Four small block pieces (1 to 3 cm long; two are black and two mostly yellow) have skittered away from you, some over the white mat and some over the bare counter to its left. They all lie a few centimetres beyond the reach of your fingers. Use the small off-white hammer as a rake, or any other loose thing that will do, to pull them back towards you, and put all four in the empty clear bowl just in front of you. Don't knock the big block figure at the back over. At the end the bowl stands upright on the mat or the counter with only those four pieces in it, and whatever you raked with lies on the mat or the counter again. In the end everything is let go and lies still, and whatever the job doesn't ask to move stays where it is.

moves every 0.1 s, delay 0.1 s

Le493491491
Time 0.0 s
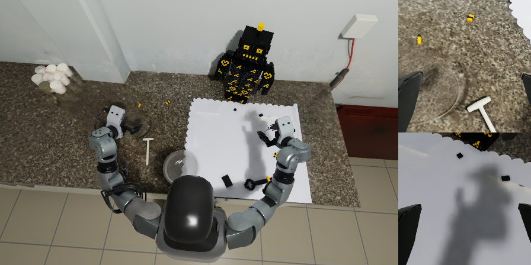C566 R575676328475561575595502531082e570666265 L436674340537558573591495458082e426667272

Le486481482
L504500499e485473476
L508501500500503497500e490478481
L508502501500502496500
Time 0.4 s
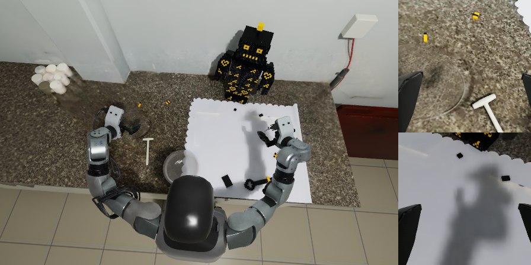C566 R575676328475561575595502531082e570666265 L434674339534559573591497459082e423662267

L506501502500502497500
L498498501
L493498501501497502500
L494500501
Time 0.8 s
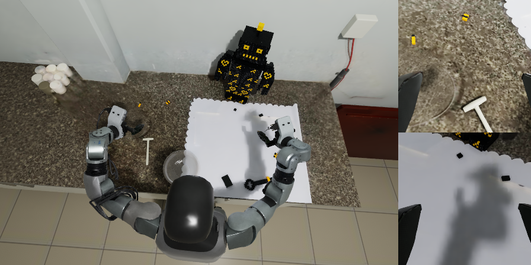C566 R575676328475561575595502531082e570666265 L437674339539558572590494457082e422660266

L498500501
hold
hold
hold
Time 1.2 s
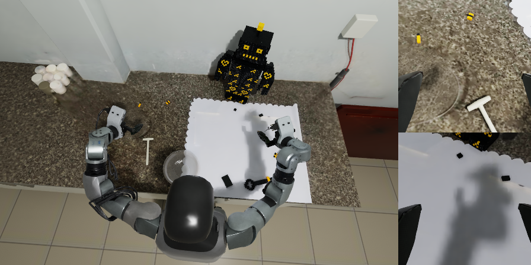C566 R575676328475561575595502531082e570666265 L436674340537558572591495458082e422659265

hold
L502505493501498500494
L505512486502497500494
L514522469504492499485
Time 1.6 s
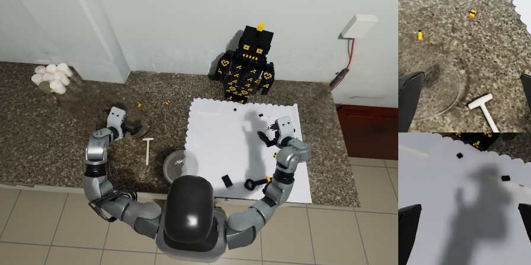C566 R575676328475561575595502531082e570666265 L435678338535560572592495460078e422662264

L520523458508488499487
L519522448511481500486
L513518446512476503492e510554449
L510522448507476504495e509534442
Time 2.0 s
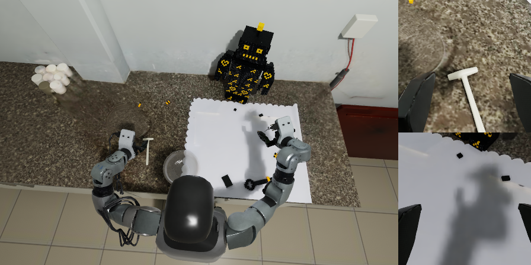C566 R575676328475561575595502531082e570666265 L441692323521557580597495478059e422681253

L510517457506477503500
L509509473506483500500
L506509480503489500500
L503506489500495501500e502500485
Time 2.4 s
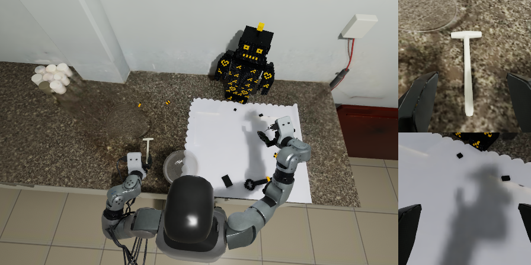C566 R575676328475561575595502531082e570666265 L443698309499551586600497502056e426691237

L501505494499497502500e497495490
L500503498
L500503498
L500504498
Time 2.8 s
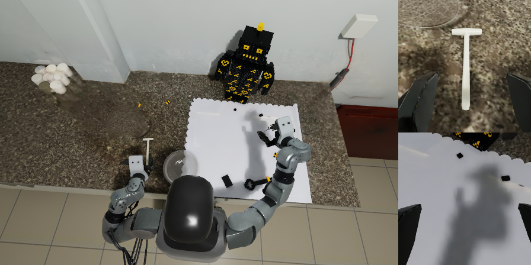C566 R575676328475561575595502531082e570666265 L443698308496550586600498506056e426691235

L500504497
L500503498
L500502499
hold
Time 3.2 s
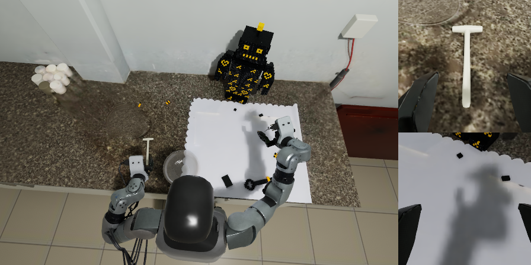C566 R575676328475561575595502531082e570666265 L443699307496551586600498506056e426691234

hold
hold
hold
L499510500499500500495
L499520500498500500495
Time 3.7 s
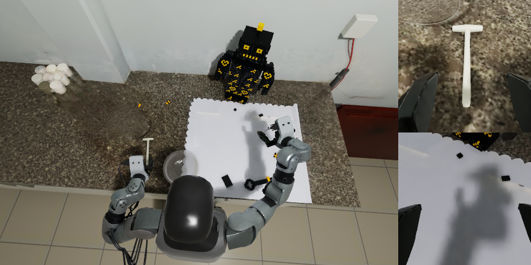C566 R575676328475561575595502531082e570666265 L443699307496551586600498506055e427692234

L498533500496500500492
L497541501496500501494
L497535501497500502500
L497525500498500503500e507502488
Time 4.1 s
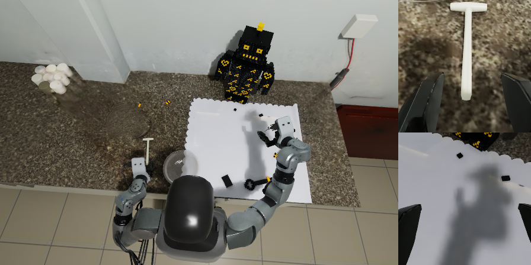C566 R575676328475561575595502531082e570666265 L443710307496554584600495507046e434698230

L499514501499501503494e498496492
L501509501500501501494
L502506502501501500487
L501506500500500500490
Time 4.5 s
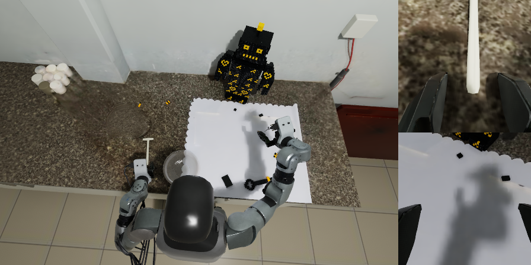C566 R575676328475561575595502531082e570666265 L442716307495555583600498507039e436698227

L500506500500500500484
L500507498499500500488
L500507497498501500474e495495497
L500507497497501500480e494494498
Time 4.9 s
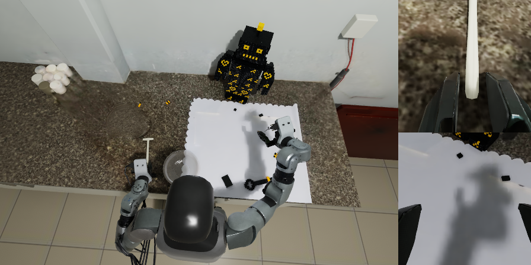C566 R575676328475561575595502531082e570666265 L442716308495553585600497507016e436698227

L501507496497501500491
L501507496497500500491
L501500496496500500491
L501492496496501500491
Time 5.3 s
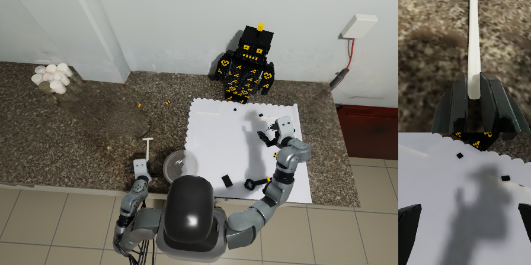C566 R575676328475561575595502531082e570666265 L442716309495553585600498508010e434696226

L502481496e486491510
L502471499e481487513
L503471502
L503477502503500498491
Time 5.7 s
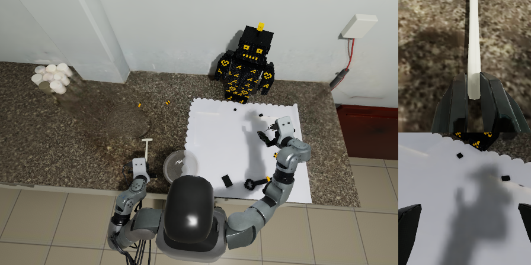C566 R575676328475561575595502531082e570666265 L442711307494558582600500507010e430694229

L502487501503499498491
L501491502503500499491
L501493503
L501494503
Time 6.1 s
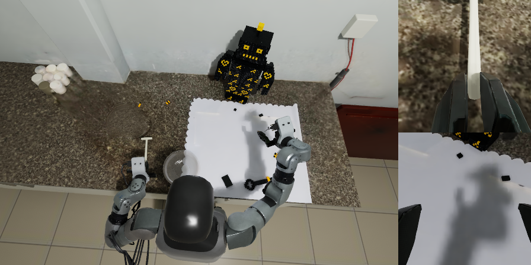C566 R575676328475561575595502531082e570666265 L442708306495557582600499507010e429693231

L501494503
L501494503
L500495503
L500497502
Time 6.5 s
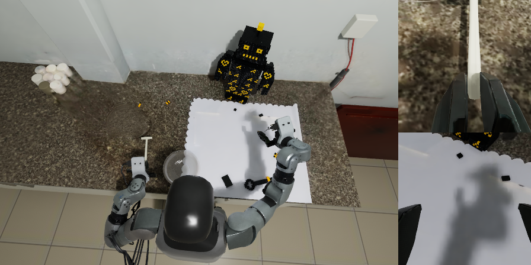C566 R575676328475561575595502531082e570666265 L442707307495556582600499507010e428692231

L500498501
hold
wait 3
L502499512
L504499523
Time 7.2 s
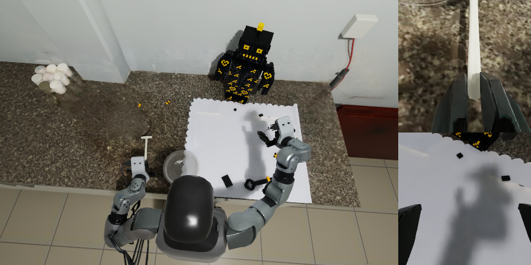C566 R575676328475561575595502531082e570666265 L442706308495555583600499507010e428692233

L507500545500501499491
L509502559499502498491
L509503571498502500491
L508508573497502501491
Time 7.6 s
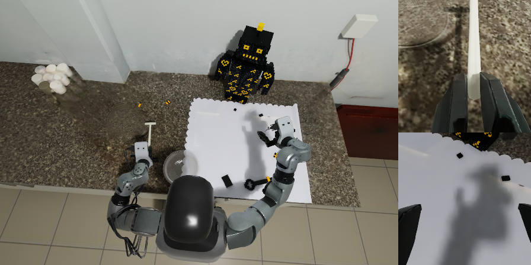C566 R575676328475561575595502531082e570666265 L446702326499551586600496503010e428692250

L507510574497502502491
L505509575497502503491
L504508567498503503491
L501508559498502503491
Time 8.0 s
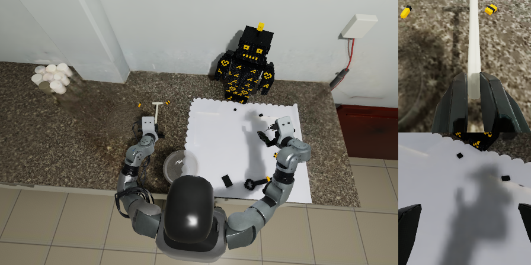C566 R575676328475561575595502531082e570666265 L451702353504551586600495499010e435686272

L499508540498501503491
L498505528499501503491
L497502513
L499498507
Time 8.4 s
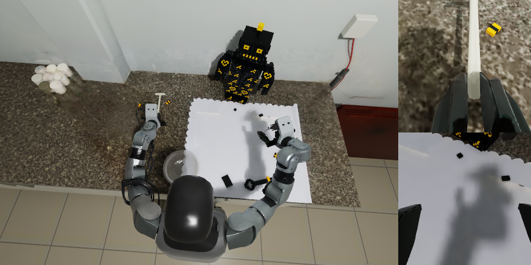C566 R575676328475561575595502531082e570666265 L451705367504553584600497497010e442680282

L501495503
L501493503
L502493503
L502493503
L502494503
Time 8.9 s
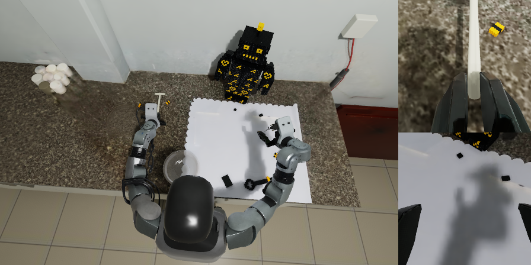C566 R575676328475561575595502531082e570666265 L451705367504554584600497497010e443679283

L502496502
L501498501
hold
hold
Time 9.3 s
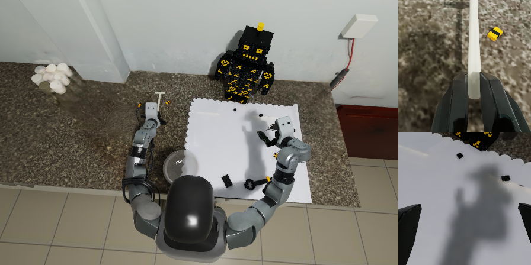C566 R575676328475561575595502531082e570666265 L451704368504553585600498497010e443679283

hold
L502508502498500500491
L504518503495500501491
L503527504494499501491
L501531503494499501491
L498525502496499501491
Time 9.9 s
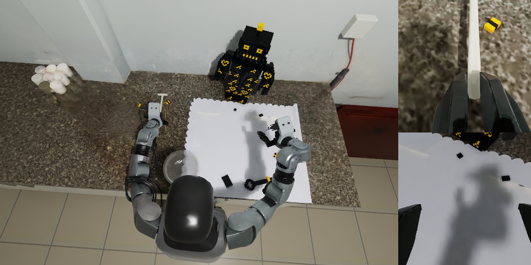C566 R575676328475561575595502531082e570666265 L453710369505557582600497496010e446678285

L497518501
L502509499
L510505497
L515504492499502500491
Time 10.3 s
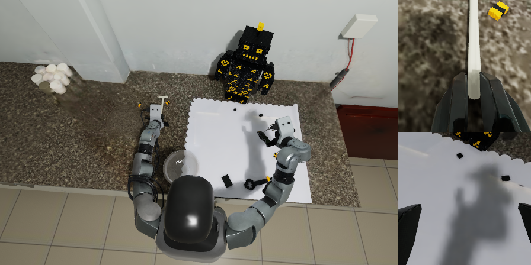C566 R575676328475561575595502531082e570666265 L454715370503558582600498497010e449679285

L517503488498503500491
L512503474498509499491
L506504462497514499491
L505503455498518499491
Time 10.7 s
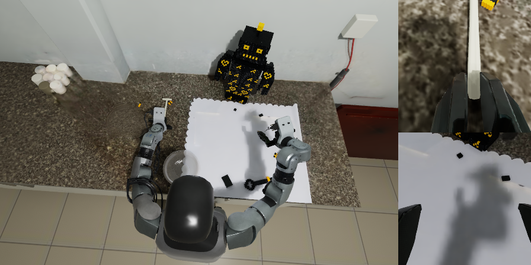C566 R575676328475561575595502531082e570666265 L457716364507558581600499491010e445683282

L510501454498519499491
L510501454498520499491
L508501453497519499491
L506501454497519498491
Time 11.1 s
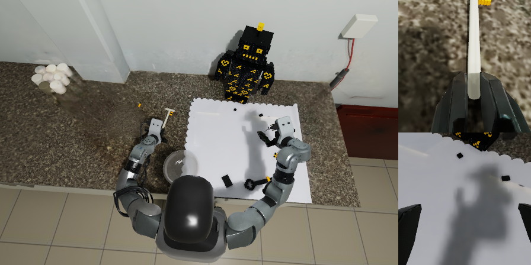C566 R575676328475561575595502531082e570666265 L458716349524559577596500470010e433685270

L506501455497518498491
L504501465498514498491
L504501474499510498491
L502492488500505498491
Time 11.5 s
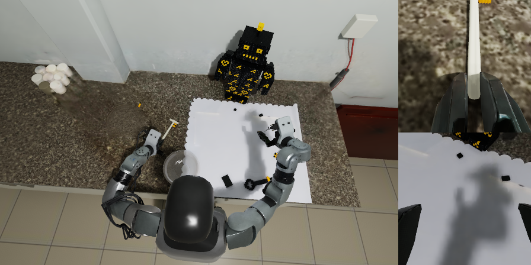C566 R575676328475561575595502531082e570666265 L460716335539560570588499452010e425683261

L499482497502501498491
L485472512503492497491
L473467523505484496491
L454477535503472497491
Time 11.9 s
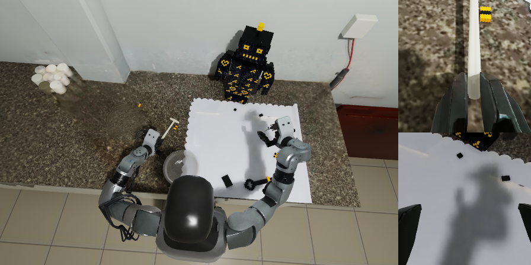C566 R575676328475561575595502531082e570666265 L459709336540557572588499453010e424681261

L441490540501465497491
L436500542499461498491
L433504541499459500491
L440507533498464501491
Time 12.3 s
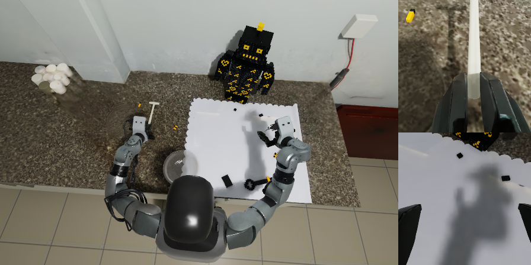C566 R575676328475561575595502531082e570666265 L441702352510552585599496490010e428681268

L446508526498468502491
L459507516498477502491
L471507510498484502491
L482507503498491502491
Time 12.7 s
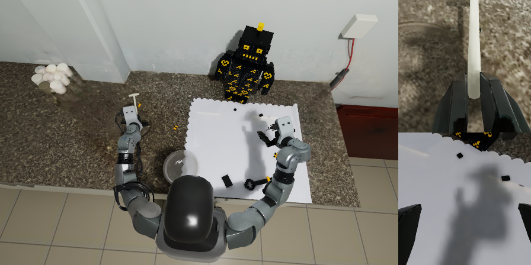C566 R575676328475561575595502531082e570666265 L425702362481552584597497524010e435679277

L491505500499496501491
L495503498
L498502499
L497502498
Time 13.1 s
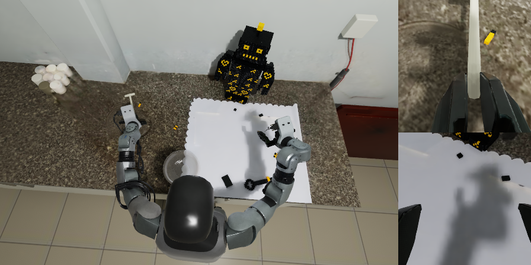C566 R575676328475561575595502531082e570666265 L422703362477552582596498529010e436679278

L497502498
L498502498
hold
hold
hold
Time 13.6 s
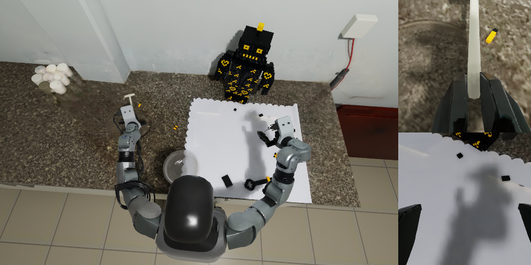C566 R575676328475561575595502531082e570666265 L421704362476552582596498529010e436679278

L500510501495500499491
L501519502491500497491
L501528502488499497491
L501533501488499497491
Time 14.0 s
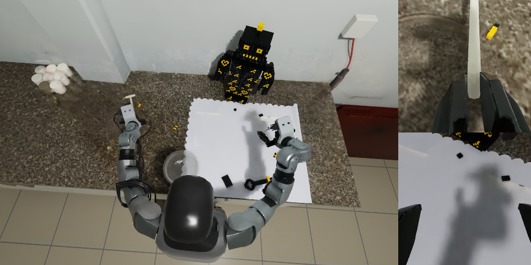C566 R575676328475561575595502531082e570666265 L422707363477557579596497529010e438677280

L500527500492500499491
L497520499496500501491
L503509500
L511504502
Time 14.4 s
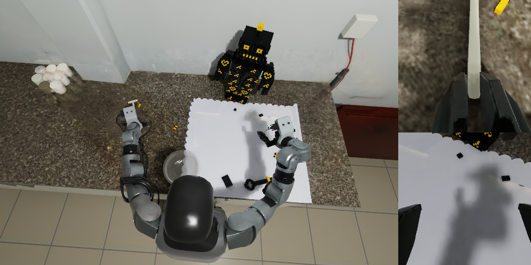C566 R575676328475561575595502531082e570666265 L421715363478564574595498531010e442675284

L518503501
L522503499
L523502486499506499491
L523502473498510499491
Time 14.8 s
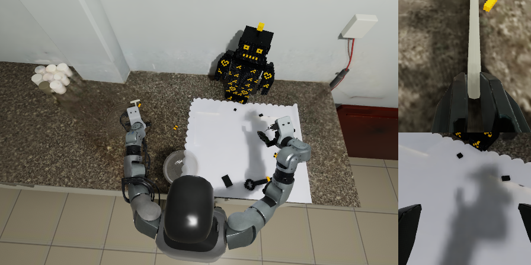C566 R575676328475561575595502531082e570666265 L425716362477563574595500531010e441678282

L525500465498513498491
L527500464498514498491
L527499463499514498491
L526500463499514498491
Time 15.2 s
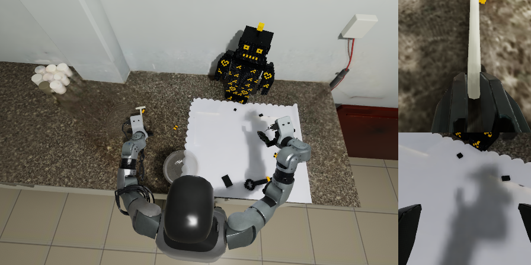C566 R575676328475561575595502531082e570666265 L431716351486564575598500518010e434685272

L525500462498514498491
L523500462498514498491
L521500463498513498491
L519500465499512498491
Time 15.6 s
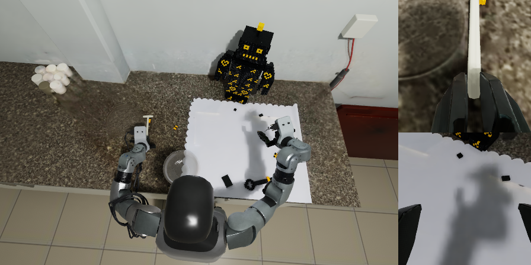C566 R575676328475561575595502531082e570666265 L439716338498565576600500503010e428688261

L515500472499509498491
L512500479499506499491
L507494490501503499491
L502488497
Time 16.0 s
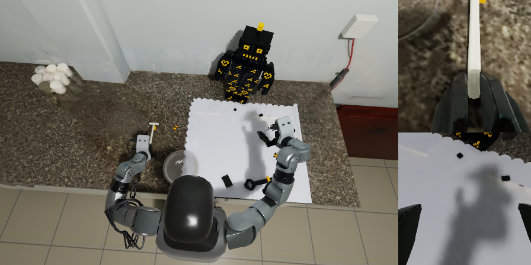C566 R575676328475561575595502531082e570666265 L444716329506566575600499492010e426688254

L498479502504500499491
L497474503504500498491
L498478503504500498491
L499484502503500498491
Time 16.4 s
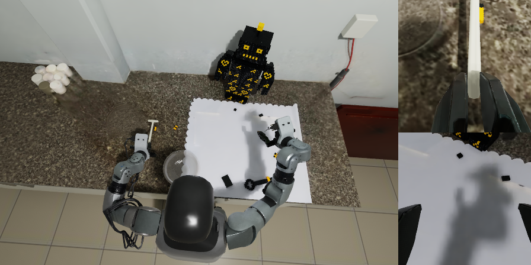C566 R575676328475561575595502531082e570666265 L444709330507562578600499491010e425687255

L499493501
L499497500
hold
hold
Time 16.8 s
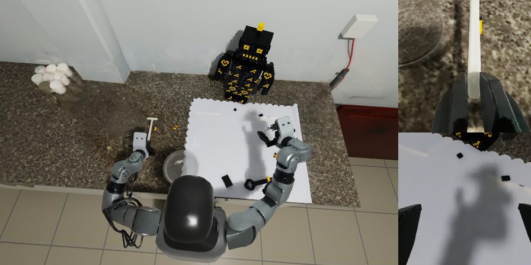C566 R575676328475561575595502531082e570666265 L444706330508560579600499491010e424686255

hold
hold
hold
hold
hold
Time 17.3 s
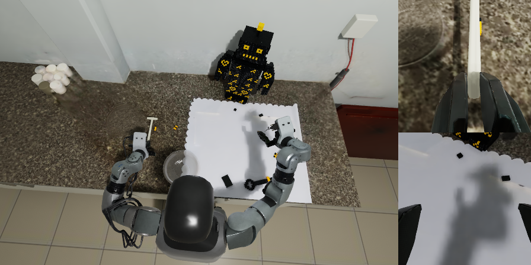C566 R575676328475561575595502531082e570666265 L444706330508560579600498491010e425686256

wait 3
L510500503
L519500505499501500491
L540501509
L554503512498502501491
L568505514497503501491
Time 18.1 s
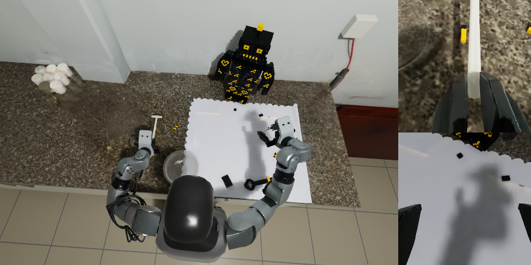C566 R575676328475561575595502531082e570666265 L452705333508560580600498491010e429688261

L569506514496503503491
L570507514496503503491
L569506515496501503491
L567505517497500504491
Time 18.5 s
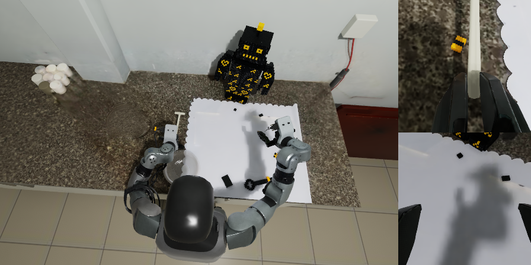C566 R575676328475561575595502531082e570666265 L478705338513562577599496487010e445691275

L566504517497499504491
L555509516498498504491
L546514513499498503491
L524520510501499503491
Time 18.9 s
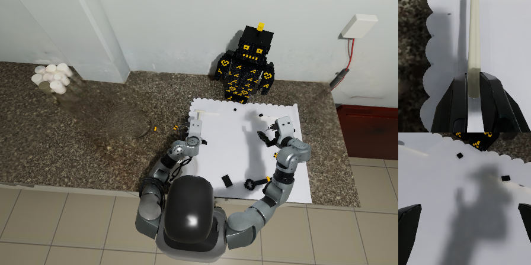C566 R575676328475561575595502531082e570666265 L502708343512567574599496487010e463688283

L511522506502500502491
L502516504503500502491
L504510502503501501491
L505503501503502501491
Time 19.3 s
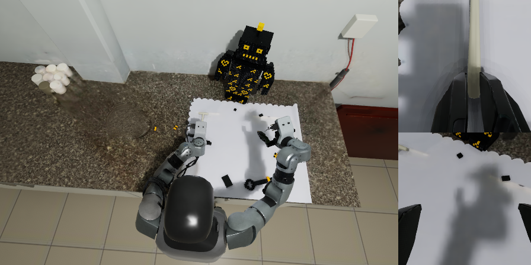C566 R575676328475561575595502531082e570666265 L505716345510567573599498489010e467689283

L504501500
L504501498
L504501498
L504501498
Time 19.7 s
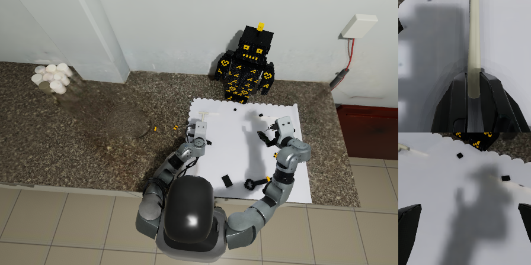C566 R575676328475561575595502531082e570666265 L505716346510566575599497489010e467689282

L503501498
L503500498
L503501498
L502500499
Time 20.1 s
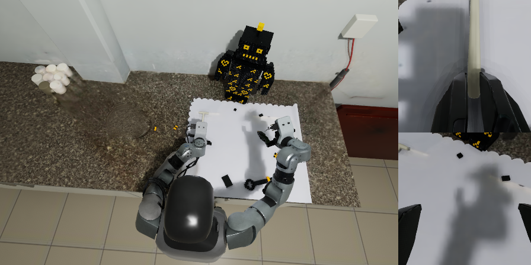C566 R575676328475561575595502531082e570666265 L505716346510565575599499489010e467689282

hold
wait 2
L501500499499500500527
L501500499499500500527
L500490500500500499520
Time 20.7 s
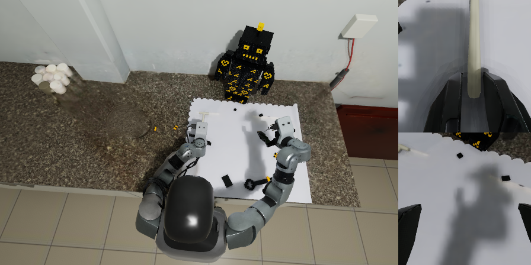C566 R575676328475561575595502531082e570666265 L506716346509565575599500488024e467689283

L499480500
L478474504500510500511
L456469510501519501511
L439478507498525501511
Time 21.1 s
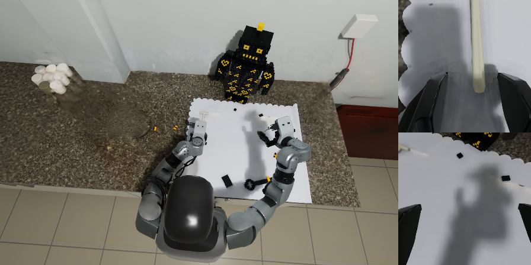C566 R575676328475561575595502531082e570666265 L501713346514568572598501481043e463687283

L439487501495528500506
L446492498494523499500
L452493498494518501500
L468493500496512500500
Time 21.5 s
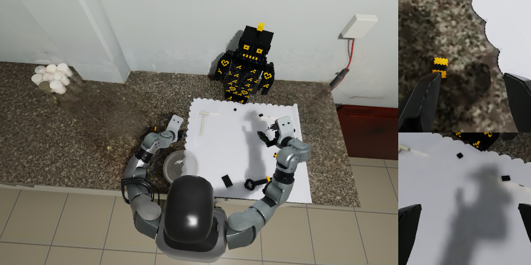C566 R575676328475561575595502531082e570666265 L479711345533574559588499453052e442677283

L475493503498507501500
L488494505501503500500
L493491507504500500500
L496490507504499500500
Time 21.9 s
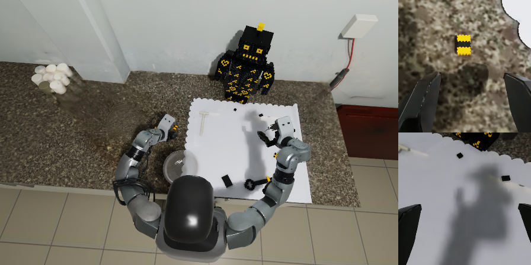C566 R575676328475561575595502531082e570666265 L472712344537578551583496445052e437672282

L496490507504499500500
L496491507504498500500
L496490508504498500500
L498491507504499499500
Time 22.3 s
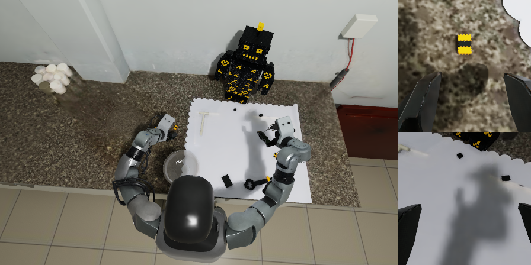C566 R575676328475561575595502531082e570666265 L472711344537577551583497445052e437672282

L499494505
L500497502
hold
hold
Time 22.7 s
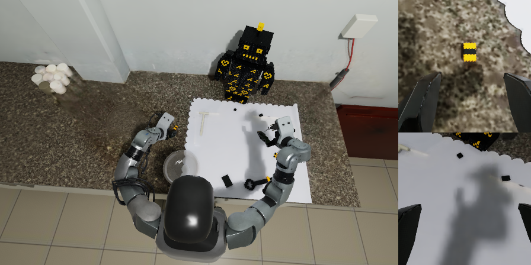C566 R575676328475561575595502531082e570666265 L471709346538576554583498445052e437672282

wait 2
L503503505500499500500
L506506510
L509513517500497501500
L510519520500497501500
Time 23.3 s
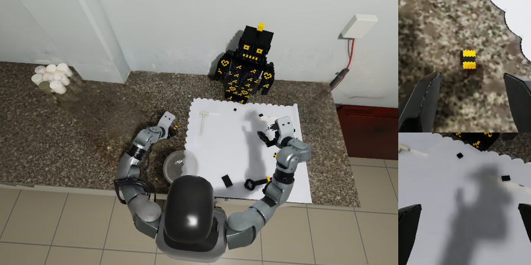C566 R575676328475561575595502531082e570666265 L473710348538575554584497446052e439672283

L506518515
L499515509
L498511503500499501494
L500510500500500501494
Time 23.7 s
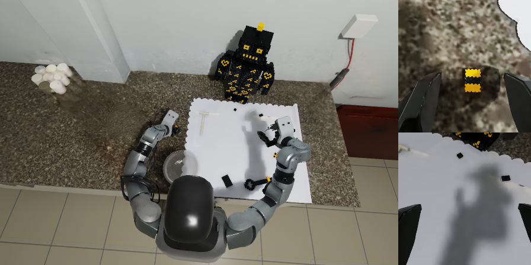C566 R575676328475561575595502531082e570666265 L475715353536575556585498448050e444673285

L500510499499500501487
L501509499499500501490
L500509499499500501483
L500509498499501501488
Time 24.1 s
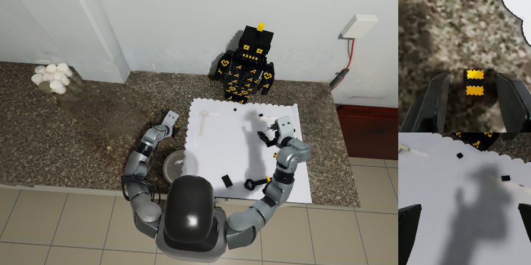C566 R575676328475561575595502531082e570666265 L475717353536575556586498449034e444674285

L500509497499501501469
L499509497498500501475
L498509496498500502489
L498509496497500502490
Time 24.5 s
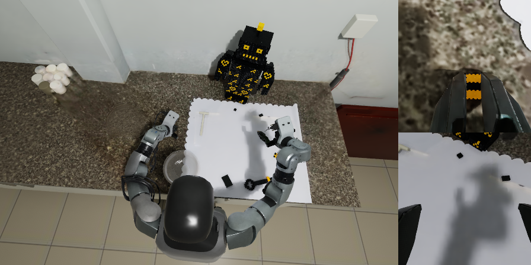C566 R575676328475561575595502531082e570666265 L476717354537574557585498448011e444675285

L498502496497500502490
L498495495497500502490
L499483496
L500472498
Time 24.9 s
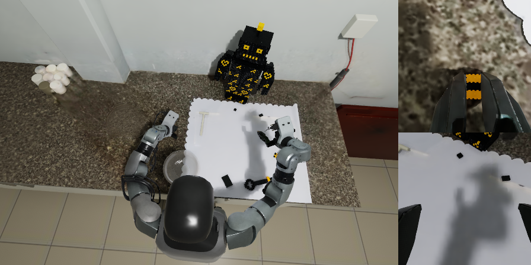C566 R575676328475561575595502531082e570666265 L475716353535576555586498448011e444674286

L503472500
L503481499
L503491499
L503494500
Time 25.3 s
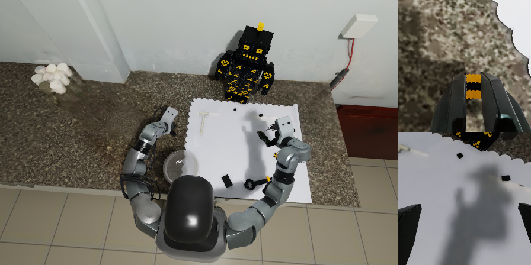C566 R575676328475561575595502531082e570666265 L474709353534576555586499448011e444670287

L503496500
L503496500
L503496501
L502496501
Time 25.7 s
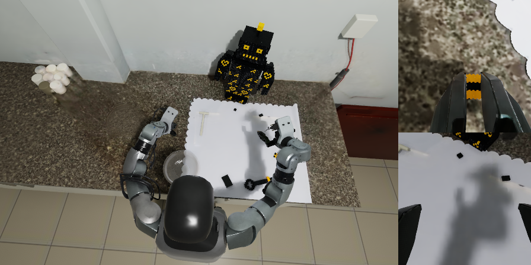C566 R575676328475561575595502531082e570666265 L475709352534576555586498448011e444670287

L502497501
hold
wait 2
L503497491500504500490
L505494482499508501490
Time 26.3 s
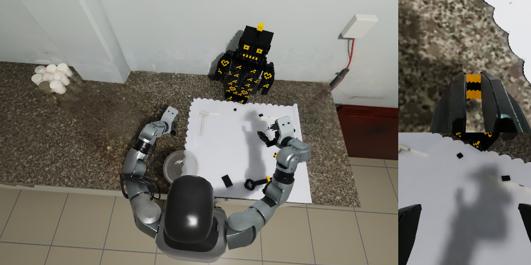C566 R575676328475561575595502531082e570666265 L475708352535576555585498448011e444669286

L512490461496518502490
L517487445494526503490
L520487431494532504490
L522489425493535505490
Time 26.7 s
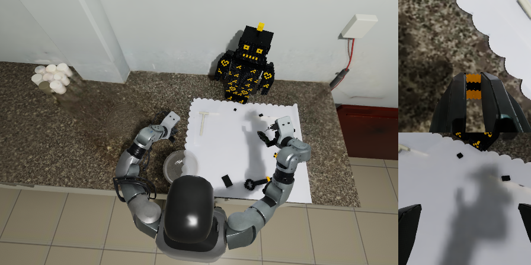C566 R575676328475561575595502531082e570666265 L479703340544578544572499431011e438667283

L522493422493536507490
L520495422494537508490
L517502423496536508490e489483491
L514507425497535508490e493484493
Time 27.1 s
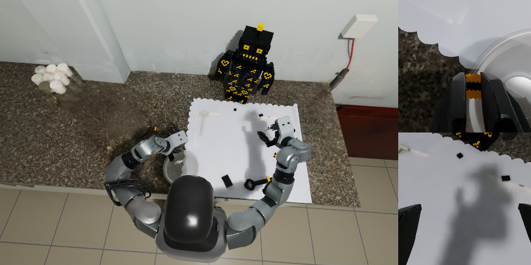C566 R575676328475561575595502531082e570666265 L487699313551584518536498407011e433663280

L512522443496527506490
L508534460496518504490
L503537483498507502490
L501533495
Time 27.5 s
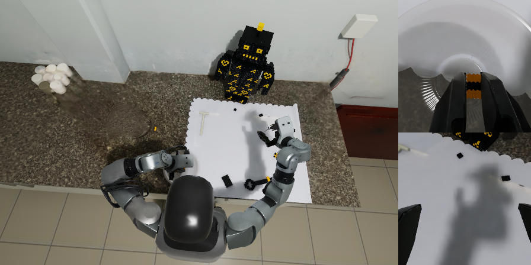C566 R575676328475561575595502531082e570666265 L491706293548588499507496400011e431662278

L501525501
L500518502
L500510502
L499506501
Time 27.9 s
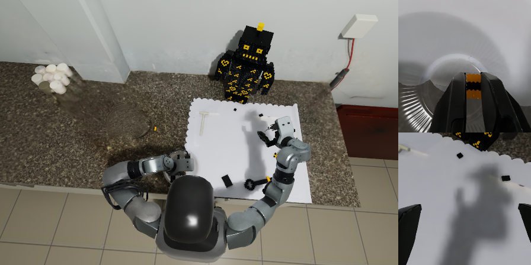C566 R575676328475561575595502531082e570666265 L491714293548588499506496400011e430666277

L499503500
L499503500
L499503499
L499503500
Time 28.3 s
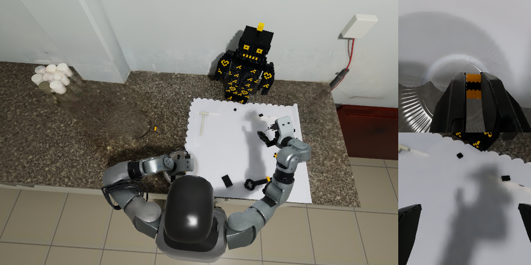C566 R575676328475561575595502531082e570666265 L491715293548588500506496400011e430666277

L499502500
hold
hold
hold
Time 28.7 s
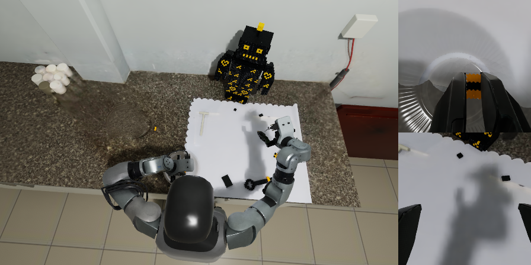C566 R575676328475561575595502531082e570666265 L491715293548588500506496400011e430666277

hold
L500500500500500500518
L500499500500500500518
L500490500500500500513
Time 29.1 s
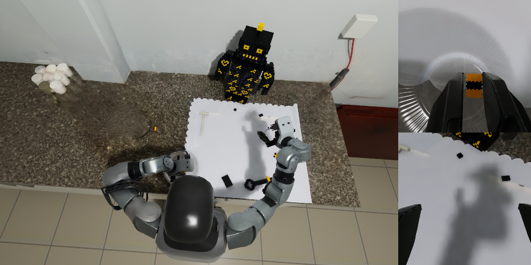C566 R575676328475561575595502531082e570666265 L491715293548588500506496400021e430666277

L500481500
L494465507500494499500
L487456514499488498500
L475468530499475496510
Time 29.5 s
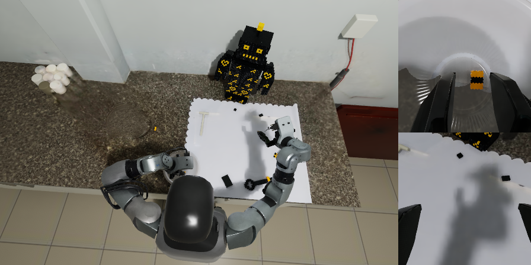C566 R575676328475561575595502531082e570666265 L490707295548588503510498400028e430663277

L467485540499466495510
L461499549501459494510e487495482
L461503552503458494506e491498487
L460508553503458494506
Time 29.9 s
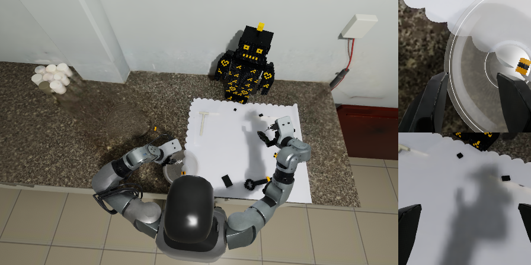C566 R575676328475561575595502531082e570666265 L477702311546585525549499413041e426659272

L459510552502458495500
L457509553504457496500
L457509551504458496500
L461509543504463497500
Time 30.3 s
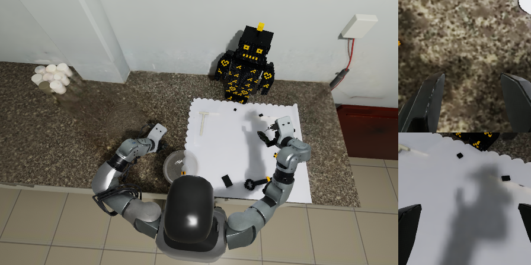C566 R575676328475561575595502531082e570666265 L461706330530582548585499448045e425661271

L465507538503468498500
L475505526502477499500
L482502518501484499500e507511507
L491498509502492499500e504508503
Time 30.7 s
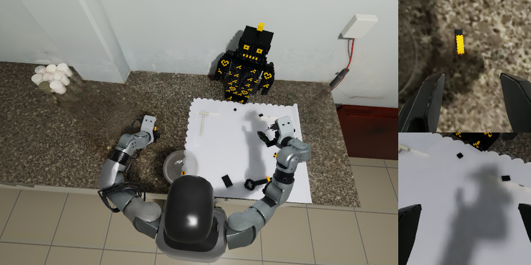C566 R575676328475561575595502531082e570666265 L449710341512580558598499481045e428665275

L496496504502497500500
L496494502
L499495501
L499497501
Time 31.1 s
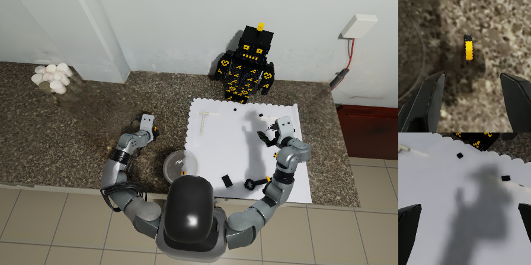C566 R575676328475561575595502531082e570666265 L448710343510580560599498486045e429667275

L500497501
L500497501
L500498501
L501498501
L500498501
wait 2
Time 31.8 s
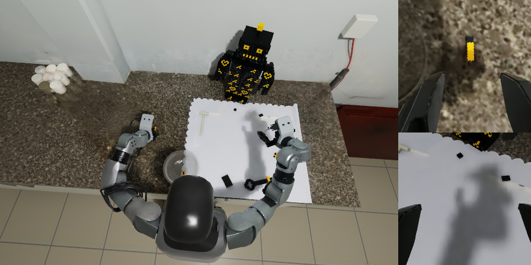C566 R575676328475561575595502531082e570666265 L448709343510579560599499486045e429667275

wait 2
L501503506500499500500
L502507512500498500500
L501514520499496500500
L500520524499496500500
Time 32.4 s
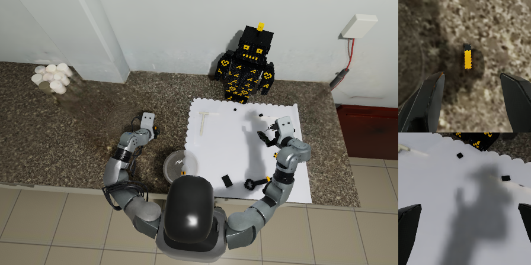C566 R575676328475561575595502531082e570666265 L449710346510579560599498486045e431667277

L497520517499496501500
L494518508499497502500
L496512502500499502493
L499511500500500501493
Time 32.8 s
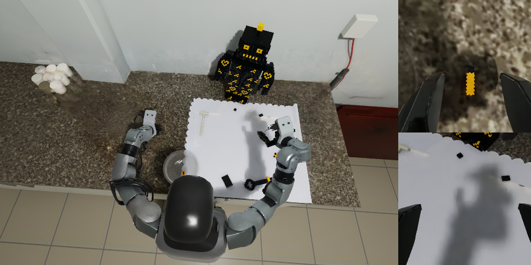C566 R575676328475561575595502531082e570666265 L449715351508579560599498490044e436669281

L500510499500500501487
L501509500500500500490
L502508499499501500483
L501509499499501500488
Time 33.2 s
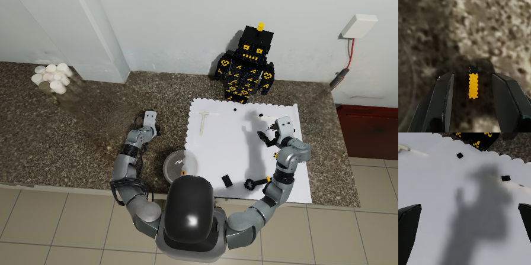C566 R575676328475561575595502531082e570666265 L449717352507579561600498490027e436670281

L500509497498500501477
L500509496498500501482
L499509495497500501494
L500508495497500501500
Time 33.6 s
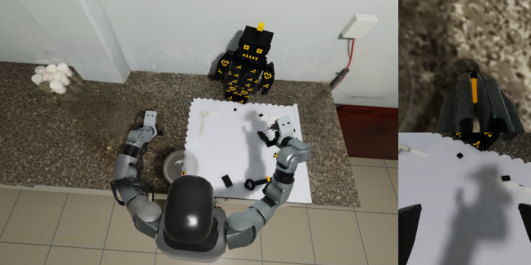C566 R575676328475561575595502531082e570666265 L449717353508578562599497490005e436670281

L499501495497500501500
L500495495497500501500
L500483496
L502472499
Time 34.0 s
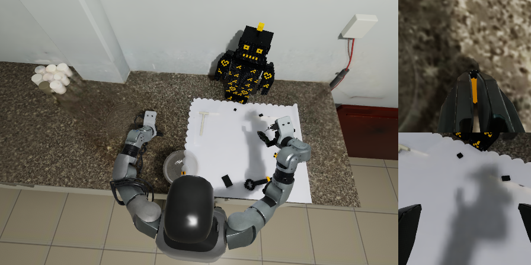C566 R575676328475561575595502531082e570666265 L448716351506580560600499491005e436669282

L503473501
L502482499
L502491499
L502495500
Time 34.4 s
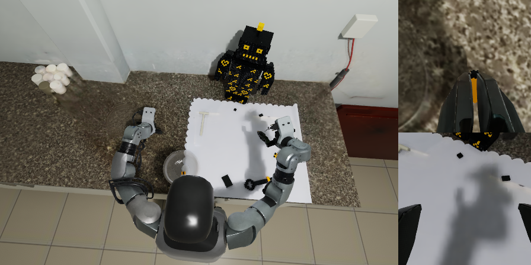C566 R575676328475561575595502531082e570666265 L448709351506580560600499490005e436666282

L502497501
L502497502
L502497502
L502497502
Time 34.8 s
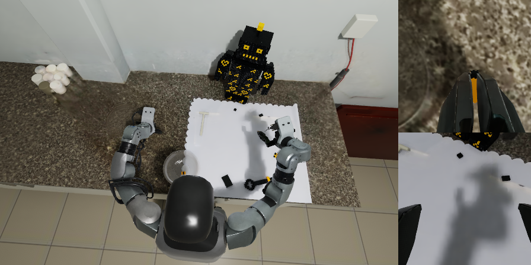C566 R575676328475561575595502531082e570666265 L448709351506580560600499491005e436666282

L502499501
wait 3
L507497492500506500496
L513494484499512500496
L528490466497523500496
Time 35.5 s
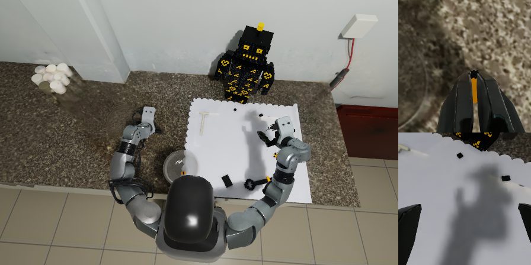C566 R575676328475561575595502531082e570666265 L449707350509579560599499487005e435665281

L539488453495532500496
L549487441495539501496
L551488436494542502496
L551491433495543503496
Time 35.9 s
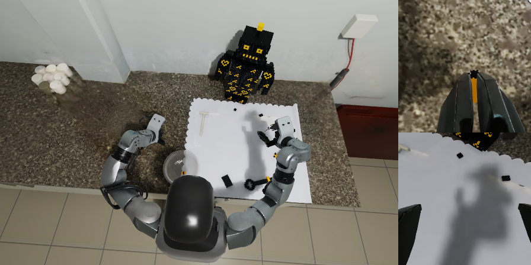C566 R575676328475561575595502531082e570666265 L463702335529582550587499451005e430662277

L549493434495542504496
L547498435496541504496
L544503435496541505496
L533518449497531504496
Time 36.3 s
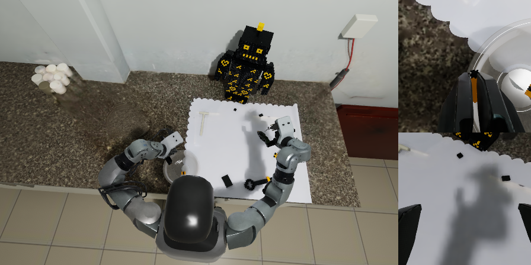C566 R575676328475561575595502531082e570666265 L482700312546585526552498414005e429661277

L522529464498522503496e504507504
L509536483499510502496e499510498
L503535494500504501496
L500528499
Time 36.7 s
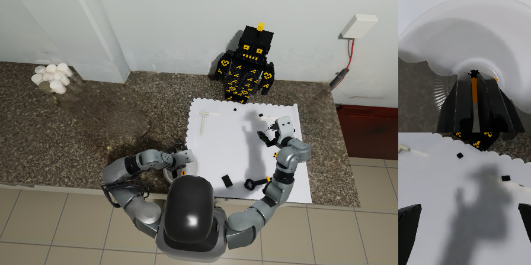C566 R575676328475561575595502531082e570666265 L490709299548587511528497404005e431663278

L500519501
L500510502
L499505501
L499503500
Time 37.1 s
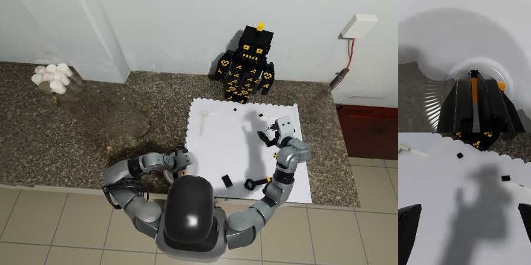C566 R575676328475561575595502531082e570666265 L491714299548587511528497404005e431666278

L499503500
L498503500
L498503500
L499502500
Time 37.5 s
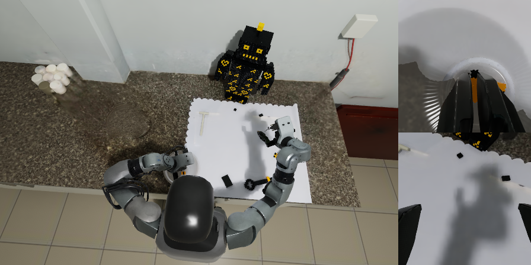C566 R575676328475561575595502531082e570666264 L491715299548587511528497404005e431666278

hold
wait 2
Re508491491
Re514482482
R496502499e516474476
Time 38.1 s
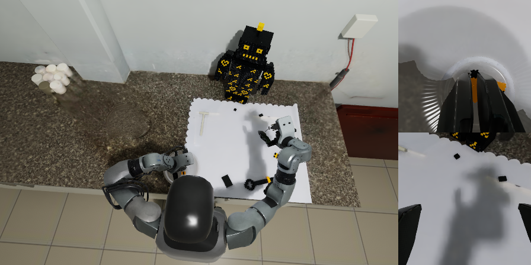C566 R576675328477561576596500529082e572664263 L491715299548587511528497404005e431667278

R493503500499498502500e513471476
R498503499e510466475
R503501499e506468479
R509499499501505500500
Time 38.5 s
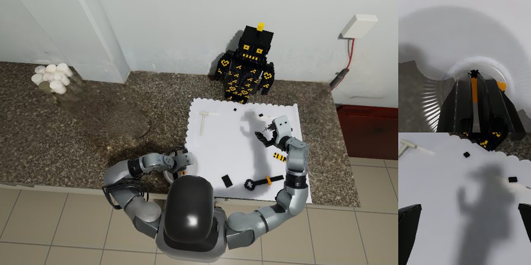C566 R572676328471562573593502536082e576656256 L491715299548587511528497404005e431667278

R514500499501507500500
R516496499501507500500
R512495499501506500500
R507497500501504500500
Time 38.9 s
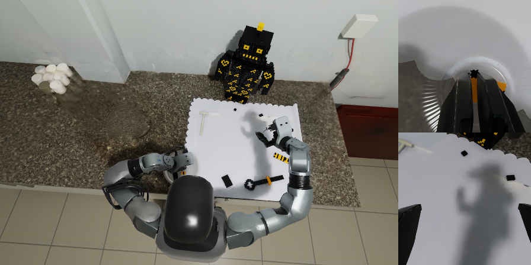C566 R574676328474562574595501532082e576652254 L491715299548587511528497404005e431667278

hold
R497498499
R497498499
R498498500
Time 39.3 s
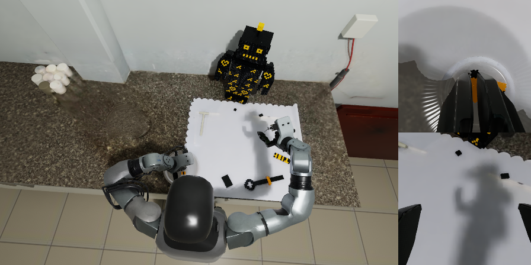C566 R575676328475562575595501530082e576651253 L491715299548587511528497404005e431667278

hold
hold
hold
R491504502 L500500500500500500518
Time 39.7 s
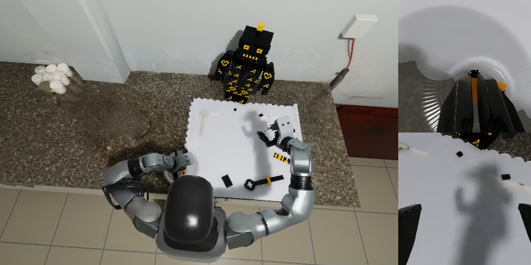C566 R575676328475562575595502530082e576652253 L491715299548587511528497404005e431667278

R481508505501501500500 L500499500500500500518
R460516509503503500488 L500489501500500500512
R443521513504504501488 L500479501
R431524514504506501486 L491463506500494499509
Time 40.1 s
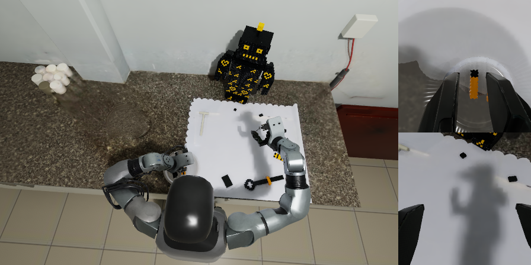C566 R566681331478561576596500528074e576656255 L491713300548587512528498404021e430665277

R431521515505509500492 L482453510500489498509
R432524513504512499491 L464460523500479494526
R434524512503514499494 L452472532501472491522
R434524512503517499494 L442482540504467490524
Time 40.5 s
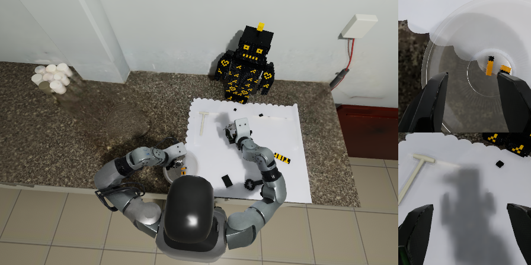C566 R540690336486557581598500518060e566670266 L481700305547586521545497411045e427657273

R436524513503519499500 L440482544508467490514
R445522512502519499500 L438483543510469491512
R457519511502519498500 L437482543511471492506
R472513508502514498500 L444483537511476494500
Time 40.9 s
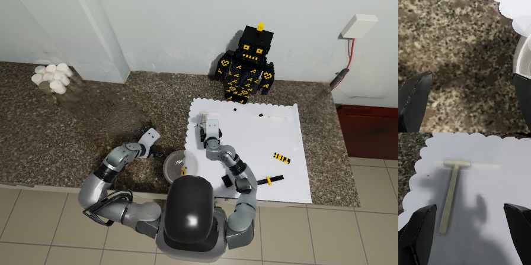C566 R516699340501556583600501498056e547680276 L458695320542579545577496436068e421653260

R481508505502510498500 L449485532510479495500
R492502503502505498500 L463490521507485498500
R493500501 L473493514505489499500
R496498500 L485497507503494500500
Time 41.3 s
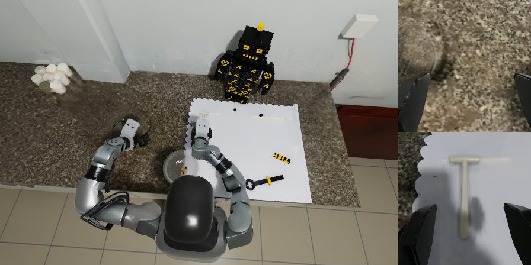C566 R510703341511556582599500486056e538682277 L442690330534571561589497455069e420652257

R495497500 L491499503501497500500
R494497500 L496499501
R494497500 L497499501
R495497500 L498499500
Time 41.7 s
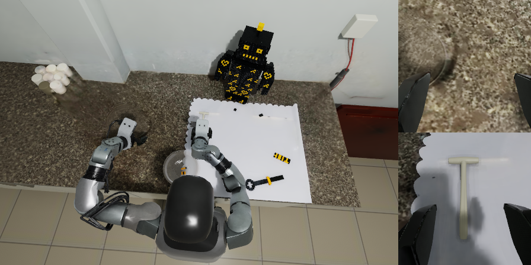C566 R510702341512555583599499486056e538682277 L439690331532570563591497458069e420652257

R497498499 L498499501
R498499499 L499499500
R498499500 L499499500
hold
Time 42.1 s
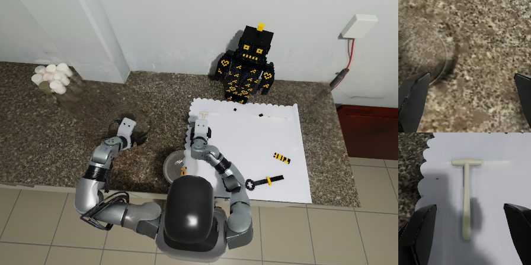C566 R509702341511554583599499487056e537682277 L439690331531571563591497458069e420652257

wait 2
R500510500499500500495
R499520500497501500495
R500534500495501501492
R501543500494501501494
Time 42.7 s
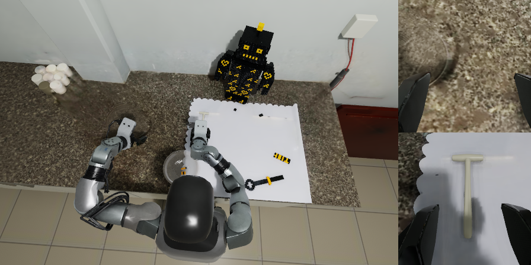C566 R509706341511556582599499487051e537682277 L439690331531571564591497458069e420652257

R502537500496501500500
R502526500
R501516499499500500494
R501512499499500500494
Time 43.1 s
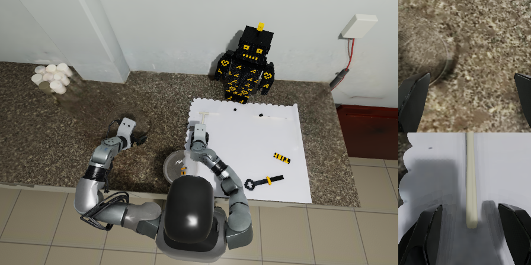C566 R509717341512559580599499486045e536685275 L439690331531571564591497458069e420652257

R500509499499500500487
R501509499499501500490
R501508499500500500483
R501508499500500500487
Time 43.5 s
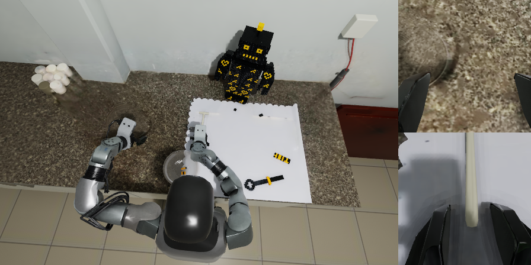C566 R509719341512559579599499486029e535686275 L439690331531571564591497458069e420652257

R500507498499500500474
R501507498498500500480
R500507497498500500491
R500506497498500500491
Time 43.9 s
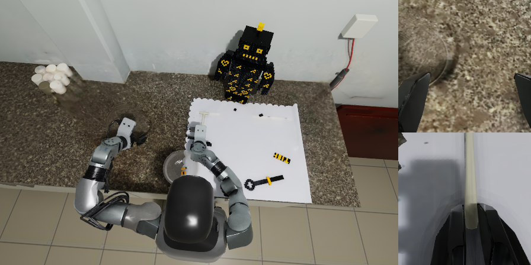C566 R509719342512558580599499486010e535686275 L439690331531571564591497458069e420652257

R501499497498500500491
R501493497
R499481497
R500471499
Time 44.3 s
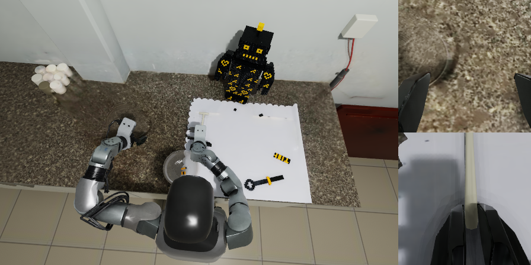C566 R509718341512560579599498486010e535686275 L439690331531571564591497458069e420652257

R500472500
R500480500
R500489500
R501493501
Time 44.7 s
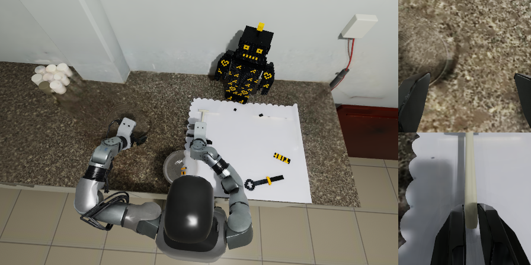C566 R509711341512560579599499486010e536683276 L439690331531571564591497458069e420652257

R501496501
R500496502
R500496502
R501496502
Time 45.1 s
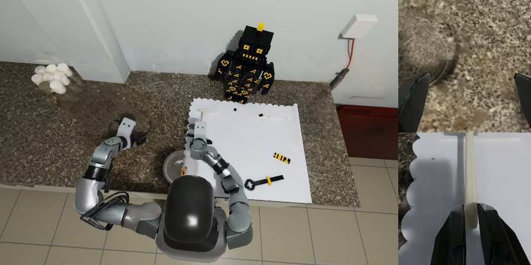C566 R509710341512560579599499486010e536683277 L439690331531571564591497458069e420652257

R501498501
hold
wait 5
R508499503
R516498506501501500491
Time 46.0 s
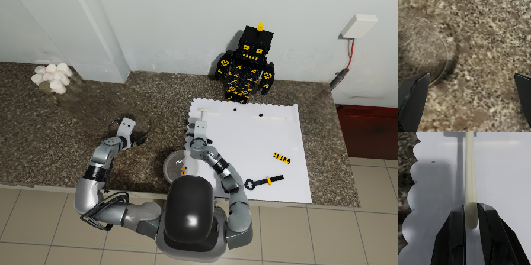C566 R509709341512560579599499486010e537683277 L439690331531571564591497458069e420652257

R533497512502501500491
R546496517502501500491
R556497520502501499491
R557499520502501500491
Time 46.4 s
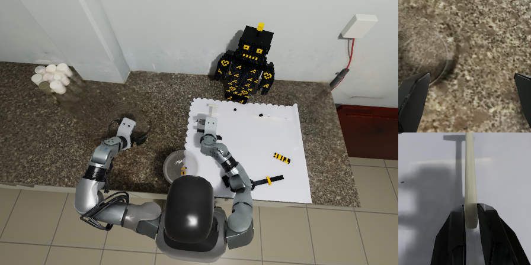C566 R522707346513557581599500484010e544681277 L439690331531571564591497458069e420652257

R551501518
R543502515501500499491
R530502511
R522500508502500499491
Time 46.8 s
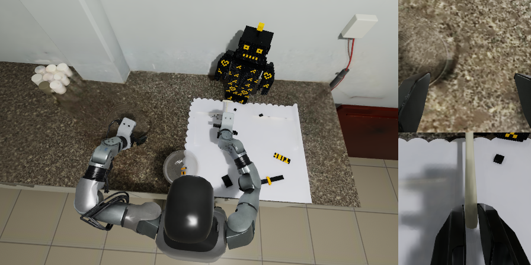C566 R539707352514555582599500484010e552677276 L439690331531571564591497458069e420652257

R511501504
R507501501
R505503499
R504503499
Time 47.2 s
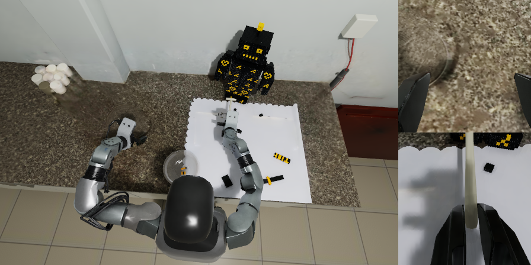C566 R543706354513554583599500484010e553676276 L439690331531571564591497458069e420652257

R504503499
R504503499
R503503499
R502502500
R502501500
hold
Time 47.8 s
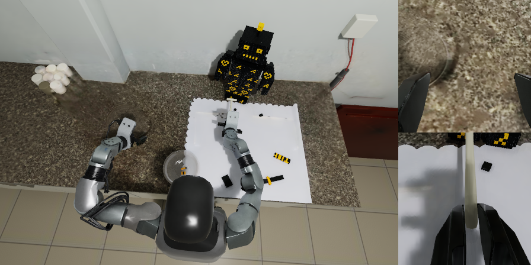C566 R543707354514554583599499484010e553676276 L439690331531571564591497458069e420652257

hold
hold
R501509501497500501491
R503518503494500501491
R504526504492500501491
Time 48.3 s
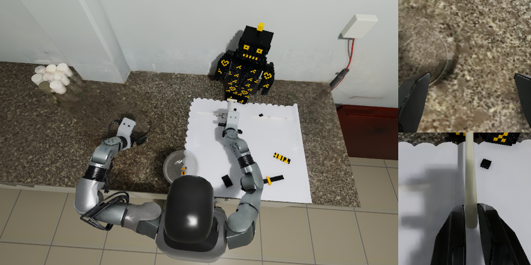C566 R544709354514556582599500483010e553676276 L439690331531571564591497458069e420652257

R502527504493499501491
R502522502496500500491
R501515502
R504506501
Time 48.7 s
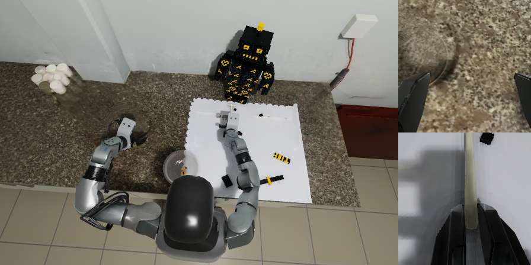C566 R545718354514562577599500483010e550676277 L439690331531571564591497458069e420652257

R508503498
R512502493
R514502490
R507502478499501501491
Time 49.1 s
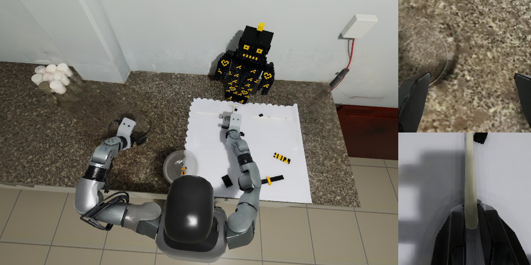C566 R550718354514561578599499483010e552677275 L439690331531571564591497458069e420652257

R501501468498502502491
R495499461498503502491
R494499459498503501491
R494499458499503502491
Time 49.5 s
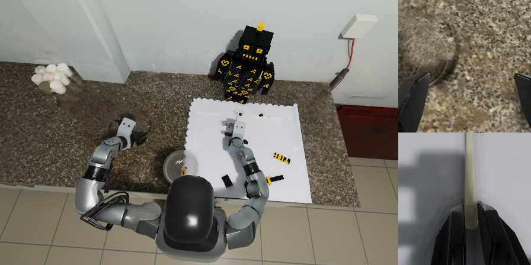C566 R552719342518562576598498478010e560682268 L439690331531571564591497458069e420652257

R496499458499503502491
R496499458499503502491
R497499458499503501491
R498499460499503501491
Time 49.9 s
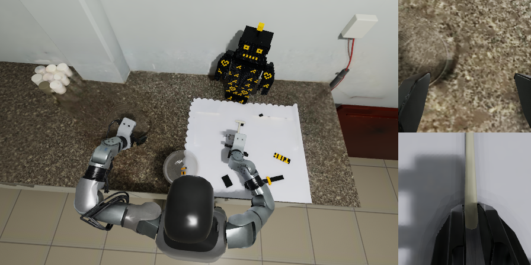C566 R552719328521563575596499474010e565686257 L439690331531571564591497458069e420652257

R499499462499504501491
R499499471499503501491
R499499478
R499491490502501501491
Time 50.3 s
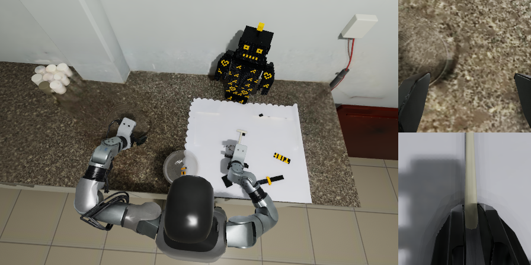C566 R552719315524563573595498470010e567688249 L439690331531571564591497458069e420652257

R500483498503501500491
R506473514505502499491
R512467526506501498491
R524477541505502499491
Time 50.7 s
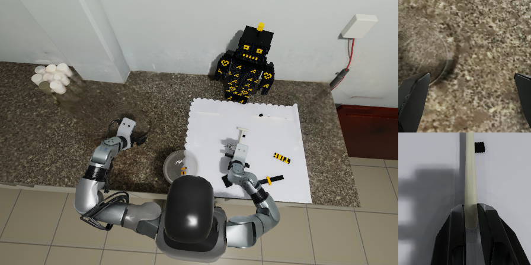C566 R552711318525559577595499470010e568686250 L439690331531571564591497458069e420652257

R533491549502503500491
R539500554501505499491
R541503553500506498491
R536505544499505499491
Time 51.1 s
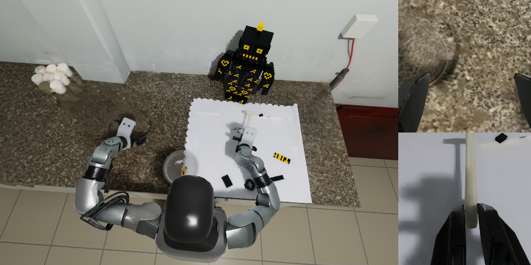C566 R562705336527554580595501467010e567680261 L439690331531571564591497458069e420652257

R531506536499505499491
R522506524499504499491
R516504516
R509503507
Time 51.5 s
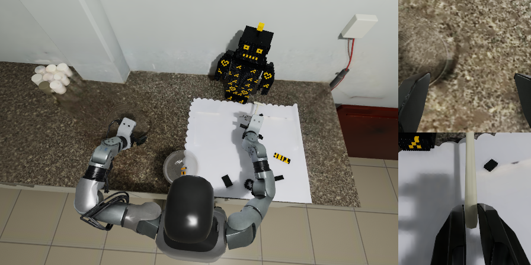C566 R571706348531554578593500463010e563675269 L439690331531571564591497458069e420652257

R503501503
hold
R498499501
R498499501
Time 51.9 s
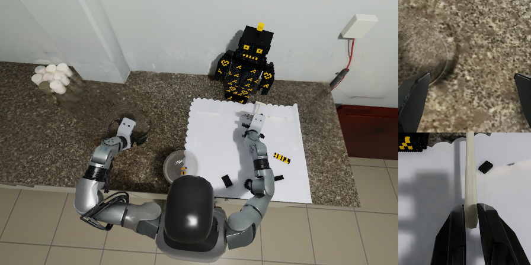C566 R573707349532555577592499462010e562674271 L439690331531571564591497458069e420652257

R498499502
R498499501
hold
hold
hold
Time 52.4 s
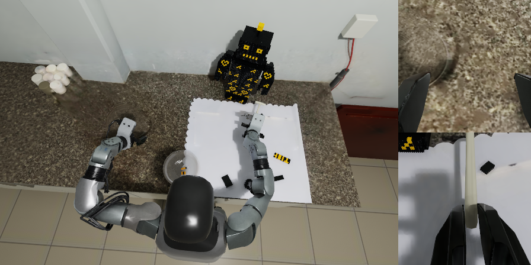C566 R572707350532554578593499462010e561674271 L439690331531571564591497458069e420652257

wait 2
R503509501495500502491
R505518501491500504491
R508529499487500504491
R509534497486500504491
R508528497490501502491
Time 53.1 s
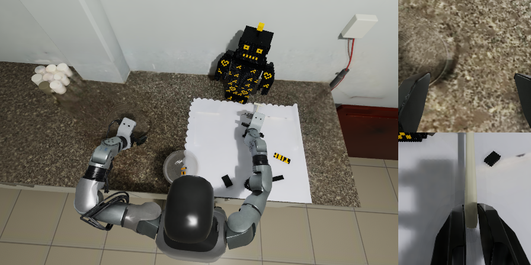C566 R572712351528562573593501463010e559672274 L439690331531571564591497458069e420652257

R508522495495501500491
R511512494
R512505494
R514504488
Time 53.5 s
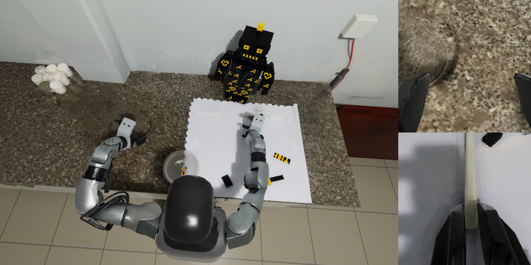C566 R574718350527566570593501463010e556671276 L439690331531571564591497458069e420652257

R516503484
R505503474498502500491
R496502465498503501491
R488500460498502502491
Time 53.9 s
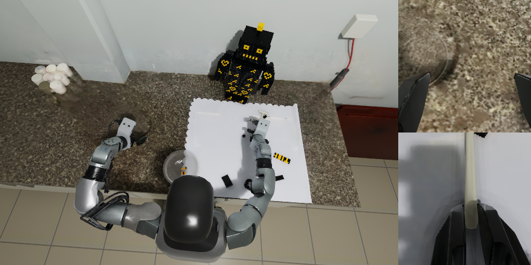C566 R580719343531566568592498460010e562674270 L439690331531571564591497458069e420652257

R485500459498502502491
R486500459499502502491
R488500458499503502491
R490500457498503502491
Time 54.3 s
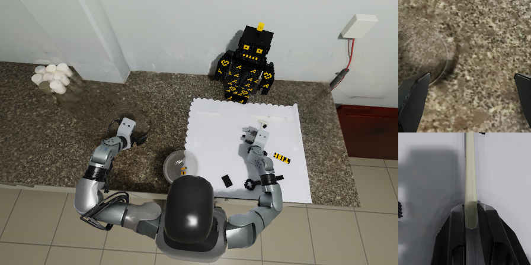C566 R576719328533567567590498457010e569680256 L439690331531571564591497458069e420652257

R490500457498503502491
R492500458499503501491
R492500461499503501491
R495500469
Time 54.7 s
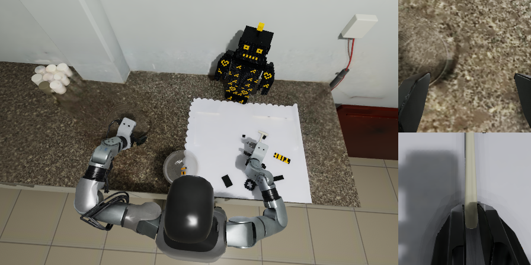C566 R573719313535568564588499453010e572683245 L439690331531571564591497458069e420652257

R497500476499502501491
R500493488501502499491e498505490
R502487496e498504497
R503479501503501497491
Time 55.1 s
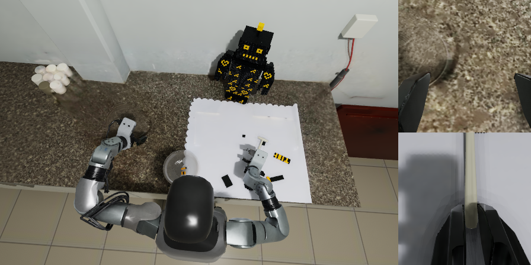C566 R571717307535568564588500452010e573683239 L439690331531571564591497458069e420652257

R504474502503501497491
R503478502503501498491
R503485500
R503495498
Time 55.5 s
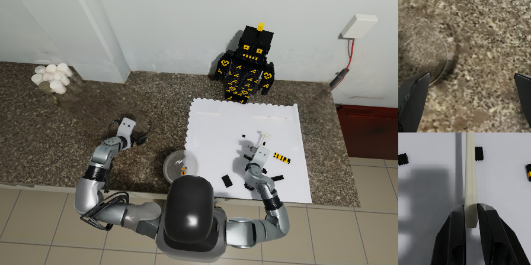C566 R571709309537564567587500451010e573683241 L439690331531571564591497458069e420652257

R503499498
R503501498
R503501498
R503501498
R503501498
R503501498
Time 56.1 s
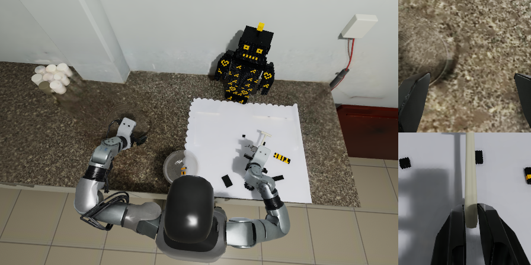C566 R571708309537564568587500451010e573682241 L439690331531571564591497458069e420652257

R503501498
R502502498
hold
hold
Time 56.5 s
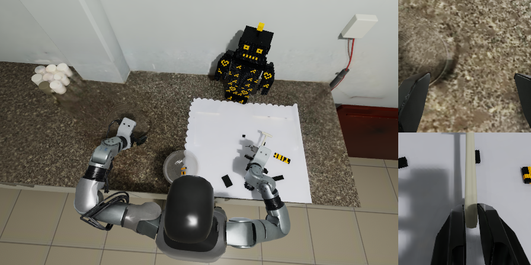C566 R572708308538564567587500451010e574682241 L439690331531571564591497458069e420652257

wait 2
R491501496500496498491
R482501493500493498491
R462501480500484498491
R448503469498477499491
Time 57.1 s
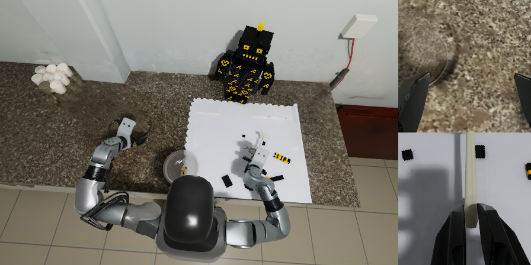C566 R569708306535564569590498456010e574682239 L439690331531571564591497458069e420652257

R448508462496475502491
R457510461495477504491
R476517475497486504491
R488521490500492502491
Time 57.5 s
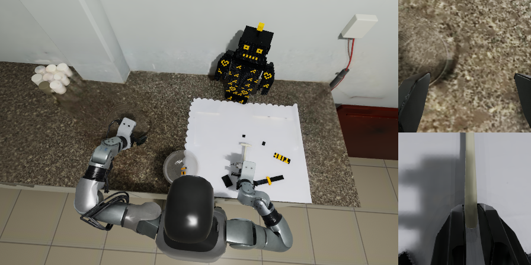C566 R554712293516569571598499480010e573683230 L439690331531571564591497458069e420652257

R496519500
R499518499
R498511499
R498506498
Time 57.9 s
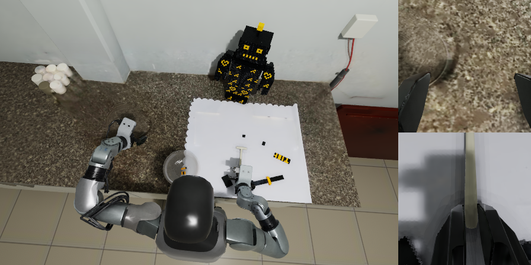C566 R553718293512568573599500484010e571685225 L439690331531571564591497458069e420652257

R497504498
R496503498
R497503498
R496503498
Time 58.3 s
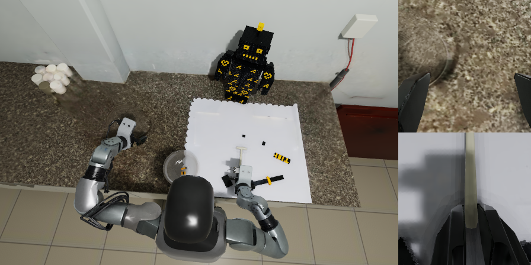C566 R553718293512568572599499484010e570685225 L439690331531571564591497458069e420652257

R497502498
R498501499
R498501499
hold
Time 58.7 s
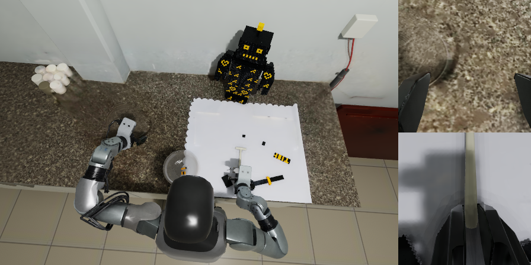C566 R552719293512568572599500484010e570686225 L439690331531571564591497458069e420652257

hold
R500501499499500500527
R500500499499500500527
R501490500499500500521
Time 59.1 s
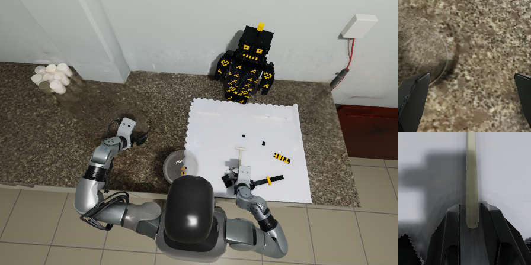C566 R552719292511568572599500485024e571685226 L439690331531571564591497458069e420652257

R502480502
R506472524503500500507
R509472544506499500507
R516485562503501500508
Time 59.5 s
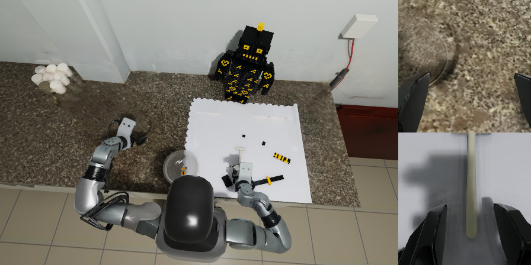C566 R553712297511567574599499486040e573683232 L439690331531571564591497458069e420652257

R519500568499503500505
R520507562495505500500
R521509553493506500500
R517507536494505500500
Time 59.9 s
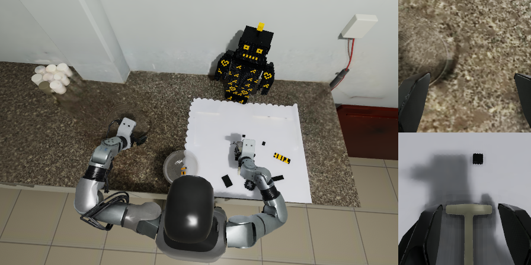C566 R557710320511567574599500485046e572681251 L439690331531571564591497458069e420652257

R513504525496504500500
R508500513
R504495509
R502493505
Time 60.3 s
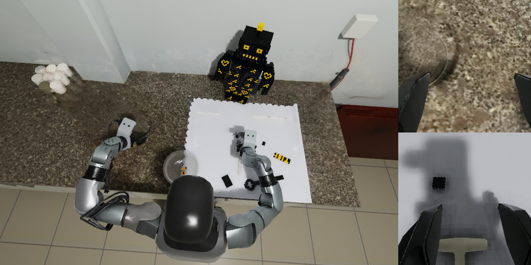C566 R560713327514572568598499482046e569679259 L439690331531571564591497458069e420652257

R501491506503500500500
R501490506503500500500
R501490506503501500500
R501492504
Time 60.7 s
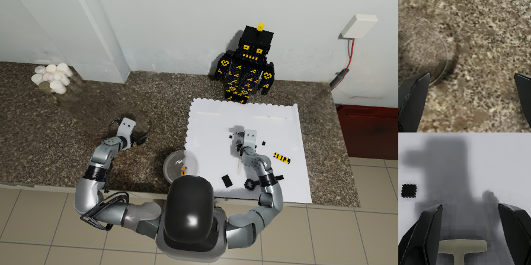C566 R560713327513572568598499482046e569678259 L439690331531571564591497458069e420652257

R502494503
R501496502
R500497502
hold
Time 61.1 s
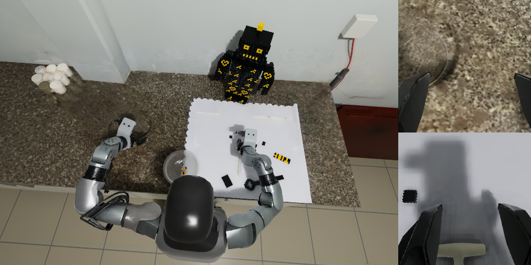C566 R560712328514571569598499481046e569678259 L439690331531571564591497458069e420652257

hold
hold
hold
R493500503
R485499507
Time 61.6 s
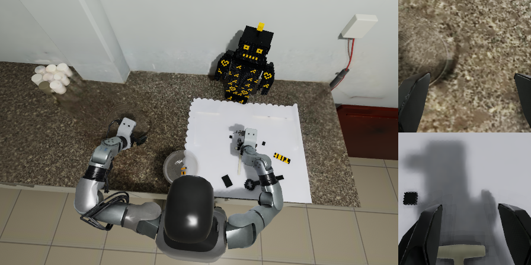C566 R560711329514570570598499481046e568678260 L439690331531571564591497458069e420652257

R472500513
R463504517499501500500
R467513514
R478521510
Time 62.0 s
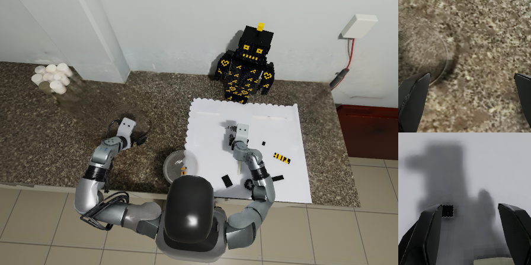C566 R550711334513570570598501481046e563680266 L439690331531571564591497458069e420652257

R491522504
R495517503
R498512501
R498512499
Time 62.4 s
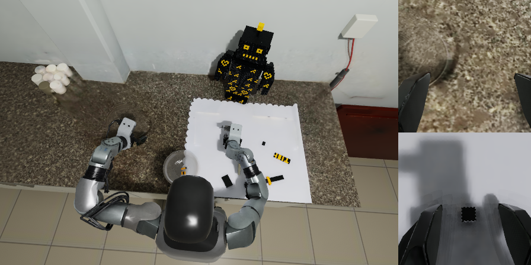C566 R546716336515570570598500479046e559682268 L439690331531571564591497458069e420652257

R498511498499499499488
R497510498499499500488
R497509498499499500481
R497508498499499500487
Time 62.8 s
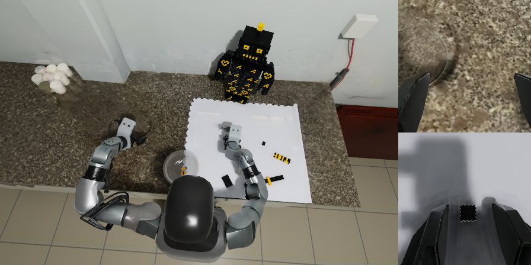C566 R546719336516570570598500478033e559683268 L439690331531571564591497458069e420652257

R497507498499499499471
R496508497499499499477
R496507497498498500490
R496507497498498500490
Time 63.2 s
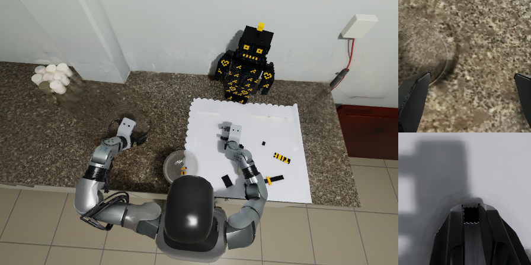C566 R547719337516569571597500477011e558683267 L439690331531571564591497458069e420652257

R496501496498498500490
R497493496
R496482496
R498471499
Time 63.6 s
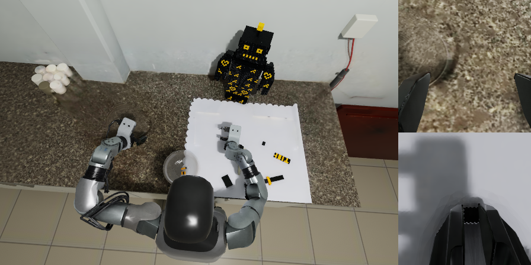C566 R546718336516570569598499478011e559683268 L439690331531571564591497458069e420652257

R498472501
R498480500
R498490500
R498493500
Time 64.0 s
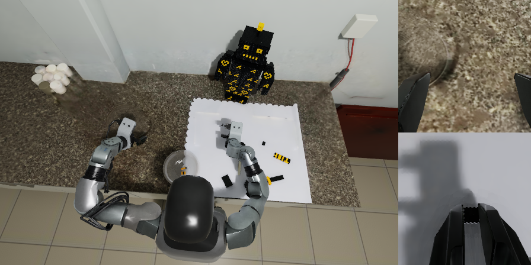C566 R546711336516570569598499479011e559680269 L439690331531571564591497458069e420652257

R499496501
R498496501
R499496501
R499496501
R499497501
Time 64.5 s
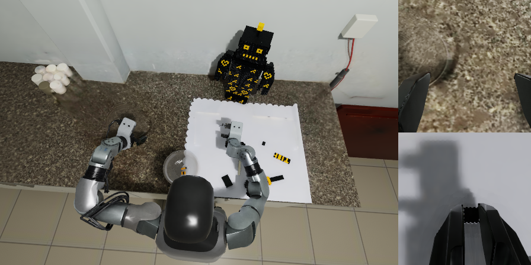C566 R546710336515570569598499479011e559680269 L439690331531571564591497458069e420652257

R500498501
hold
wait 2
R491498495500494499490
R483496490500487499490
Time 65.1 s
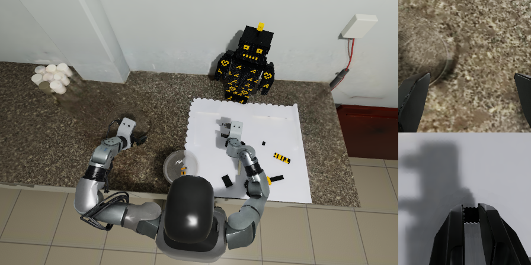C566 R546709336515570570598499480011e560679269 L439690331531571564591497458069e420652257

R464493479500473498490
R451493470500462497490
R439492462500454496490
R436493458499452496490
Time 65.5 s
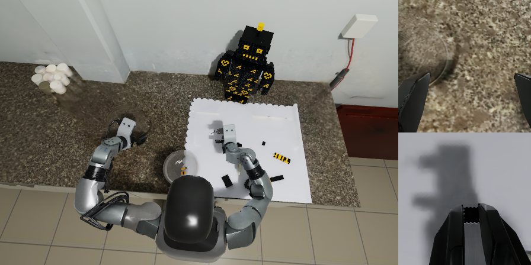C566 R534705330493568573599497513011e562678268 L439690331531571564591497458069e420652257

R435494454498451496490
R436494453498452496490
R438498450496454495490
R439501448495456493490
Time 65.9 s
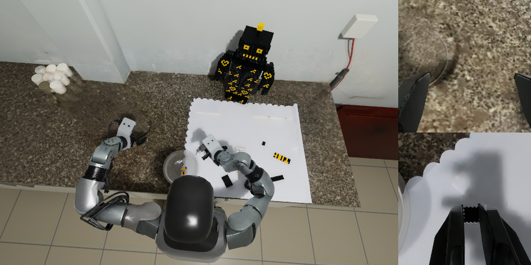C566 R510700317455569557574494566011e561674271 L439690331531571564591497458069e420652257

R441505446493458492490e474479524
R445508445492461490490e468476524
R459522457493471492490
R469535467493479494490
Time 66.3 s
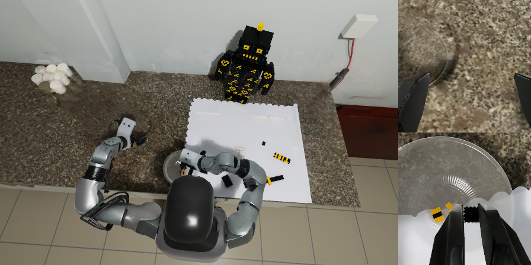C566 R489699299440576525531493595011e552668279 L439690331531571564591497458069e420652257

R487539487497491496490
R494537495499497498490e500512496
R499529500e504509496
R498521499
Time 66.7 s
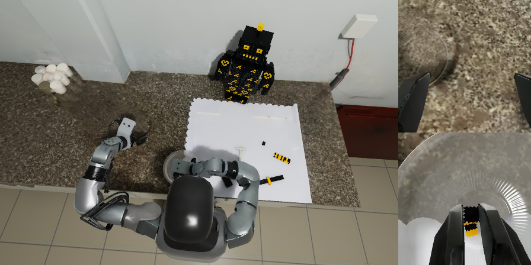C566 R484711294441580514518496598011e547671280 L439690331531571564591497458069e420652257

R498513499
R499507500
R499503500
R499503499
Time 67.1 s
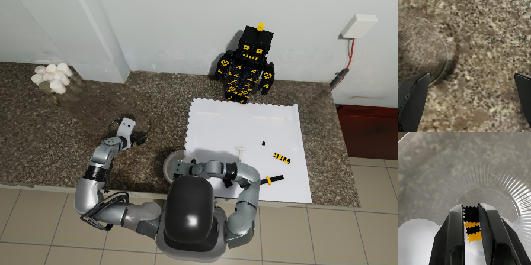C566 R483715294441580514518496598011e548672279 L439690331531571564591497458069e420652257

R500503500
R499503500
R499502500
hold
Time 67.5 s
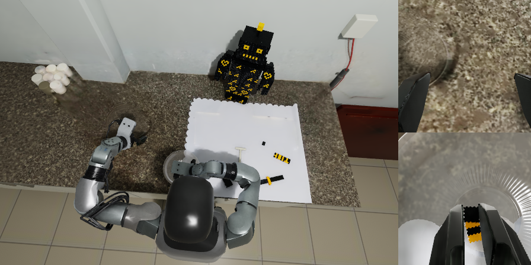C566 R483715294441580514518496598011e548672279 L439690331531571564591497458069e420652257

hold
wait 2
R500500499500500500518
R500500499500500500518
R500489499500500500514
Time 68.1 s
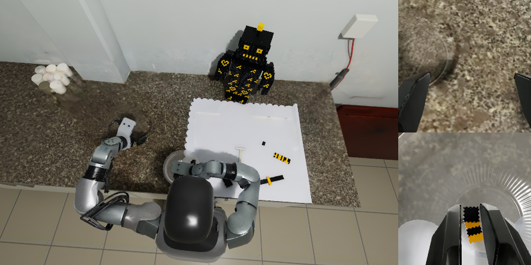C566 R483716293441580514518497598020e548672279 L439690331531571564591497458069e420652257

R500479500
R512463504500505501500
R523455509501511502500
R545468516501521503508
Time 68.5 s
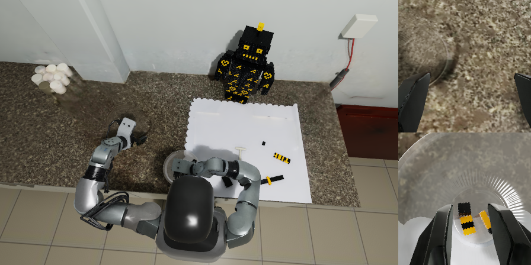C566 R486708295442579517523496597028e550669279 L439690331531571564591497458069e420652257

R559484520502528505508e551490471
R569498523503533505509e555496458
R565500524505534506506
R565501524505535506506
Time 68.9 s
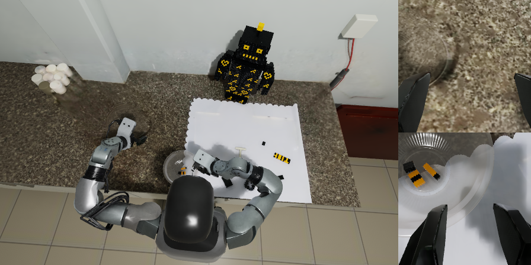C566 R509705302450578539557495582039e566666269 L439690331531571564591497458069e420652257

R568499527506537504500
R571499528507540503500
R573499528507541503500
R576499527506543503500
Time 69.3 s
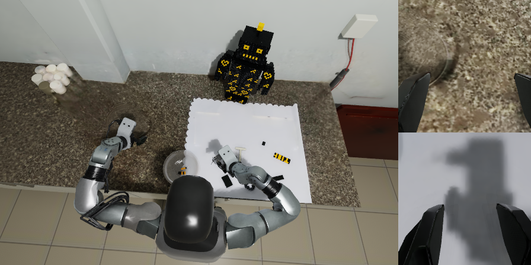C566 R534708308471575560588496548043e576665254 L439690331531571564591497458069e420652257

R577499527506544503500
R577500523505545503500
R579502521504545502500
R571502517503540502500
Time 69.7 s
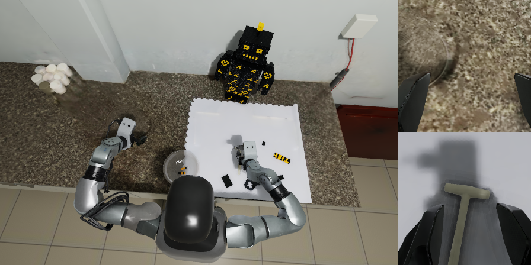C566 R560710315505571570600497496043e578666247 L439690331531571564591497458069e420652257

R563503513503536502500
R545500509502526501500e495517506
R532499506502518500500e495516505
R519495503501508498500
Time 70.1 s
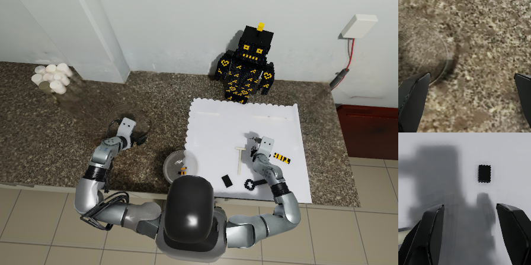C566 R577713318529571564591501459043e577670248 L439690331531571564591497458069e420652257

R514494500501504497500
R506496500
R505495501
R504496500
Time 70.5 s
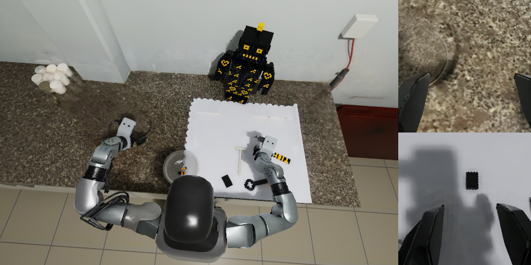C566 R580713319532571563589500455043e576672249 L439690331531571564591497458069e420652257

R504496500
R503497500
R502498500
hold
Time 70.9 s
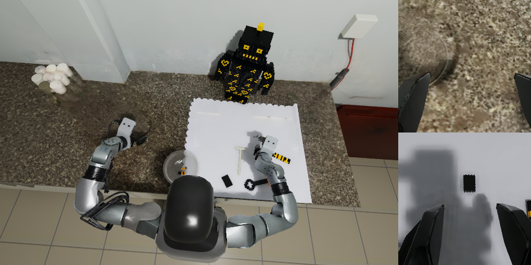C566 R581712319533570563589500454043e576672249 L439690331531571564591497458069e420652257

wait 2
R503502506500500500505
R506505512500499500505
R511511519
R512518522498498500500
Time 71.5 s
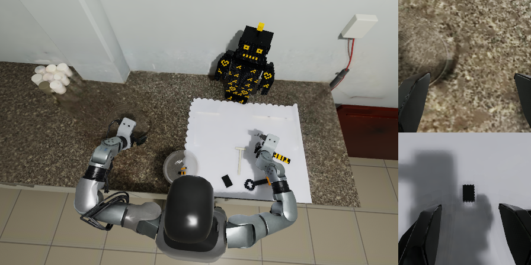C566 R583712322533569565589500454048e576672251 L439690331531571564591497458069e420652257

R510519515
R507518506
R501514500
R499510501
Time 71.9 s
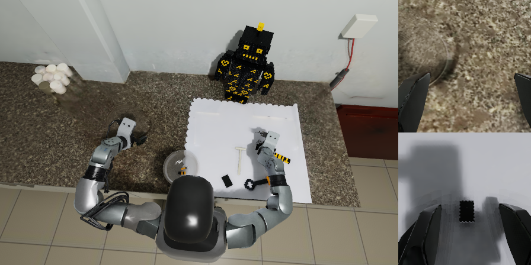C566 R586717326533570564589499455048e573673256 L439690331531571564591497458069e420652257

R498508501500499500487
R498509501500499500487
R498508500500499500481
R497507500500499501487
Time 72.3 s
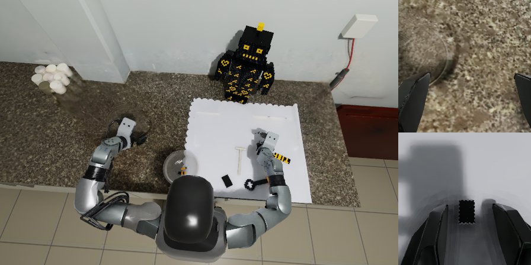C566 R586719327533569564589499455033e573674256 L439690331531571564591497458069e420652257

R496508499499499501470
R496508499498499501476
R495508498498499501490
R496507498497499501490
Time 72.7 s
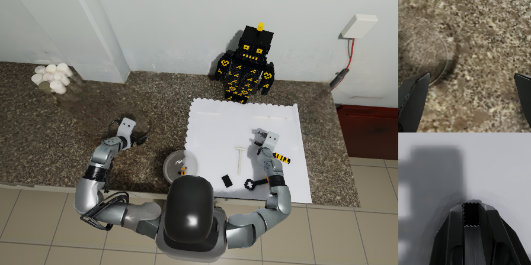C566 R587719327533568565589500455011e573674255 L439690331531571564591497458069e420652257

R495500498497499501490
R495494498e500500501
R495483498
R498471501
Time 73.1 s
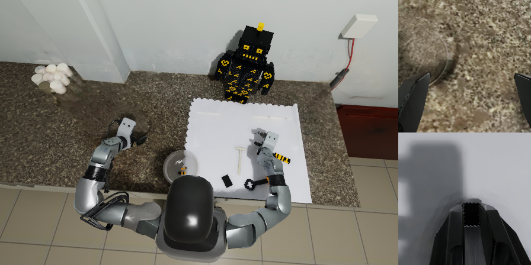C566 R586718326533570563590498456011e573674256 L439690331531571564591497458069e420652257

R498472502
R498478502
R498488502
R498492502
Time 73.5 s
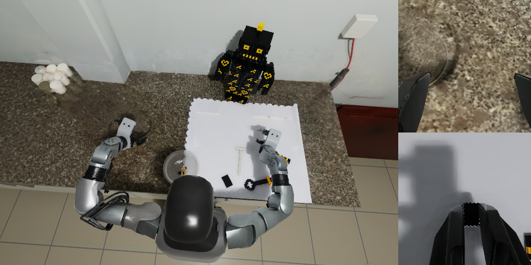C566 R586711326532571563590498456011e574671256 L439690331531571564591497458069e420652257

R498494503
R499494503
R499495503
R499495502
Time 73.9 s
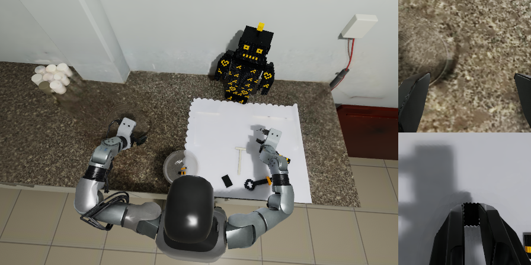C566 R586711326532571563590498456011e574671256 L439690331531571564591497458069e420652257

R500496502
R500497501
R500498501
hold
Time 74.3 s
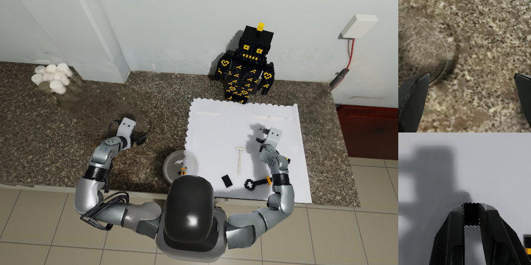C566 R586710327532570564590499456011e574671256 L439690331531571564591497458069e420652257

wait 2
R490498498500494500490
R480497495499489500490
R457494490497476500490
R439493485495467500490
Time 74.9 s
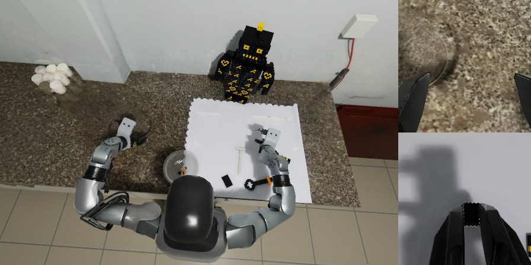C566 R582708326527570566593498464011e575670255 L439690331531571564591497458069e420652257

R427492481494460499490
R422493478493457499490e499498504
R421493476493457498490e495500512
R422493476494458497490
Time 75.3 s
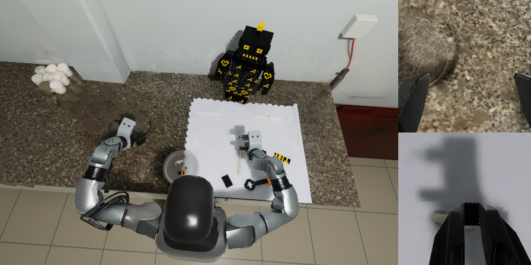C566 R557704321495574567599498511011e575667255 L439690331531571564591497458069e420652257

R424494475495460497490
R424500472493460496490
R425503470493462496490
R427505470493464495490e475489533
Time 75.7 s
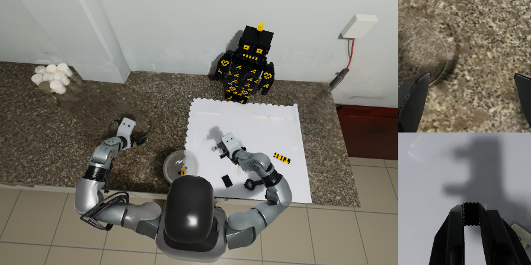C566 R530699316466576555582495557011e570666264 L439690331531571564591497458069e420652257

R428508468493466495490e470487533
R429509468493468495490
R428512467493469496490
R433512470495471495490
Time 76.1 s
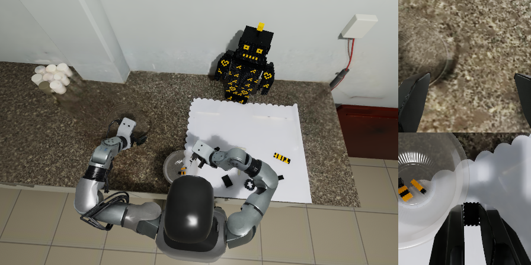C566 R502698306449580532549496587011e559662276 L439690331531571564591497458069e420652257

R451523480497479495490e461498517
R467533488498486496490e473504508
R484538496499494498490
R491537498500497499490
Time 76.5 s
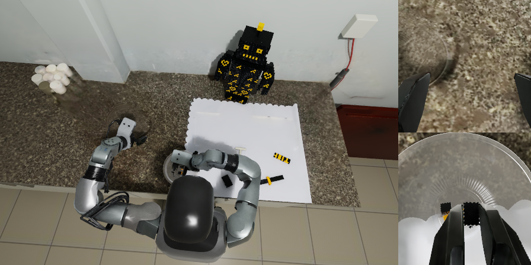C566 R485706299446583516526498597011e546663282 L439690331531571564591497458069e420652257

R498529500
R498520499
R498511499
R498506498
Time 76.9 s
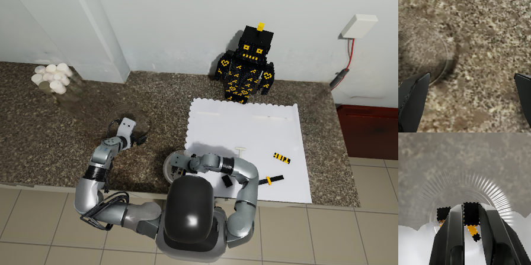C566 R484714299447583516525498597011e545667282 L439690331531571564591497458069e420652257

R497503498
R498503497
R498503497
R498503497
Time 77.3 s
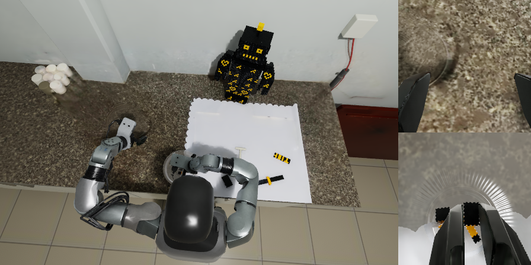C566 R484715299447583516525498597011e545668282 L439690331531571564591497458069e420652257

R499502498
hold
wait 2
R500500500500500500518
R500500500500500500518
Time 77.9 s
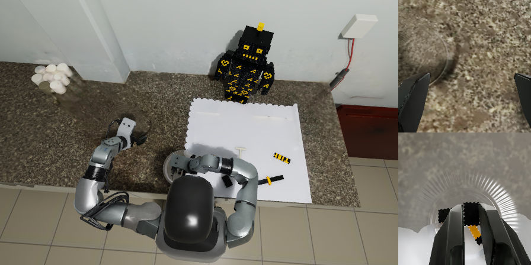C566 R484715299447583515525498597013e545668282 L439690331531571564591497458069e420652257

R500491500500500500514
R500482500
R507465503500502501505
R515453507500504502505
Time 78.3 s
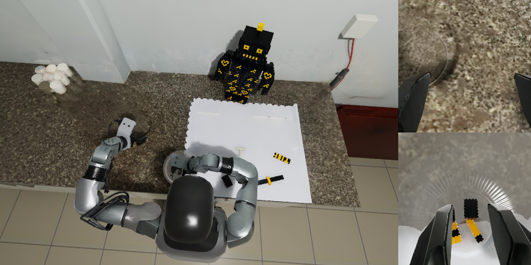C566 R484712299447583515525498597029e546666282 L439690331531571564591497458069e420652257

R535459512500510503515
R549469516500513505513
R560480519501516506519
R562485520502517506513
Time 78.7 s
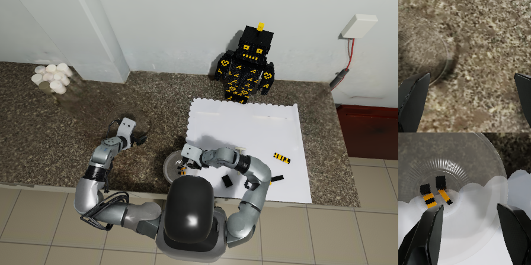C566 R498700304447582523539499592047e556659278 L439690331531571564591497458069e420652257

R563487522504519506514e543491460
R563486523505520507509e536489459
R563486523506521507509
R563486523506521506505
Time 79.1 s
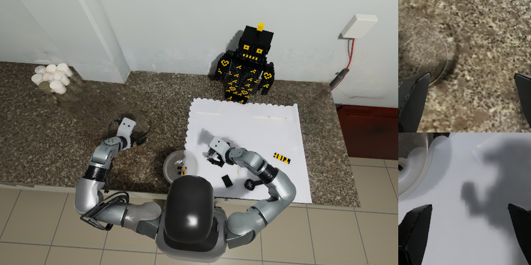C566 R523698311450578537561501579065e571656264 L439690331531571564591497458069e420652257

R564484524507522505500
R565484524507523505500
R557485521507521505500
R550486519506519504500
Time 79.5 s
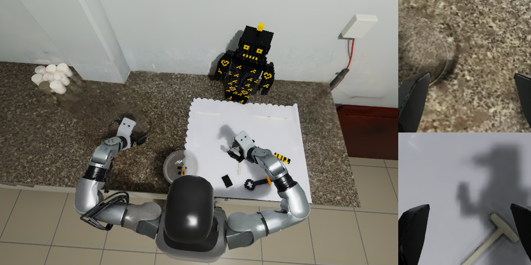C566 R546695317459574554580501560068e577653253 L439690331531571564591497458069e420652257

R535488514505513502500
R525491509503509501500
R514494505502505500500
R509496503502503500500
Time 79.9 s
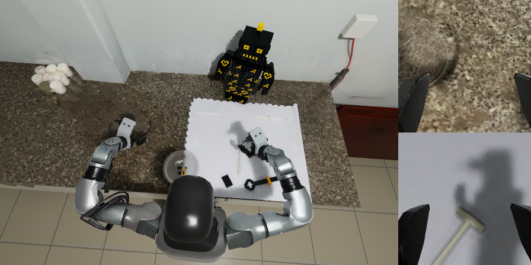C566 R556693321465570562588502548068e577652250 L439690331531571564591497458069e420652257

R506496501
R505496501
R504495501
R503496501
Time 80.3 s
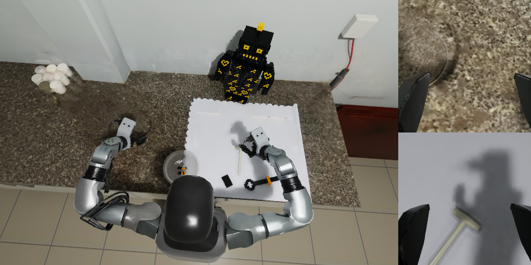C566 R557693321466570563589501546068e578652250 L439690331531571564591497458069e420652257

R502497501
R502498500
hold
hold
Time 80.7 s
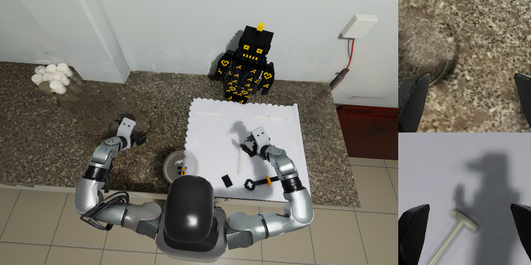C566 R558692322467569564589501546068e578652250 L439690331531571564591497458069e420652257

hold
hold
hold
hold
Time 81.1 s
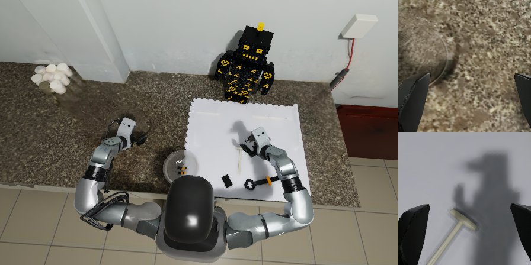C566 R558692322467569564589500546068e578652250 L439690331531571564591497458069e420652257

hold
hold
hold
hold
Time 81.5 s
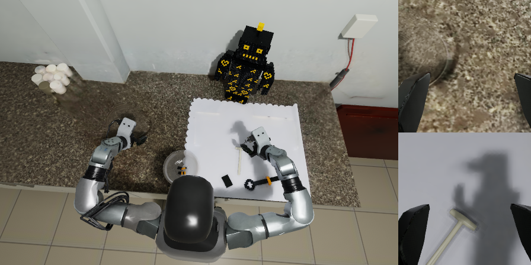C566 R558692322467569564589500546068e578652250 L439690331531571564591497458069e420652257

hold
hold
hold
hold
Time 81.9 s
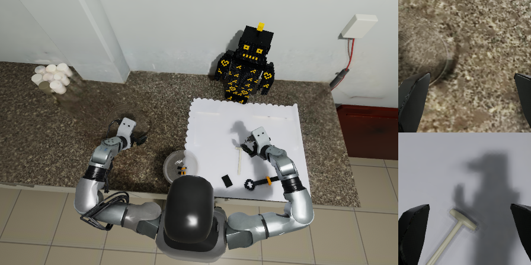C566 R558692322467569564589500546068e578652250 L439690331531571564591497458069e420652257

done
